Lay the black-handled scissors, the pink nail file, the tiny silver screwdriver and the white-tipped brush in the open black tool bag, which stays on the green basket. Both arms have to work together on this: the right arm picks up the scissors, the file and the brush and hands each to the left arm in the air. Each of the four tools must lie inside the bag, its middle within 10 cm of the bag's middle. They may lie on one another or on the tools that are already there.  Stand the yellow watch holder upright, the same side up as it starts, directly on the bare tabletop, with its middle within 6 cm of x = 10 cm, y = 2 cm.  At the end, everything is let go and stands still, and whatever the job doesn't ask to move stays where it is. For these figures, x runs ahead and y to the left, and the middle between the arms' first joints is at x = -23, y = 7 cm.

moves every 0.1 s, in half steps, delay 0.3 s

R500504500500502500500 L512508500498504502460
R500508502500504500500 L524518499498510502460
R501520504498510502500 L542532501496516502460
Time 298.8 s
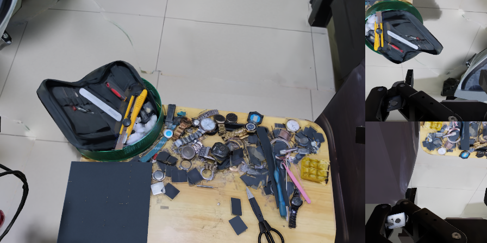C563 R590642314500588547400500501088e572599165 L409642317502587548400500504088e419601167

R503528506496516502500 L551538502497520504460
R503538510496522502500 L557542503495522505460
R501540510497524504500 L555542503495520505466
R501546510497524504500 L553540503497520504476
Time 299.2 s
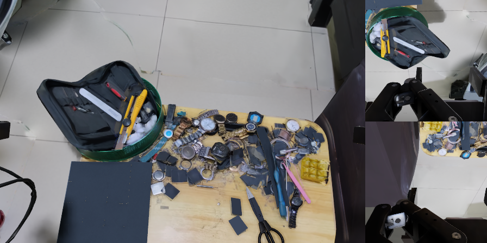C563 R590645314502589546400498506088e571599166 L415646317504589546401498513061e417601167

R501546510497524504500 L555540503497522506486
R500546512497526504500 L557542501497522504500
R499546510495526505500 L555542503495520505500
R501544510495526505500 L555542503495520505500
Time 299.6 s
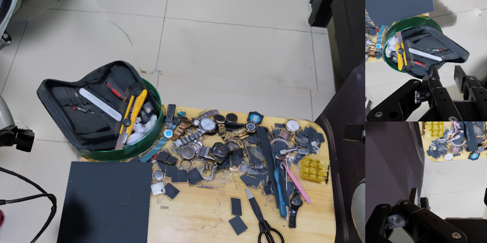C563 R591652315506590543402496521088e567596169 L425654317507590542404495527027e412599169

R502544512497526504500 L555540503495520505500
R502546512497526504500 L555540503497522504500
R501546510497526504500 L555540501497522504500
R501544510495524505500 L557542501495520505500
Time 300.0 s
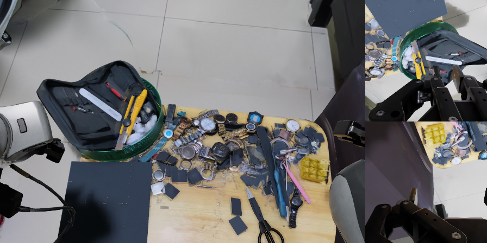C563 R590663317511592538409493542088e563590176 L438664317509593537410492543022e407594176

R502544512497524504500 L557542503495520505500
R502546512497526504500 L555540505495522505500
R502546512497526504500 L555540503495522505500
R501546510495526505500 L555538503495520505500
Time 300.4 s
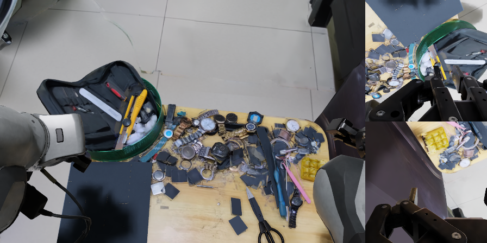C563 R591672319514594533419492558088e560585185 L449673316511594532419490557022e405588184

R502544512495526507500 L557540503497520504500
R502544512495524505500 L555540503497522504500
R502544512497524504500 L555540501495522505500
R499546510497526504500 L557540503495520505500
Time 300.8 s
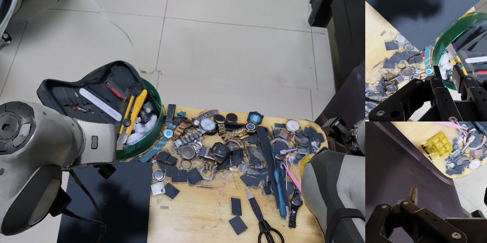C563 R591682321516595527432491573088e558580195 L460681316512596526429489570022e407581197

R500546512497526504500 L557540505495520505500
R502544512495526505500 L557542503495522505500
R502544512495524505500 L555540503495522505500
R502544512497524504500 L557540503495520505500
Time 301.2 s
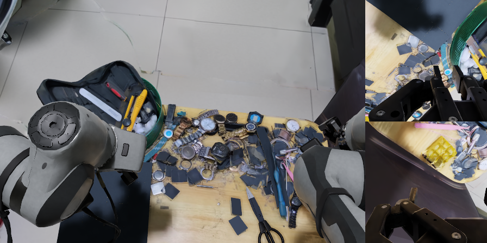C563 R591691322516596521447491584088e559576207 L471690316511597521442489581022e411576210

R502546512497526504500 L557540503495520505500
R504546512497526504500 L557540503495520505500
R502544514495524505500 L555540503495520505500
R502544512495524505500 L555540503495522505500
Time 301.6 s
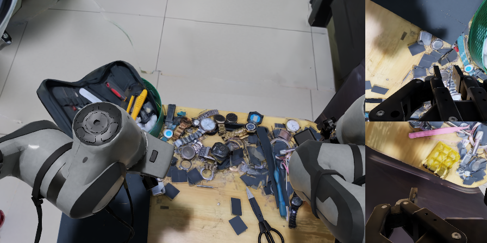C563 R591699324516598515461492592088e560574218 L481697316510598516454491588022e418573223

R501544510495524505500 L557542503495522505500
R501542510497524504500 L557542503495520505500
R501540510497526504500 L557542503495520505500
R499534510496524502500 L555540505497522504500
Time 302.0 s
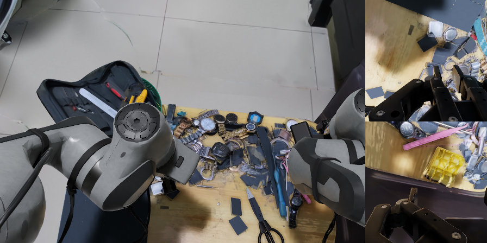C563 R591710326514599508482495598088e566573232 L493707316508599510471493595022e428574236

R501530508496520502500 L555540505497522506500
R501536506496518502500 L553542503495522507500
R501540506497516504500 L547540502495522507500
R501530508498510502500 L529526504497514504500
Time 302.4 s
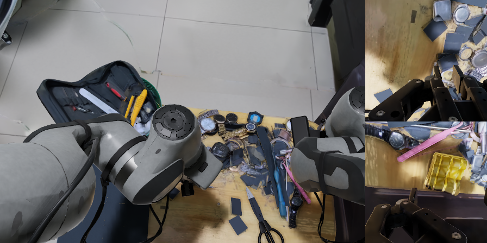C563 R591718327512599503500497600088e573574242 L505716316505600505487496599022e438577247

R502520504498508502500 L519522504496510502500
R502512500500508500500 L516522500496510502500
R500516500498508502500 L518528502498508502500
R501514504498506500500 L514524502498506502500
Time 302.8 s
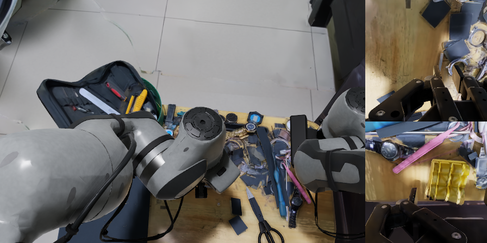C563 R591724328509600500510499599088e580576250 L512723316502600502500498600022e446581255

R501510504 L508514503500506502500
R500506502500502500500 L504510501
R500504500 L502512500498504500500
R500506500500504502500 L502516502498504500500
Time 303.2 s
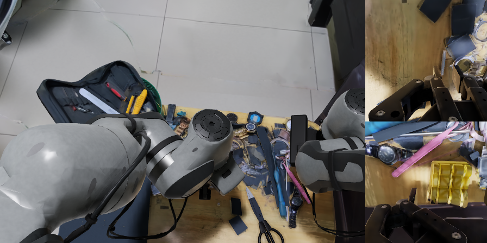C563 R591727328508600499515500599088e582577252 L515728316501600500505500600022e449584259

R498506500 L502516504498504500500
R498506500 L504514501500504500500
L502506502
hold
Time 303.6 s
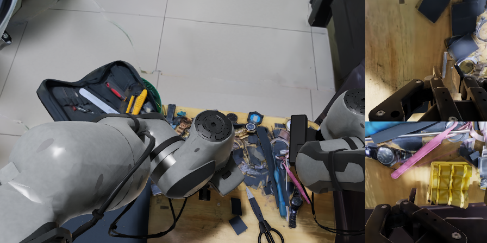C563 R591727328508600498516500599088e583578253 L515731316500600499508501600022e451585260

hold
hold
R502508502500502500493 L502506502
R504514503500502500493 L504512503
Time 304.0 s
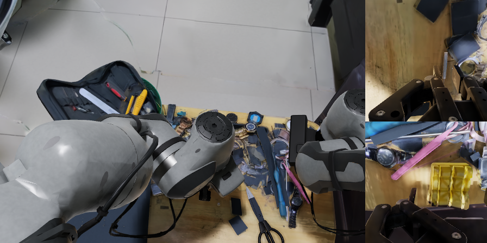C563 R591728328508600498517501599088e583578253 L516732316500600499510501600022e452586261

R504522503500500500495 L506520503
R502522504 L506520503
R500518502 L504514503500502502500
R502512502 L502510502
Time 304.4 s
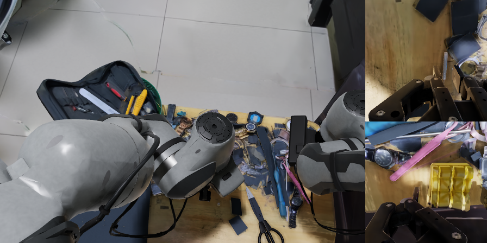C563 R591730328508600498517501598081e585579255 L516733316500600499510501599022e452587262

R502512502 L502512502
R502510502 L500510500
R500510502 L502510502
R502508502 L500508502
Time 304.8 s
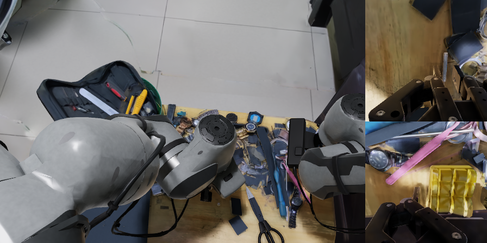C563 R591733328508600498517501599081e587580258 L517736317499600499511501599022e454589264

R500508502 L500508502
R500506502 L500508502
R500502502 L502504502
R500502500 L502504502
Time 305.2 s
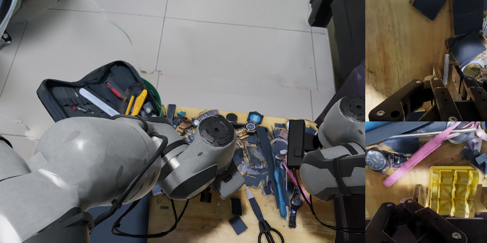C563 R592735328508600498517501599081e589581259 L517738317499600499511502599022e455589265

L502504502
hold
R500500500500502500460 L500502502500500500478
R500500500500502500460 L500502502500500500478
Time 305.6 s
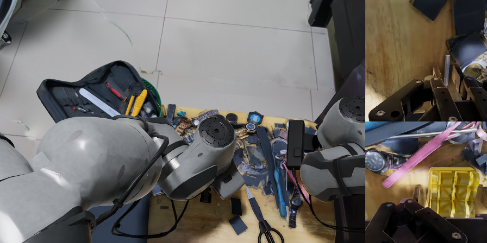C563 R592736328508600498517501599081e589582260 L517738317499600498511502599022e455590265

R500500500500500500460 L500502502500500500481
R500500500500500500460 L500500498500500500491
R502500500500500500460
R502500500500500500460
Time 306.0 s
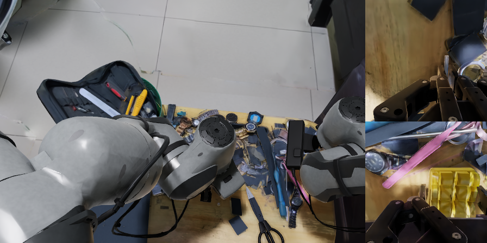C563 R591736328508600498518501598067e589582260 L517739317499600499511501599010e455590265

R502500500500500500460
hold
R500486500 L500486498
R500472500 L500472500
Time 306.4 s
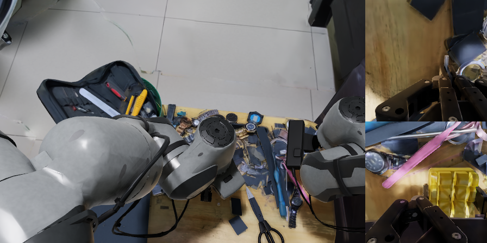C563 R592736328508600498518501598059e589582260 L517739317499600499511501599005e455590265

R500446498 L496448502
R498434496 L490436503
R485434492 L475438509
R470444488498498500490 L464448517500502500496
R451470480498494500490 L452462522500504502496
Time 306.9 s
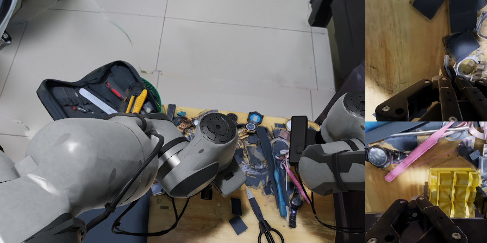C563 R592729329508600498518500598059e585579255 L516732317499600499511501599005e452587262

R440488475500492500490 L449468525
R434502474500492500490 L447470527498502502496
R436500476500494500490 L445470527498504502496
R437498478500494500490 L447470525
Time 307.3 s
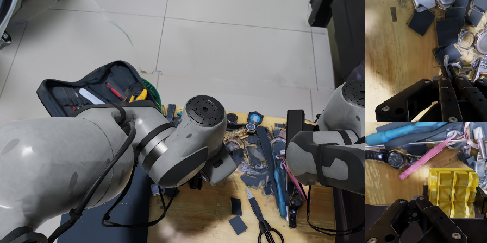C563 R585720326508600498515501599059e574575245 L509722321498600500512501599005e446582257

R436500476500494500490 L449470525500504502496
R436500476500494500490 L445472527
R436500476502494500490 L443474528501502504496
R436500476502492500490 L443476528501504504496
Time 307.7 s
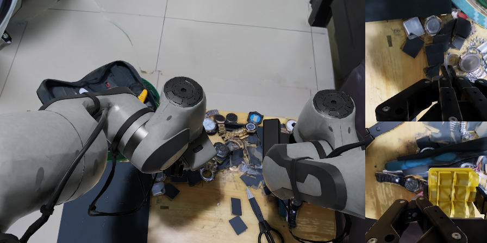C563 R572720322508600498509501600059e569574241 L498716327496600499514501599005e440579254

R438502476500492500490 L445478527
R438502476500494500490 L441482530500504502496
R439500478500494500490 L439486530
R436500476500494498490 L441490530500504502496
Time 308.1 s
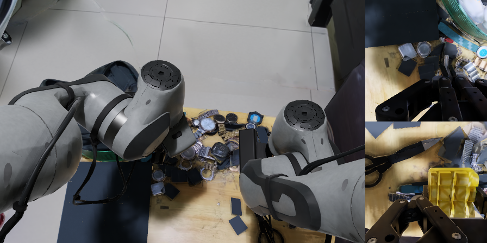C563 R558721317508600499503500600059e565574238 L486712332494600500516501599005e436578252

R436500476500494498490 L441492530501504504496
R439502478500494500490 L439496530
R439500478500494500490 L441496530500502502496
R437502478500494500490 L442498532500504502496
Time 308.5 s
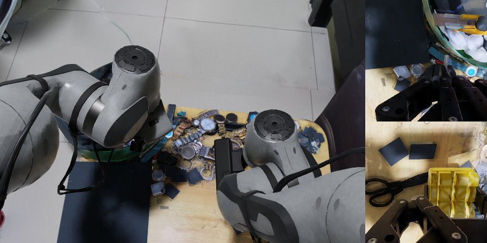C563 R545721313509600500497501600059e562574235 L474709339493600500518501598005e433577251

R434502476500494500490 L442502532
R437502478498494500490 L442504534501504504496
R439502478500492500490 L442504534
R437502480500492500490 L442502536500504502496
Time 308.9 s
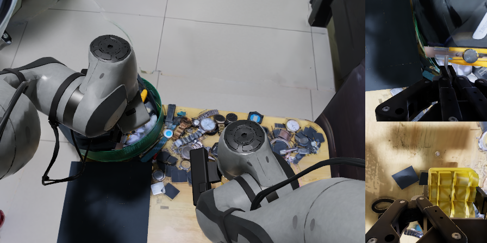C563 R534721309509600501493500600059e560574234 L463709344491600500519501598005e431577252

R437504478500494500490 L442504534500504502496
R441516479500494498490 L442506534
R447528481500494498490 L442506534502504504496
R468550490 L444508533502504504496
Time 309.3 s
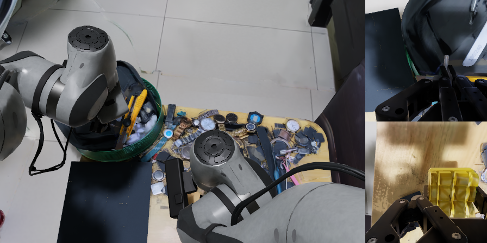C563 R519722303508600501486500599059e560575237 L449710351489599501522502598005e429578256

R488556502 L447512529501504504496
R501542504 L468512520
R496520502 L484520514
R494506503 L495526507
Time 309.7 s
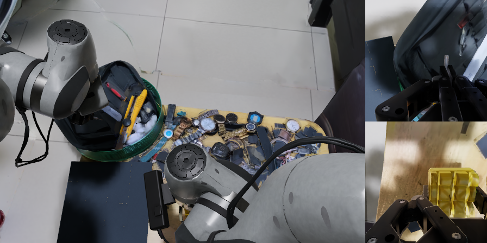C563 R511729300509600501483501599059e563577250 L437712357487599502524501597005e428579259

R500512500 L493530507502502502496
R500512502 L493524507
R498508502 L495514505
R496504501e487500496 L496512502
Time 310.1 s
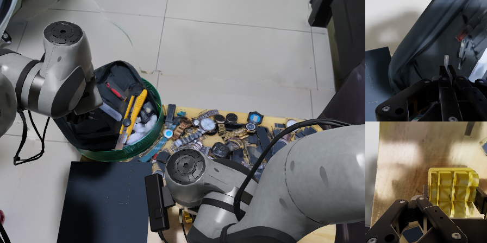C563 R510734300509600501483500599059e565580259 L434716359486599502525502597005e428581263

Re485498494 L497512504
R498502500 L498514502
L498514502
R502502502 L498512502
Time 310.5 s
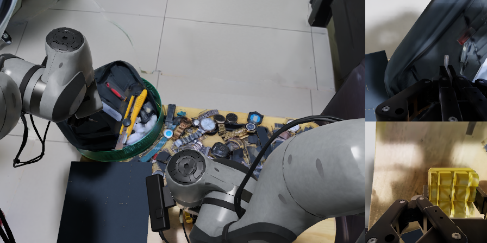C563 R510736300509600501483501599059e564581261 L433720359486599502525501597005e429582266

L499506504
L499500504
R500500500500500500523 L499498504500502500518
R500500500500500500523 L498498502500502500518
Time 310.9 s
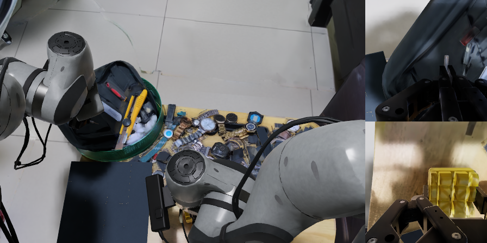C563 R510736300509600501483500599059e563581261 L433722359486599502525501597005e429583267

R500500500500500500523 L498498502500500500517
R500500500500500500516e493498493 L498498502500500500507
R500500500500500500506e493498493
hold
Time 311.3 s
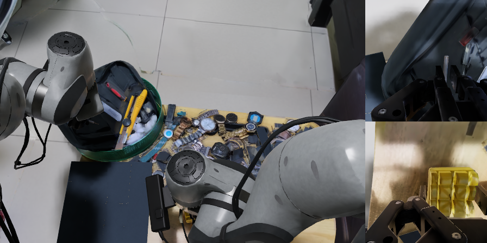C563 R510736300509600501483501599071e563581261 L433722359486599503526501597019e429583267

hold
hold
hold
hold
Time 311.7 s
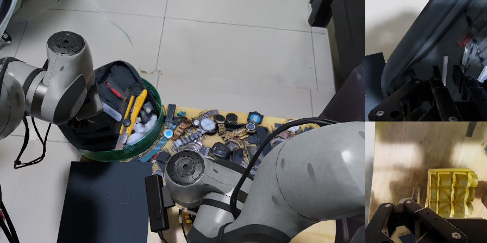C563 R510736300509600501483500599082e562581261 L433722359486599503526501597023e429583267

R498484500 L500490500
R500470500 L500478500
R502450500500496500500 L500462500
R502444498498494500500 L500454498
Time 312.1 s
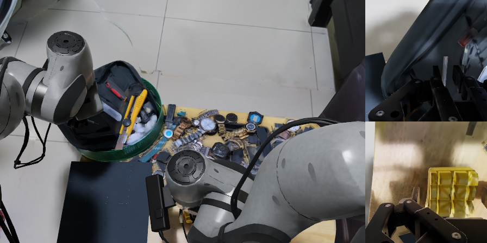C563 R510736300509600501483501599082e562581259 L433722359486599503526501597023e429583267

R504448498496480501500 L502452498
R506456497496468501500 L502452498
R518474498494464503460 L502454498
R528484498495462505460 L500454498
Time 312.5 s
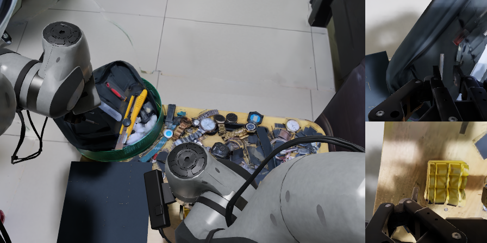C563 R510726301508600501478501598082e561577247 L433714360486599503526501597023e428581263

R534494498495462505460 L502462498
R534494498496464502464 L502470500
R538498495496464502474 L502488500
R542500497496462502484
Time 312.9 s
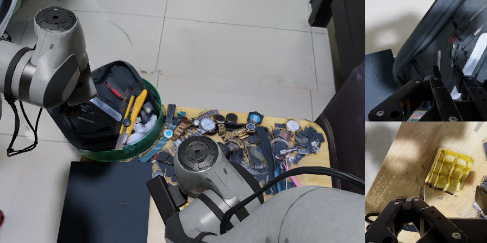C563 R514721300507600500452503588064e559575235 L433705359485599503526501597023e426578257

R544500498496462502495
R540500499496462502500
R540500497497462504500
R544500496497464504500
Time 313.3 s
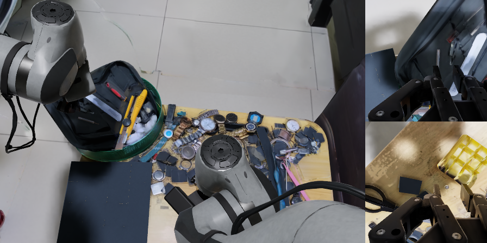C563 R522720300506600499432505573032e559574230 L432702359485599503526501597023e426577256

R544500496496464502500
R542500499496462502500
R542500499496462502500
R544498498496462502500
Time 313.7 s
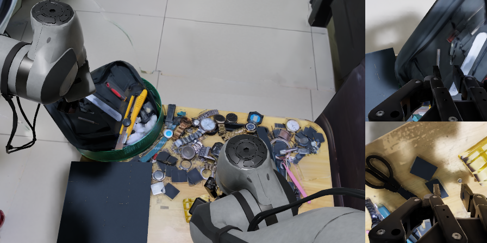C563 R532721299504600498413505548032e561574226 L433702359486599503526501597023e426578256

R540500495496462502500
R538502497496462502500
R534504498496462502500
R532504500496462501500
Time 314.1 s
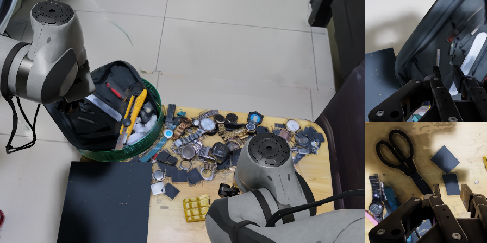C563 R541721299503600496402504522032e563573224 L433702359486599503526501597023e426578256

R530510498496464501500
R528514498496468501500
R520514499496478502500
R510514503498484502500
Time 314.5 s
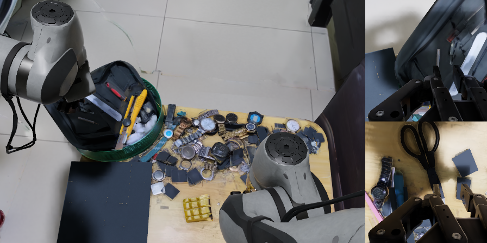C563 R547721299503600494400503493032e565573225 L433702359486599503526501597023e426578256

R506514501498484500500
R504518501498484500500
R506518503498486500500
R505512505500490500500
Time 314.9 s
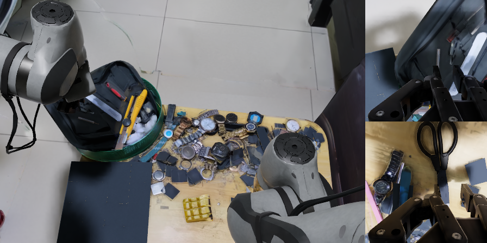C563 R551724298503600493403502477032e566573228 L433702359486599503526501597023e426578256

R502512504500490500500
R500512502498488500500
R502510500498494500500
R502504504
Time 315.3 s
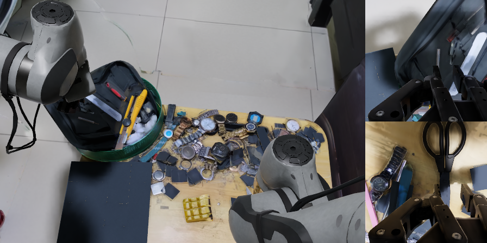C563 R552727299504600492405501468032e567573232 L433702359486599503526501597023e426578256

hold
hold
hold
R502508502
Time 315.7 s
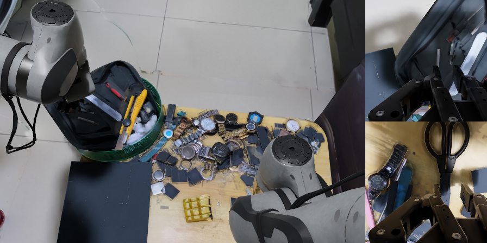C563 R552728298504600492407501464032e567573235 L433702359486599503526501597023e426578256

R502518502
R502528500
R500528502
R500520502
R500514502
R500514500
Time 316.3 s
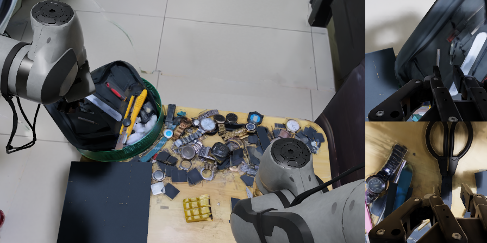C563 R552732298504600492407501464032e567574239 L433702359486599503526501597023e426578256

R500514500
R500514500
R500512500
R500510500
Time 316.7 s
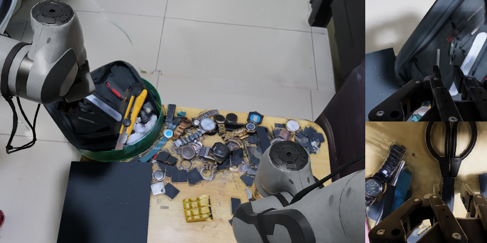C563 R552735298504600492407501464032e567575244 L433702359486599503526501597023e426578256

R500508502
R500504502
hold
hold
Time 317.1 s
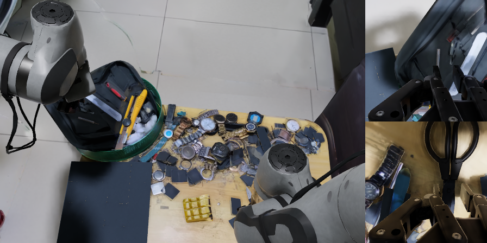C563 R552736298504600492407501464032e568576247 L433702359486599503526501597023e426578256

hold
R500502500500500502468
R500504500500500502468
R500502500500500502471
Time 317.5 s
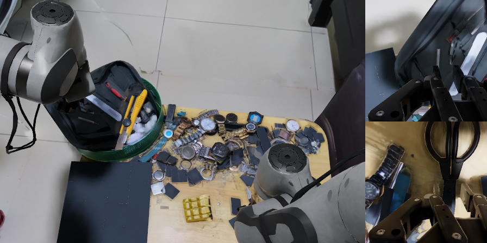C563 R552737298504600492407501464032e568576247 L433702359486599503526501597023e426578256

R500502500500500500482
R500500500500500500482
R500500500500500500482
hold
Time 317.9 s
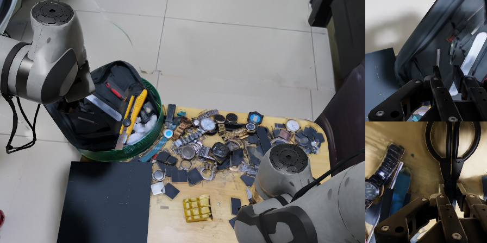C563 R552737298503600492407500464018e568576248 L433702359486599503526501597023e426578256

hold
R500486500 L506500499496496499518
R500472500 L510498499493494495518
R500448498499500508490 L522494497487486490515
R498436496498502516490 L530490496482480484506
R490430501496504529490 L536490495477478481500
R485432510494506533490 L536490499477478481500
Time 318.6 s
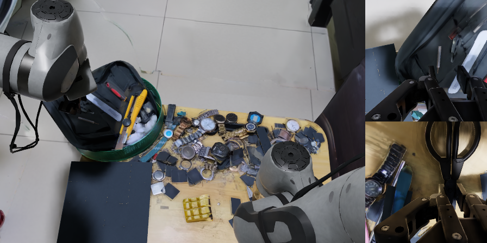C563 R552734299503600492406499465018e568575243 L434702359489599499522504597038e426578257

R475446521493506537490 L538490497477476481500
R467458528493506537490 L540486497477476481500
R456468538493506539490 L540486495475476479500
R453468544495506539490 L536488497475476479500
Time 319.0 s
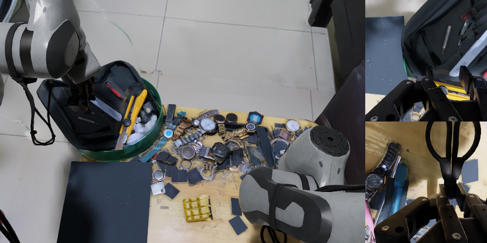C563 R551721300483598489407481469018e569573228 L441701358503599483507516598041e427580262

R450468549495506539490 L536490499477476481500
R450468547495506537490 L538488497477476481500
R450468549495506537490 L540486495477476481500
R452468549495506537490 L538486497477476481500
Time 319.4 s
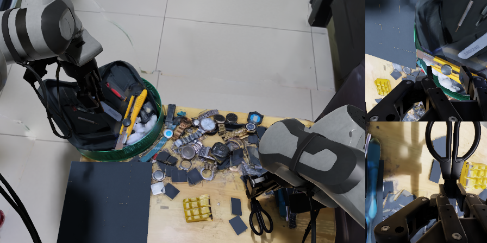C563 R543714308457589486414455475018e572573232 L449699357522593469493533594041e427584269

R454468548495506537490 L538488497477476481500
R454466548495506537490 L540486497477476479500
R454466550495506537490 L536486497477476479500
R454466548495506537490 L536486497477476481500
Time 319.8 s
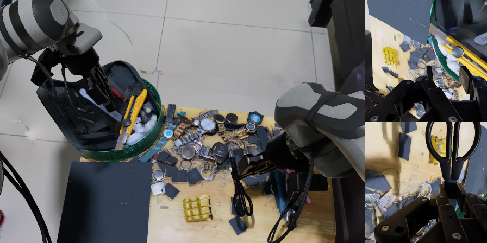C563 R535709316437576486426436480018e573574242 L456697356538584462483547587041e426587274

R454466548495506537490 L538488497477478481500
R454464548495506537490 L538486497477478481500
R454464550495506537490 L534488498475476479500
R454466550495506537490 L534488498477476479500
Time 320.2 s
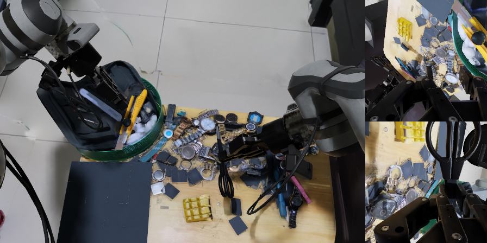C563 R526703325419557486444418487018e573578253 L464694355557570458477563574041e425590278

R454466548495506537490 L534490496477476481500
R454466548495506537490 L534490496477476481500
R458464546495506537490 L532488498477476479500
R459466546494506535490 L528490498477476479500
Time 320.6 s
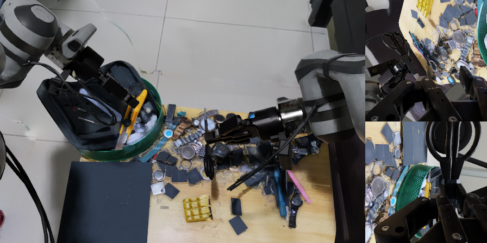C563 R515697336405530489470405494018e574584267 L473692355575552459475579556041e422592281

R470474534497504525490 L534490498477476481500
R479482523500502516490 L540488497477476481500
R491486509501502508490 L546490496477476481500
R499490504 L546492496479476480500
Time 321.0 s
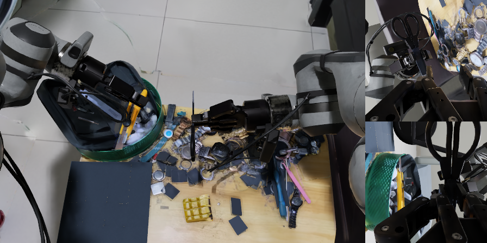C563 R507691345400506493494400500018e575591277 L479691355588534467479591537041e421593283

R500494500 L530494498488486487500
R498492500 L526496499489486489500
R496494499 L525492503486484488500
R498494500 L528498496486484486500
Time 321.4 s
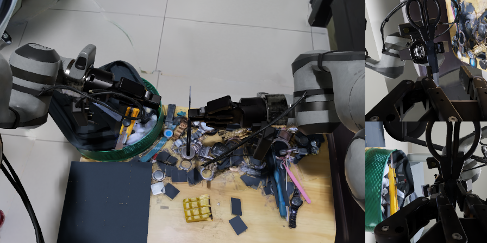C563 R505690347400501494499400500018e575593280 L488689354596517479487597520041e421593283

R498494500 L524498499489488489500
R500496500 L516496502491490491500
L514496500491490491500
L516498498491490491500
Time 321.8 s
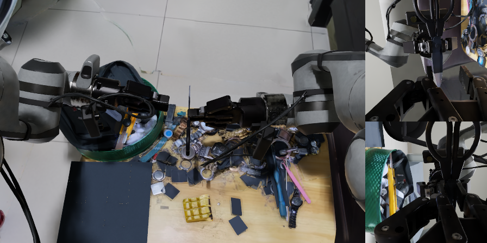C563 R505690347400501494500400499018e575593280 L493689354599508488493599510041e421594283

L512498500493494495500
L510498501495496495500
L510496503493494495500
L508496499495496495500
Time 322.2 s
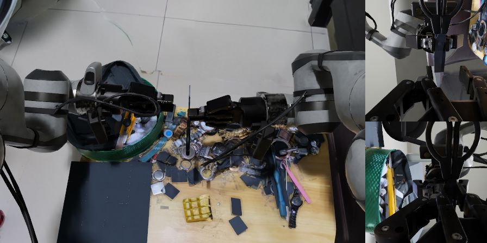C563 R505690347400500494500400499018e575593279 L496689354600502495498600503041e421594283

L504496498
L500494500
L500494498
L502496498
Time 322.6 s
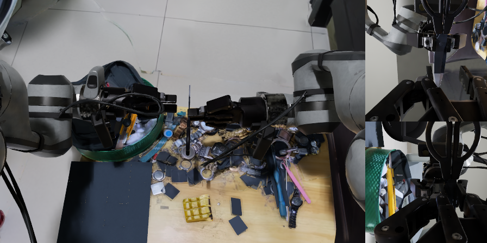C563 R505690347400500494500400499018e575593279 L498689354600499498501600500041e422594284

L500496498
hold
hold
hold
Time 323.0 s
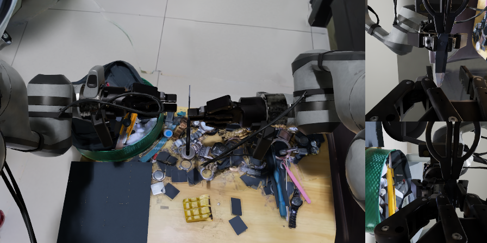C563 R505690347400500494500400499018e575593279 L498689355600499498501600500041e421594284

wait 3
L508500499
L518500498
L526500499
L526502501
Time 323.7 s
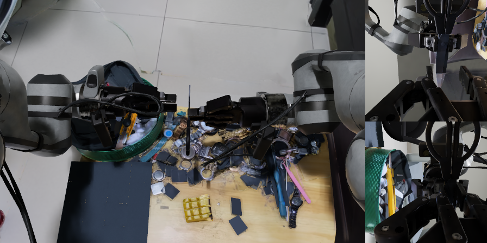C563 R505690347400500494500400499018e575593279 L498689354600499498501600500041e421594283

L516500502
L512500502
L514500502
L518502502
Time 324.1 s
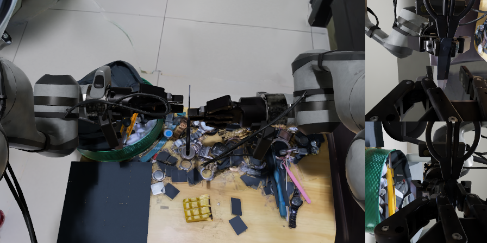C563 R505690347400500494500400499018e575593279 L502688354600499497501600500041e423594283

L512502502
L508502503
L510502503
L512502502
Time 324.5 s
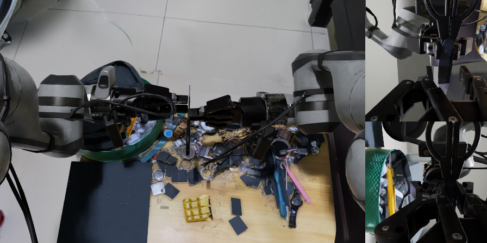C563 R505690347400500494500400499018e575593279 L505688353600499497501600500041e424594283

L508502503
L502502504
L502502504500498500460
L502502504500498500460
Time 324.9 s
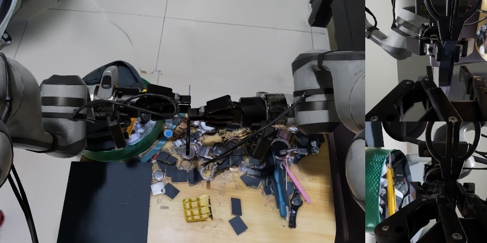C563 R505690347400500494500400499018e575593279 L506688353600499497501600500041e424594283

L502502502500500500463
L502502500500500500473
L500500502500500500481
L500500500500500500481
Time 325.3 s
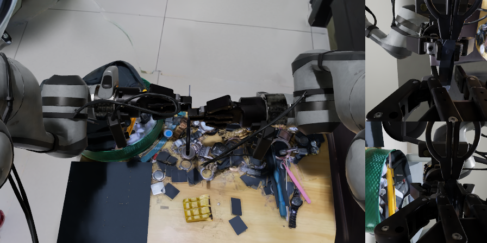C563 R505690347400500494500400499018e575593279 L506688354600499498501600500024e424594283

L500500500500500500481
hold
R500500500500500500517
R500500500500500500517
R510500499501498496517 L494502501501500504490
R520502499503498490508 L488500502501500508490
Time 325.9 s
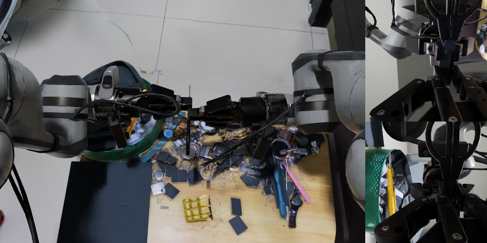C563 R505690347400500494500400499018e575593279 L507688354600499498501600500019e424594283

R544504496505496479487 L470500502500498518490
R557508491507494473488 L458500499499498526490
R564516482508494469491 L450504506500498532490
R559524476508494469500 L451508514500498532490
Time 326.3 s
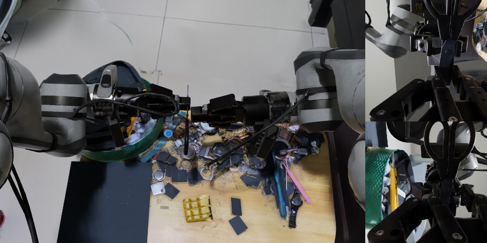C563 R507690347400503493497400498035e576592279 L506689354600501498499600501019e424594283

R557530471508492469500 L453518524500496534490
R557530471508492469500 L453518524500496534490
R557528472508494469500 L455518528500498534490
R557528471508494469500 L455518528500498534490
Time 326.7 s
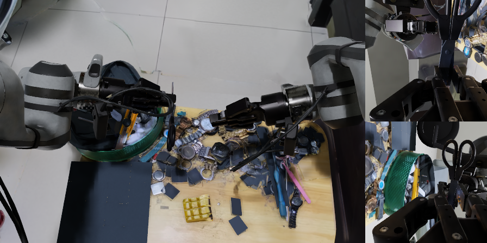C563 R520693344404527489474404491022e577586270 L495691358597525501475597501019e424587275

R555528471508494469500 L453520530500496534490
R557530472508494469500 L453518528500496534490
R557528471508494469500 L455516526498496534490
R559528470508494469500 L453518528498498534490
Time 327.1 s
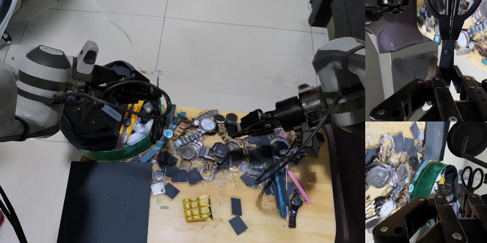C563 R531697339412546487456411484022e577582263 L486695363589546503454589501019e425585272

R559526472508494469500 L453518528500498534490
R559528472508494469500 L451518530500496534490
R557528472508494469500 L451520530500496534490
R557528471508494469500 L453520530501496536490
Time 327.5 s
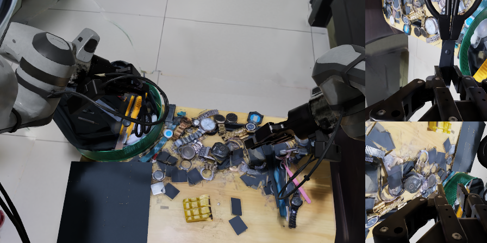C563 R544703333427567487437426476022e576578254 L475700370573568506432573500019e426584270

R559528470508492469500 L451518530501496536490
R559526472508492467500 L451518530500496534490
R559526474508494467500 L453518528498496534490
R557526472508494469500 L453520528498496534490
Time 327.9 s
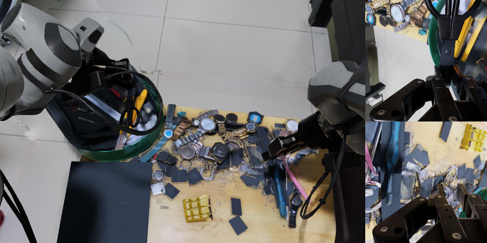C563 R556709328444582489423444469022e576576247 L465704377553584509416553499019e428585271

R557528472508494469500 L463518525500496534490
R559528474508494467500 L466516520500496534490
R552528477510494466500 L468524518500496530490
R544526478510494468500 L470528518501496526490
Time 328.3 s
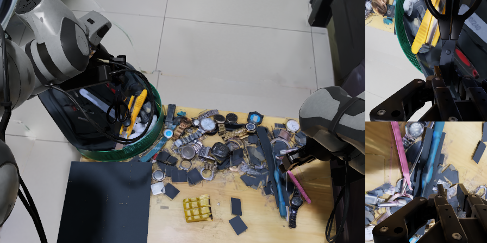C563 R568714322465593492415464462022e575574241 L456708383531595510405531496019e432587273

R525516487506496481500 L477524513502498516490
R517518492502498488500 L490520503502498514490
R516520498503498490500 L498516500500498512490
R516526496504496485500 L496520501500498514490
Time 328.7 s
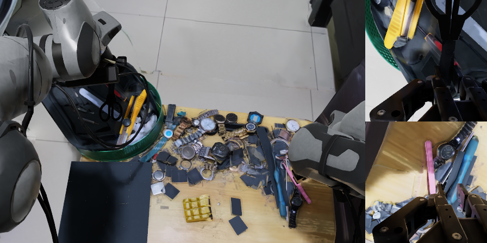C563 R577719318486599497411486457022e575574237 L450713386512599511401512495019e436590276

R511522494503498490500 L496518502501498510490
R510514499501498492500 L496512501501498508490
R508514501501498494500 L496512499
R502514502503498494500 L498514498
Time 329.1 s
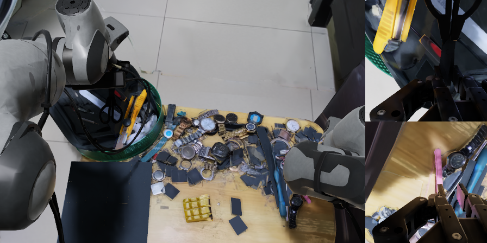C563 R580723317494600499411494455022e575574239 L450717387503599511400504494019e439592278

R500516500503500494500 L496514501
R502514500501500494500 L498512500
R502508502 L500508500
hold
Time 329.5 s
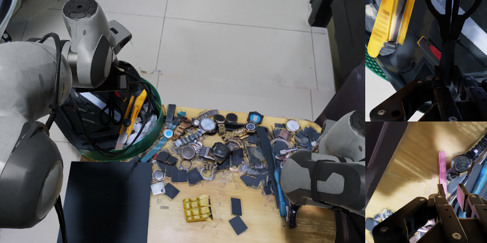C563 R580725317498600500411498454022e575574241 L450720387500599511400501493019e440593279

L500498500500500500517
L498498500500500500517
L498498500500500500517
L498500498500500500508
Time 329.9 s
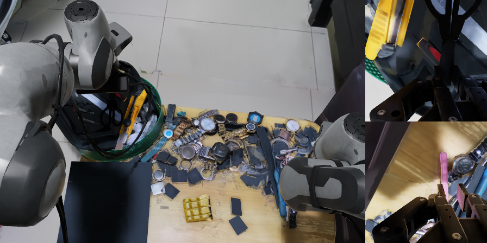C563 R581727317500600501411500454022e575574243 L450721387500599512400501493019e441594280

hold
hold
hold
hold
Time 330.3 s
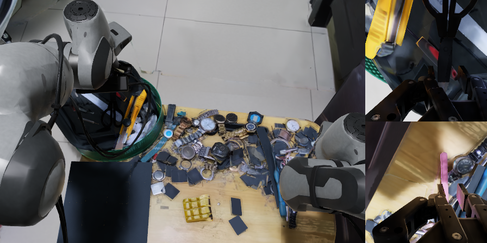C563 R581727317500600501411501454022e575574243 L449721387500599512400501493036e441594280

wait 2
R497510508500496500500 L500496500
R492518517500492500500 L500492500
R491528521500494500500 L500482500
R492532519500496500500 L500476498
R495526511 L500464498
R497522504 L498458498
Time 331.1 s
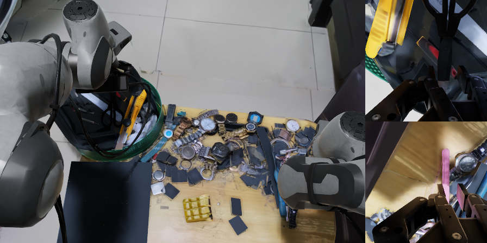C563 R580729319500600500413500451022e575575247 L449720387500599512400501493036e440593279

R498514500 L500454498
R498510500 L500456500
R500506502 L500474500
L500480500
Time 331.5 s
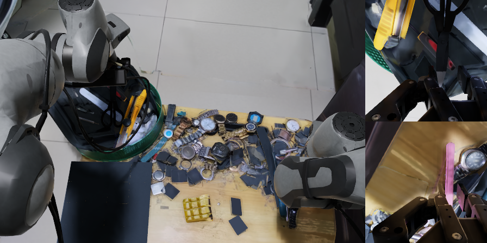C563 R579734320500600500414500449022e576578254 L449713387501599512400501493036e439590276

R500502502 L500480500
L500472500
R500502500 L500480498
L500488498
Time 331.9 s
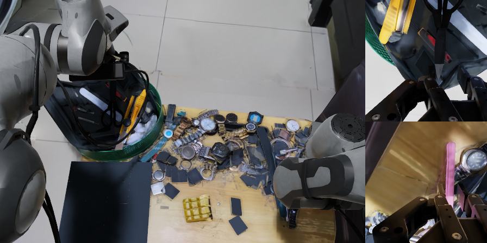C563 R579735321500600500414500449022e576578256 L449707387500599512400501493036e438588273

R500502500 L502490500
L500484500
L498486500
L500490500
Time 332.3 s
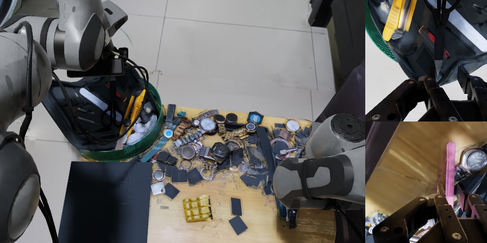C563 R579736321500600500414500450022e576578256 L449703387500599512400501493036e437587272

L500492500
R500502500500500500478 L500494500
R500502500500500500478
R500502500500500500482
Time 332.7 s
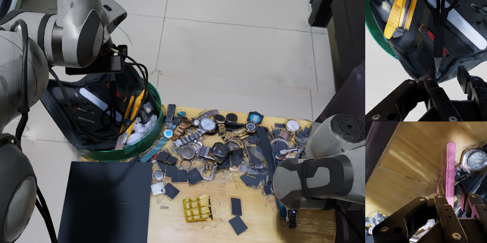C563 R579736321500600500414500450022e576579256 L449701387500599512400501493036e436586271

R500500500500500500489
R500500500500500500489
R500500500500500500489
hold
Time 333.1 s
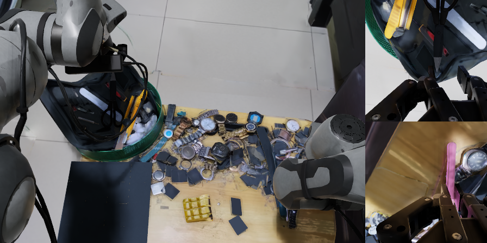C563 R579736321500600500414500450012e576579256 L449700386500599512400501493036e436586271

hold
R502486498 L504498498499500496500
R503470496 L507498493499500492500
R503446494497500508490 L518494484500502484500
R501432492496502517490 L523492477499504476500
R488430500493506527490 L530490470500504470500
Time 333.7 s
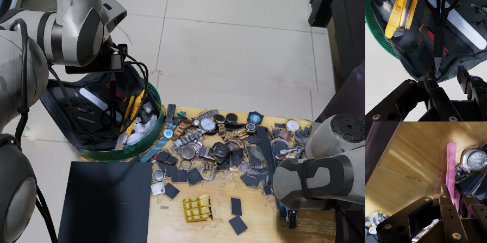C563 R579736321500600501414500450012e576579256 L449700387500599512400501493036e436586271

R476434505490506532490 L530492470500504468500
R459450513488506536490 L534492467500504466500
R454460518488508536490 L534490469500504466500
R440470522490508536490 L532490470500504466500
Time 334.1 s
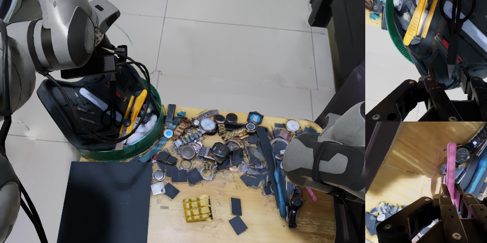C563 R579724320491600498413491452012e575574243 L454698383515598510401516494036e433584268

R435474525490506534490 L534488469502504467500
R433474527492506533490 L534490469502504467500
R435474527492506533490 L532490468500504466500
R435470527492508535490 L532488470500504466500
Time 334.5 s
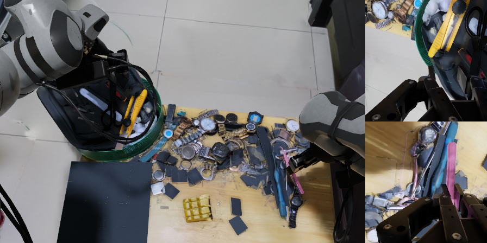C563 R569715323464593491416463460012e575574243 L462696376541591509409541497036e429582265

R433470527490506536490 L530488470500504468500
R435472527492506533490 L532488470500502468500
R435472529492508533490 L530488470500502466500
R435470527492508533490 L529490474502502466500
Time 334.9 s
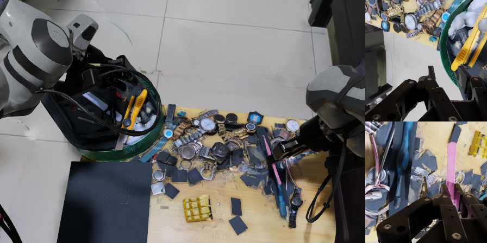C563 R556710328443581487425442468012e576576249 L469694369561579507421562499036e427581263

R433468527492506535490 L529490474502504467500
R435470529492506535490 L529494478500504468500
R435470529492508535490 L526492481500502468500
R435470529492508533490 L522494483500502468500
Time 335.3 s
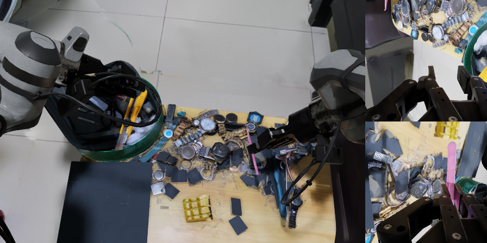C563 R543705332425565486439425476012e577579256 L475691363578562505438579500036e425581263

R435468529492508533490 L524494483500502468500
R435468529492508533490 L532494482500502470500
R437468528492508533490 L536494481501502474500
R437466528494508533490 L546494480500502472500
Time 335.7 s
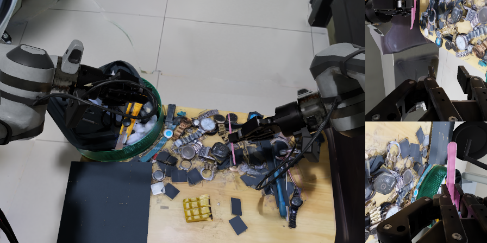C563 R530700337412545486457411485012e579583264 L481690359591542502458591500036e424583267

R437466530492508535490 L548494484500502470500
R437468530492508535490 L543502492502502467500
R445472527494508531490 L538502501500502470500
R466478518498506518490e492514519 L523500505500500482500
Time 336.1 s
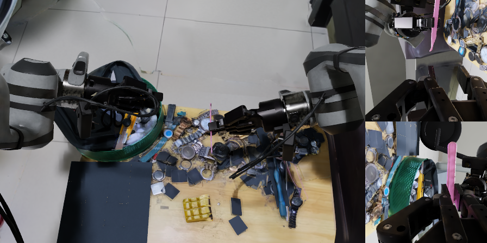C563 R518696341404526489475403493012e580587271 L488688355597525500475597500036e424585271

R477480513500504512490e491506509 L519500504500500486500
R481480512500502512490 L520494501502500484500
R485486510499502510490 L531500502500500488500
R495494507 L529506504
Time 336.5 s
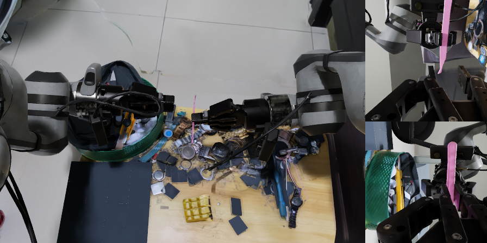C563 R507692345400505493495400499012e580592278 L496689354600505498495600500036e425592281

R499492504 L523496503
R499490504 L516496500
R499490504 L512502500
R499490504 L516502500
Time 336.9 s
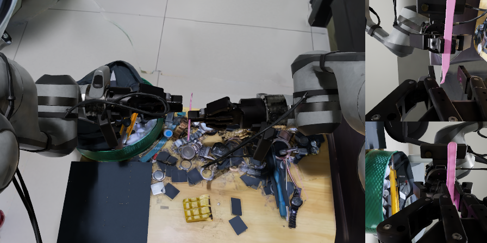C563 R505691346400501493499400501012e579593280 L502689354600499497501600500036e426594284

R498492502 L514500502
L512500502
L512500502
L512502500
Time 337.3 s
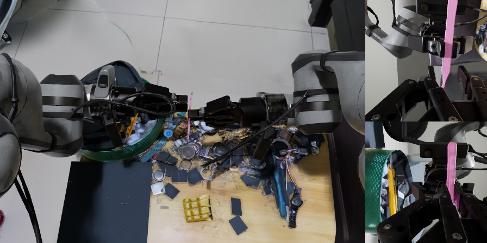C563 R505690347400501494499400500012e579593279 L504688354600499497501600500036e427594283

L508502501
hold
L499502504502498500465
L500500502502500500465
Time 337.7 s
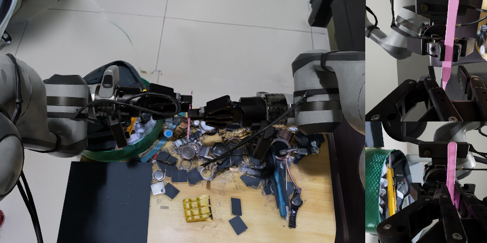C563 R505690347400500494500400500012e579593279 L507688354600499497501600500036e427594283

L500500502500500500468
L500500500500500500478
L500500500500500500488
L500500500500500500489
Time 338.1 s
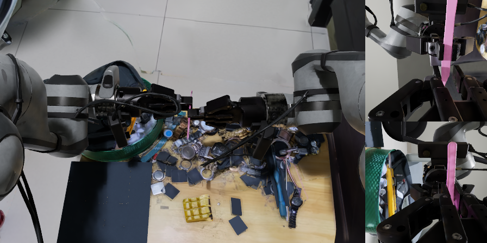C563 R505689347400500494500400500012e579593279 L507688354600499498501600500018e427594283

L500500500500500500489
L500500500500500500489
R502502500500500500516
R502502500500500500516
R508502499504496498516 L492500501499498504490
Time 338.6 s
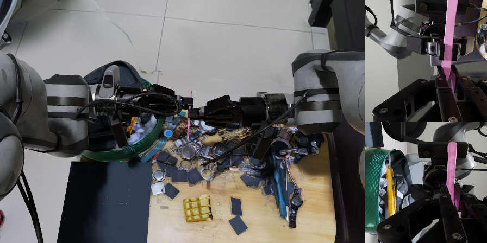C563 R505689347400500494500400500012e579593279 L507688354600499498501600500012e427594283

R514500500507494495507 L488500500497496506490
R532502500515486488500 L472500500494492515490
R546504498520480485500 L460500499490490519490
R554510499522476481495 L450504504489488526490
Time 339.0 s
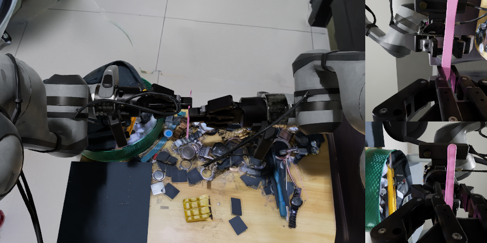C563 R506690347400501493499400498028e579593279 L506689355600500499500600500012e427593282

R554516497522474483494 L448508507487486528490
R552524495524474481500 L449514513487484528490
R552526497524474483500 L451512514487486528490
R552526499524476481500 L450514517487486528490
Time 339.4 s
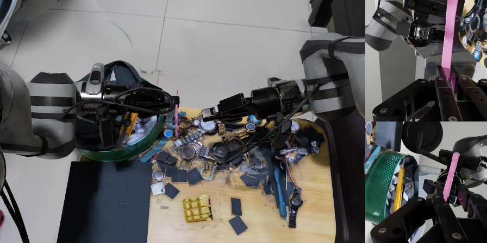C563 R515691347403514480489402482025e581592279 L497690356599516506485599492012e426587275

R550526498524476481500 L450514517487486528490
R550526498524476481500 L451514514487486526490
R550526498524476481500 L451514514485486528490
R552526499524476481500 L450514517485486528490
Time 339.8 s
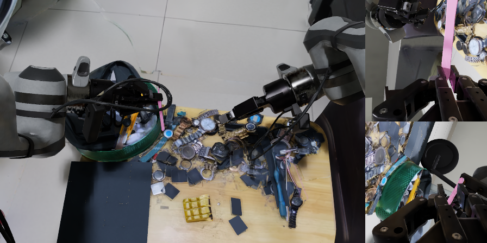C563 R526695346411531468482409462022e581593279 L486693360592536515467592481012e425583267

R552526497524474481500 L450512517487486528490
R552526497524474481500 L450514517487486526490
R552524499526476481500 L450516517487484528490
R554524497526478481500 L450514519487486528490
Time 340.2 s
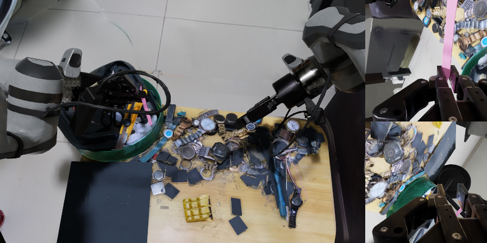C563 R535699346421547461479419445022e581592279 L477696363582553519453583469012e425580263

R554524495524476481500 L450514517487486528490
R552526495524476481500 L448514517485486528490
R552526499526476481500 L448514517485484528490
R552526497526476481500 L450514519485484528490
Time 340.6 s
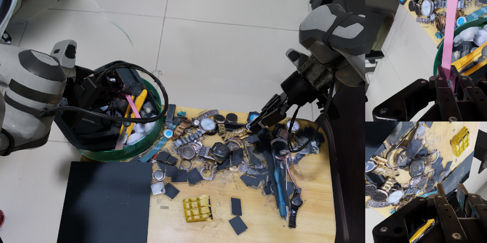C563 R547704346437566459481436426022e579590276 L464700368566572522441567455012e426580261

R554524495524476481500 L448516519487486528490
R552524497524478481500 L448518519485486528490
R554524497526478481500 L448516519485484528490
R552524497526476481500 L450514519487484528490
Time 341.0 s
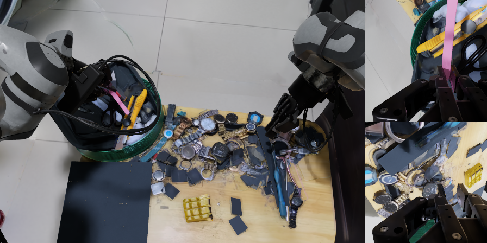C563 R558709345454581463488453413022e578587271 L453703371547586521435550443012e426580262

R552524497526476481500 L452514516487486528490
R548526500524476481500 L459516511487486528490
R546524498526476481500 L465516511485486528490
R538524499526478481500 L469522510487486526490
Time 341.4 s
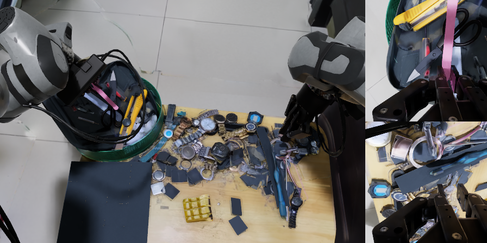C563 R568714345471592472499471404022e577583266 L442707375527595517434531432012e428582265

R534524498524480483500 L469528512489488522490
R522516497513488490500 L479520509494494513490
R514518500511490493500 L492518503495494511490
R513520504511488491500 L500516498495494511490
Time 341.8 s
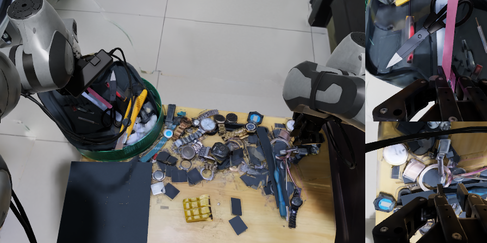C563 R576718345487598486513488402022e576581261 L435711377508599510437512423012e431585270

R510526501511490491500 L502522498495494511490
R508522501507494493500 L500520502495494509490
R509512505505496495500 L496510501497496506490
R506510503505496495500 L498508500
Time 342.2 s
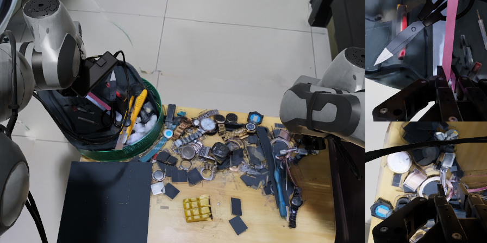C563 R579722344494600494521495402022e576580260 L433716378499600506439505421012e434587273

R502510502505496495500 L500510498
R500512502505496495500 L500514498
R502510502504496498500 L500514500
R502506504 L502508500
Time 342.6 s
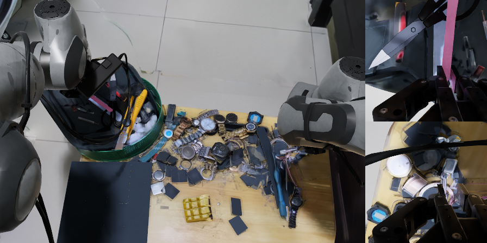C563 R580725345497600498524499403022e575581261 L433719378496600504441501419012e436589275

R502502504
L502498500500500500517
L502498500500500500517
L502498500500500500517
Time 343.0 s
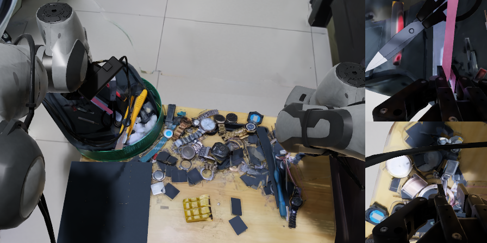C563 R580726344499600500526500404022e575581261 L433721378495600504441501419012e436590276

L502498500500500500508
hold
hold
hold
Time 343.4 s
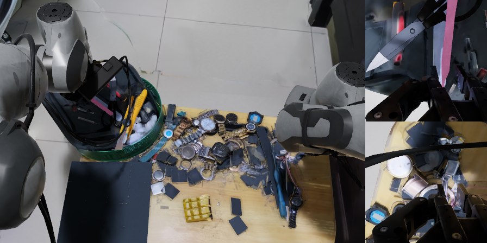C563 R580726345499600500526501404022e575581262 L433721378495600505441501419029e436590276

hold
R500508500501502494500 L500496500
R500514500503502490500 L500492500
R498524500502502488500 L500482500
R500528500503502490500 L500476500
R504524501501502494500 L498466500
R504520501 L498458500
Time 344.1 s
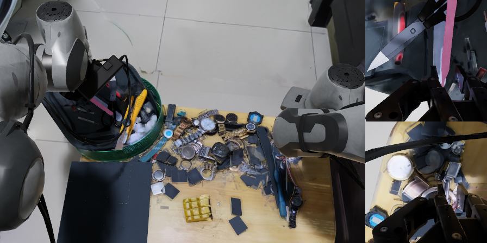C563 R580728345502600501526500403022e575582263 L433720378496600505441501419029e436590276

R504512501 L498454498
R502508502 L498456498
R500506500 L498474500
L498478500
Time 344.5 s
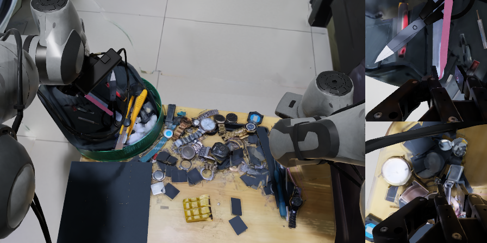C563 R580733345507600502525500403022e573584267 L433713378496600505441501419029e435587273

R500502500 L500480500
L498474500
R500502500 L498480500
L498488500
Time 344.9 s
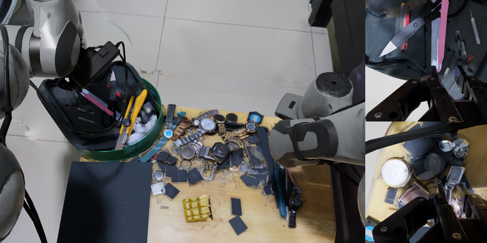C563 R581734345507600502525500403022e573584268 L433707378496600505441501419029e434585270

L500488500
R500502500 L498484500
L498486500
L498490500
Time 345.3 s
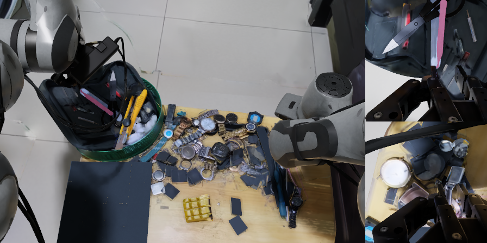C563 R581734345507600502525500403022e573584268 L433702378496600505441501419029e433584268

L498492502
R500500500502500500478 L498494502
R500502500502500500478
R500502498500500500482
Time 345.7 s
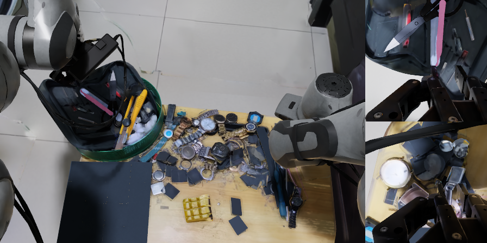C563 R581735345507600502525500403022e573584268 L433700378496600505441501419029e432583267

R500500498500500500490
R500500498500500500490
R500500498500500500490
hold
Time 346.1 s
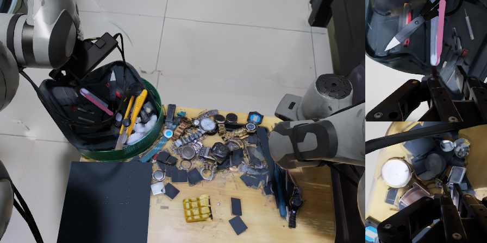C563 R581735345507600503525501403010e573584268 L433699378496600505441501419029e432583267

hold
R502486500 L504498499502502498500
R506470501 L508498497503502496500
R506450501495504505490 L519496491506506487500
R504442499489510509490 L526496487508510481500
R496442502482518516490 L534494483509512477500
R489444506478522519490 L536494481511514474500
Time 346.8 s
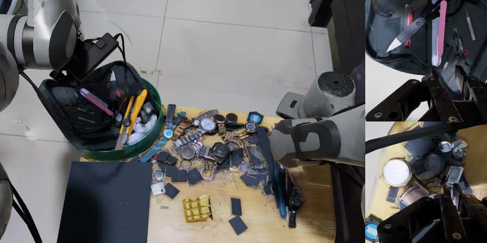C563 R581733345507600503524501403010e574583266 L434699378496600505440502420029e432583266

R474454505475524521490 L540492483513514472500
R464460505477524523490 L538492481513514472500
R456472504477524523490 L540492483513514474500
R454476506477524521490 L542494482513512474500
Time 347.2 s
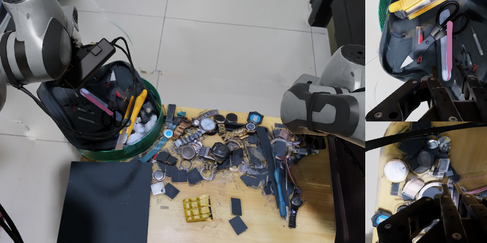C563 R581721344497600491512491401010e575581261 L440698375512599511435516426029e429580262

R449478509477524521490 L540494483513512472500
R443478509478524521490 L538492483513514472500
R442478507478524521490 L538490483513514472500
R442476505477524521490 L538490483513514474500
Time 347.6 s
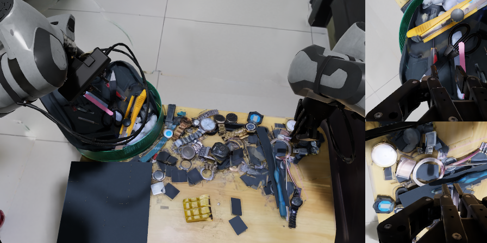C563 R573714344477594474495472404010e576582264 L450696371533593518433537435029e427578257

R442476507477526523490 L538490483513514474500
R442478507477526523490 L538490483513514474500
R444478507479524523490 L538490483513514472500
R443476509478524521490 L538490483513512472500
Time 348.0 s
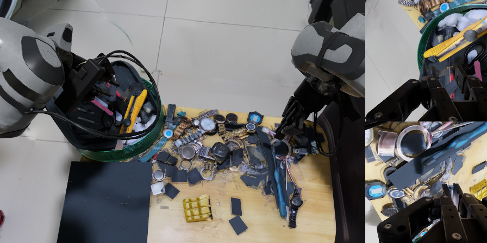C563 R563711344461586466485457411010e577585269 L457695368550584520435552444029e426577255

R443476509478524521490 L538490483513512474500
R442476507478524521490 L538492485513514474500
R442476507479526523490 L537492487513514474500
R443476509479526523490 L533492488513512474500
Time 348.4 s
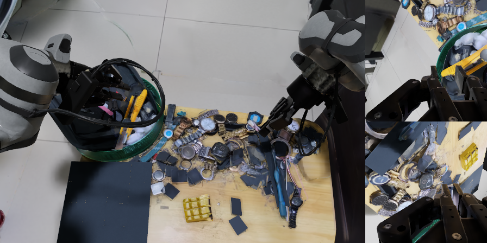C563 R551707345440570461476438425010e579589274 L466692364569570521443570457029e425577255

R444476507479524523490 L533492490513512474500
R442478507478524521490 L533492488513512474500
R442476507478526521490 L529494490513514472500
R442476507478526521490 L529492492513514472500
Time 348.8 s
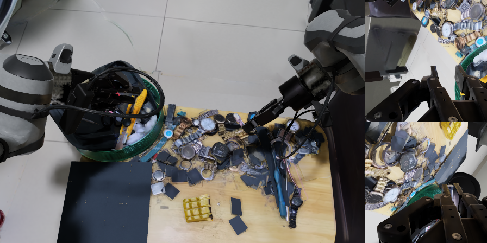C563 R541703345425555463474425440010e580591277 L472691361580556519451581467029e425578257

R444476507478526521490 L528494494511512474500
R444476507478526521490 L526496497511510476500
R444476507479526523490 L535492493511510478500
R444476507479526523490 L545492490511510478500
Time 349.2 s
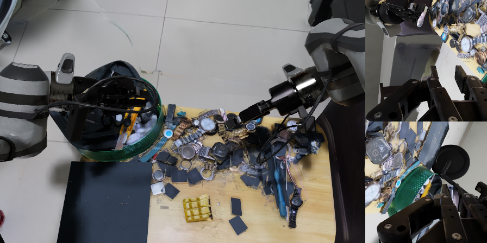C563 R528699346411536471477411461010e580592278 L480689357592536513467592480029e425581263

R447476509478526521490 L551496491511510478500
R445476509478526521490 L548498496513512476500
R446476507480526519490 L541500503513512474500
R450478506482524518490 L537500505511512474500
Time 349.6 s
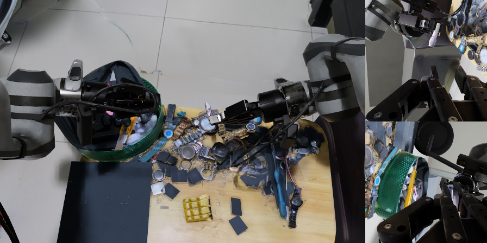C563 R519695346404520482484404478010e580592278 L487688355597523508479597488029e426584269

R465482507487518512490 L531500504510508481500
R477488507493512509490 L527498505508506485500
R491492507499506504490 L525496505505502493500
R497494504 L527498505
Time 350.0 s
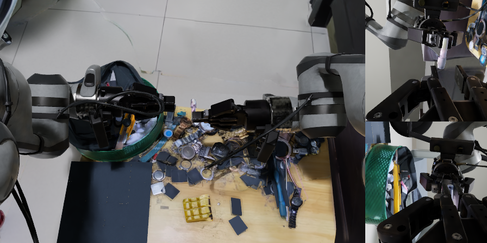C563 R507691346400503498497400497010e579591277 L497689354600503499497600497029e428591280

R501496506 L521498503
R501496506 L516498502
R499496506 L512498502
R499496504 L515498504
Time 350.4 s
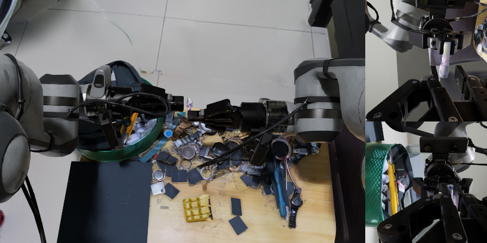C563 R505690346400501502499400500010e578591277 L502689354600499497501600500029e429594283

R499496504 L513498504
L513498504
L512498502
L512500502
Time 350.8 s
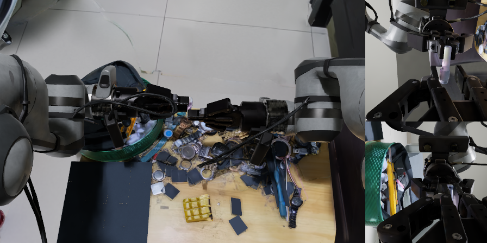C563 R505690347400500502500400500010e579591277 L505689354600499497501600500029e430594283

L504500503
L499498504
L499498504500498500472
L501498504500500500472
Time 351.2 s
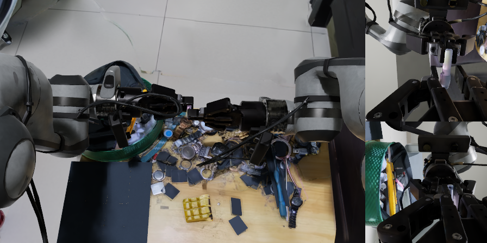C563 R505690347400500502500400499010e578591277 L507689354600499497501600500029e431594283

L501498504500500500475
L500500502500500500485
L500500500500500500487
L500500500500500500487
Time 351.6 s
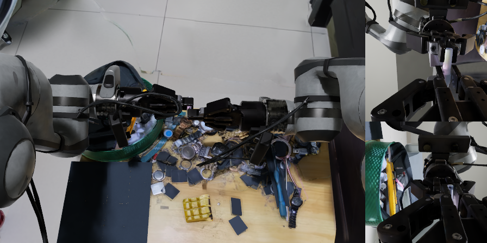C563 R505690347400500502500400499010e578591277 L507689354600499497501600500016e431594283

L500500500500500500487
hold
R502502498500500500516
R502502498500500500516
R504502499500500498516 L492500501498496502490
R506500501499500496507 L486500502497494506490
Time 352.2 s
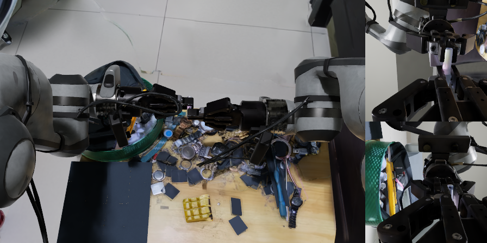C563 R505690347400500502500400499010e578591277 L507688354600499497501600500013e431594283

R516500500499500490500 L466500500492488515490
R522500499498500488500 L454500500489486524490
R530498498500500484500 L444506501485482528490
R534500496500498482500 L446510503485482528490
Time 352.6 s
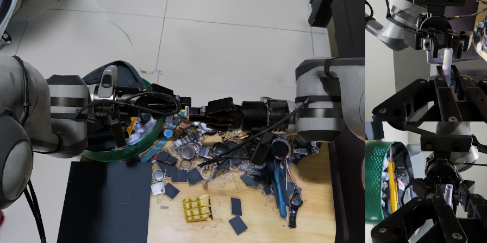C563 R506690347400501503499400499026e578591277 L506689355600501500499600499013e431593282

R539500493499500478500 L446516507486482530490
R539498491499500478500 L446516507486482530490
R539498489499500478500 L447516509486482530490
R537498489499498478500 L446518507483482528490
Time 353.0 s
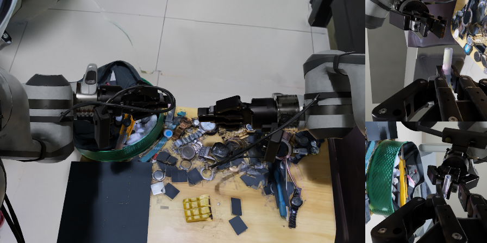C563 R512690347401514502486401500026e578586271 L494691357597523513479597486013e428585270

R539500489499500478500 L445518509483482528490
R539498487499500478500 L445516509485482528490
R538498485499500478500 L444518507486482530490
R539498487499500478500 L444518507486482530490
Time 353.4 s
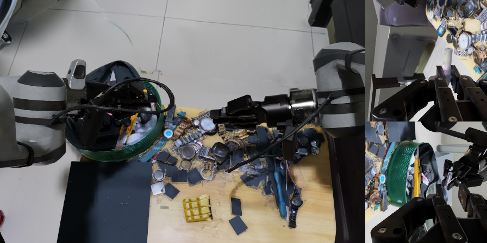C563 R521689345404529502471404500026e577581262 L482695359587544522462588471013e427580262

R539498489499500478500 L445516509484482530490
R539498489499500478500 L444516507483482528490
R539498489499500478500 L442516507483482528490
R539498487499500478500 L442516507486482530490
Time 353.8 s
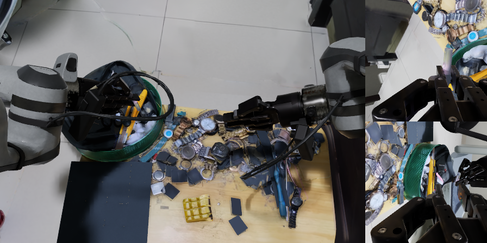C563 R528688343409542502458409500026e577578255 L472698362574562527451577458013e426578258

R541498487499500478500 L442516507486482530490
R541498487499500478500 L445516509484480530490
R541498487497500478500 L443518509484480530490
R541498489497500478500 L441518510484482530490
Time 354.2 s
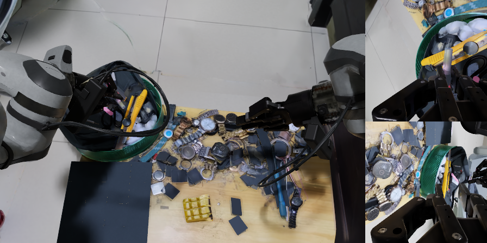C563 R536688340418557502443418500026e576575246 L458702364553580528443558441013e426578256

R543498490499500478500 L445518509484482530490
R543498488499500478500 L443516511484482530490
R541498487499500478500 L451516510484482530490
R541498489499500478500 L457518508484482530490
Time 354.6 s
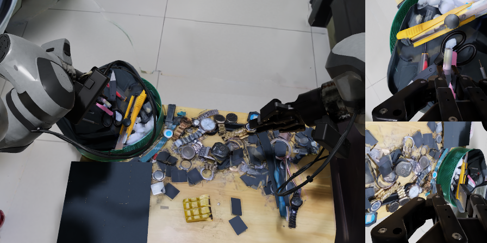C563 R545687338428569501431428500026e575574239 L447706366531592524443538428013e427578257

R539498489499502478500 L459522507485482528490
R537500489499502480500 L461526507487484526490
R523498493500500486500 L474520505492492515490
R516500496501500492500 L490520503494494513490
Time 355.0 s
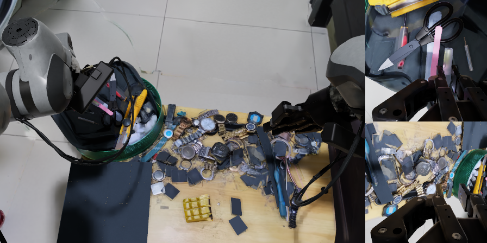C563 R553686336439579501421439501026e574573234 L437710368508598516447518417013e429580261

R514502498499500494500 L498522498493492511490
R514500496499500492500 L496528499494492515490
R512498496499500492500 L498522502495494511490
R506498499 L496510501497496506490
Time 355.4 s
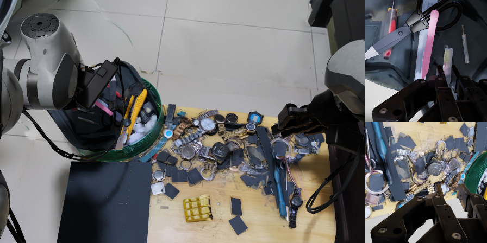C563 R557686334446584501416446501026e573573230 L432714369496599510452507412013e432583266

R506502499 L496506501
R506502499 L496510499
R506500501502500498500 L498516498
R506500499 L500518500500500502490
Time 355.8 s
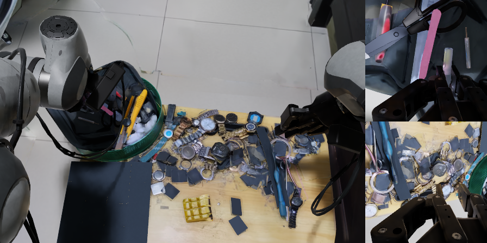C563 R558685334449586501414449501026e573573229 L432718369490599507456502410013e435585269

R504500499499500496500 L502512500
L502506500
hold
L498500500500500500515
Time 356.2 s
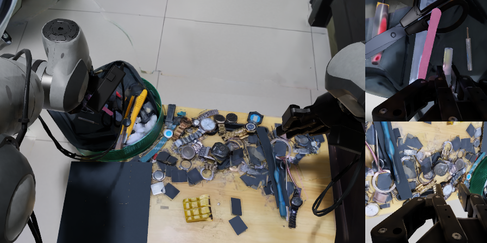C563 R559685334450586502414450501026e573573229 L432721369489599507456501410013e436586270

L498498500500500500515
L498498500500500500515
L500500500498500500506
hold
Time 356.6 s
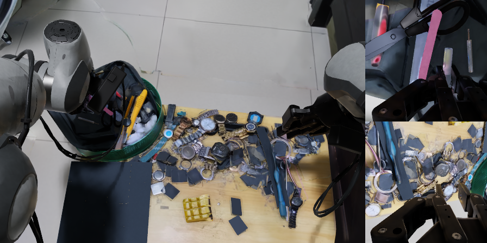C563 R560685334451587501413451501026e572573229 L432721369489599507456501410017e436586271

hold
L500488500
L500474500
L500440498
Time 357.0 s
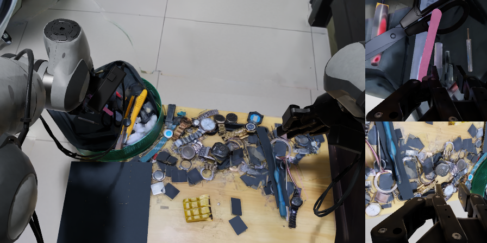C563 R560685334451587501413451501026e572573229 L432721369489599507456501410028e436586270

L499416496
L499406496
L499410496
L498438498
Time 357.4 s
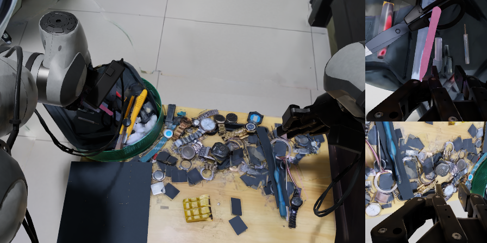C563 R560685334451587501413451501026e572573229 L432716370489599507456501410028e435584268

L500460498
L500488498
hold
hold
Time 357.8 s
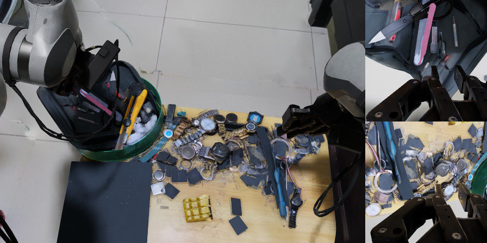C563 R560685334451587501413451501026e572573229 L432698369489599507456501410028e430579259

hold
hold
hold
hold
hold
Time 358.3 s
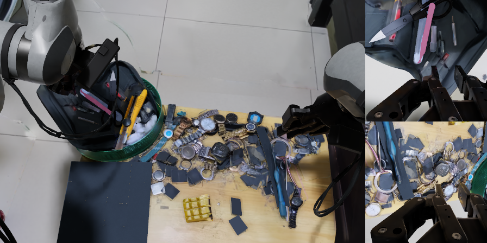C563 R560685334451587501413451501026e572573229 L432696369489599506456501410028e429579258

hold
hold
hold
hold
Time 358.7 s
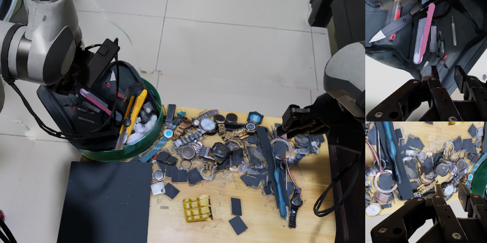C563 R560685334451587501413451501026e572573229 L432696369489599506456501410028e429579258

hold
hold
hold
hold
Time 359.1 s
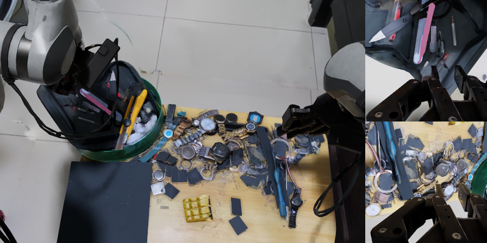C563 R560685334451587501413451501026e572573229 L432696369489599506456501410028e429579258

done
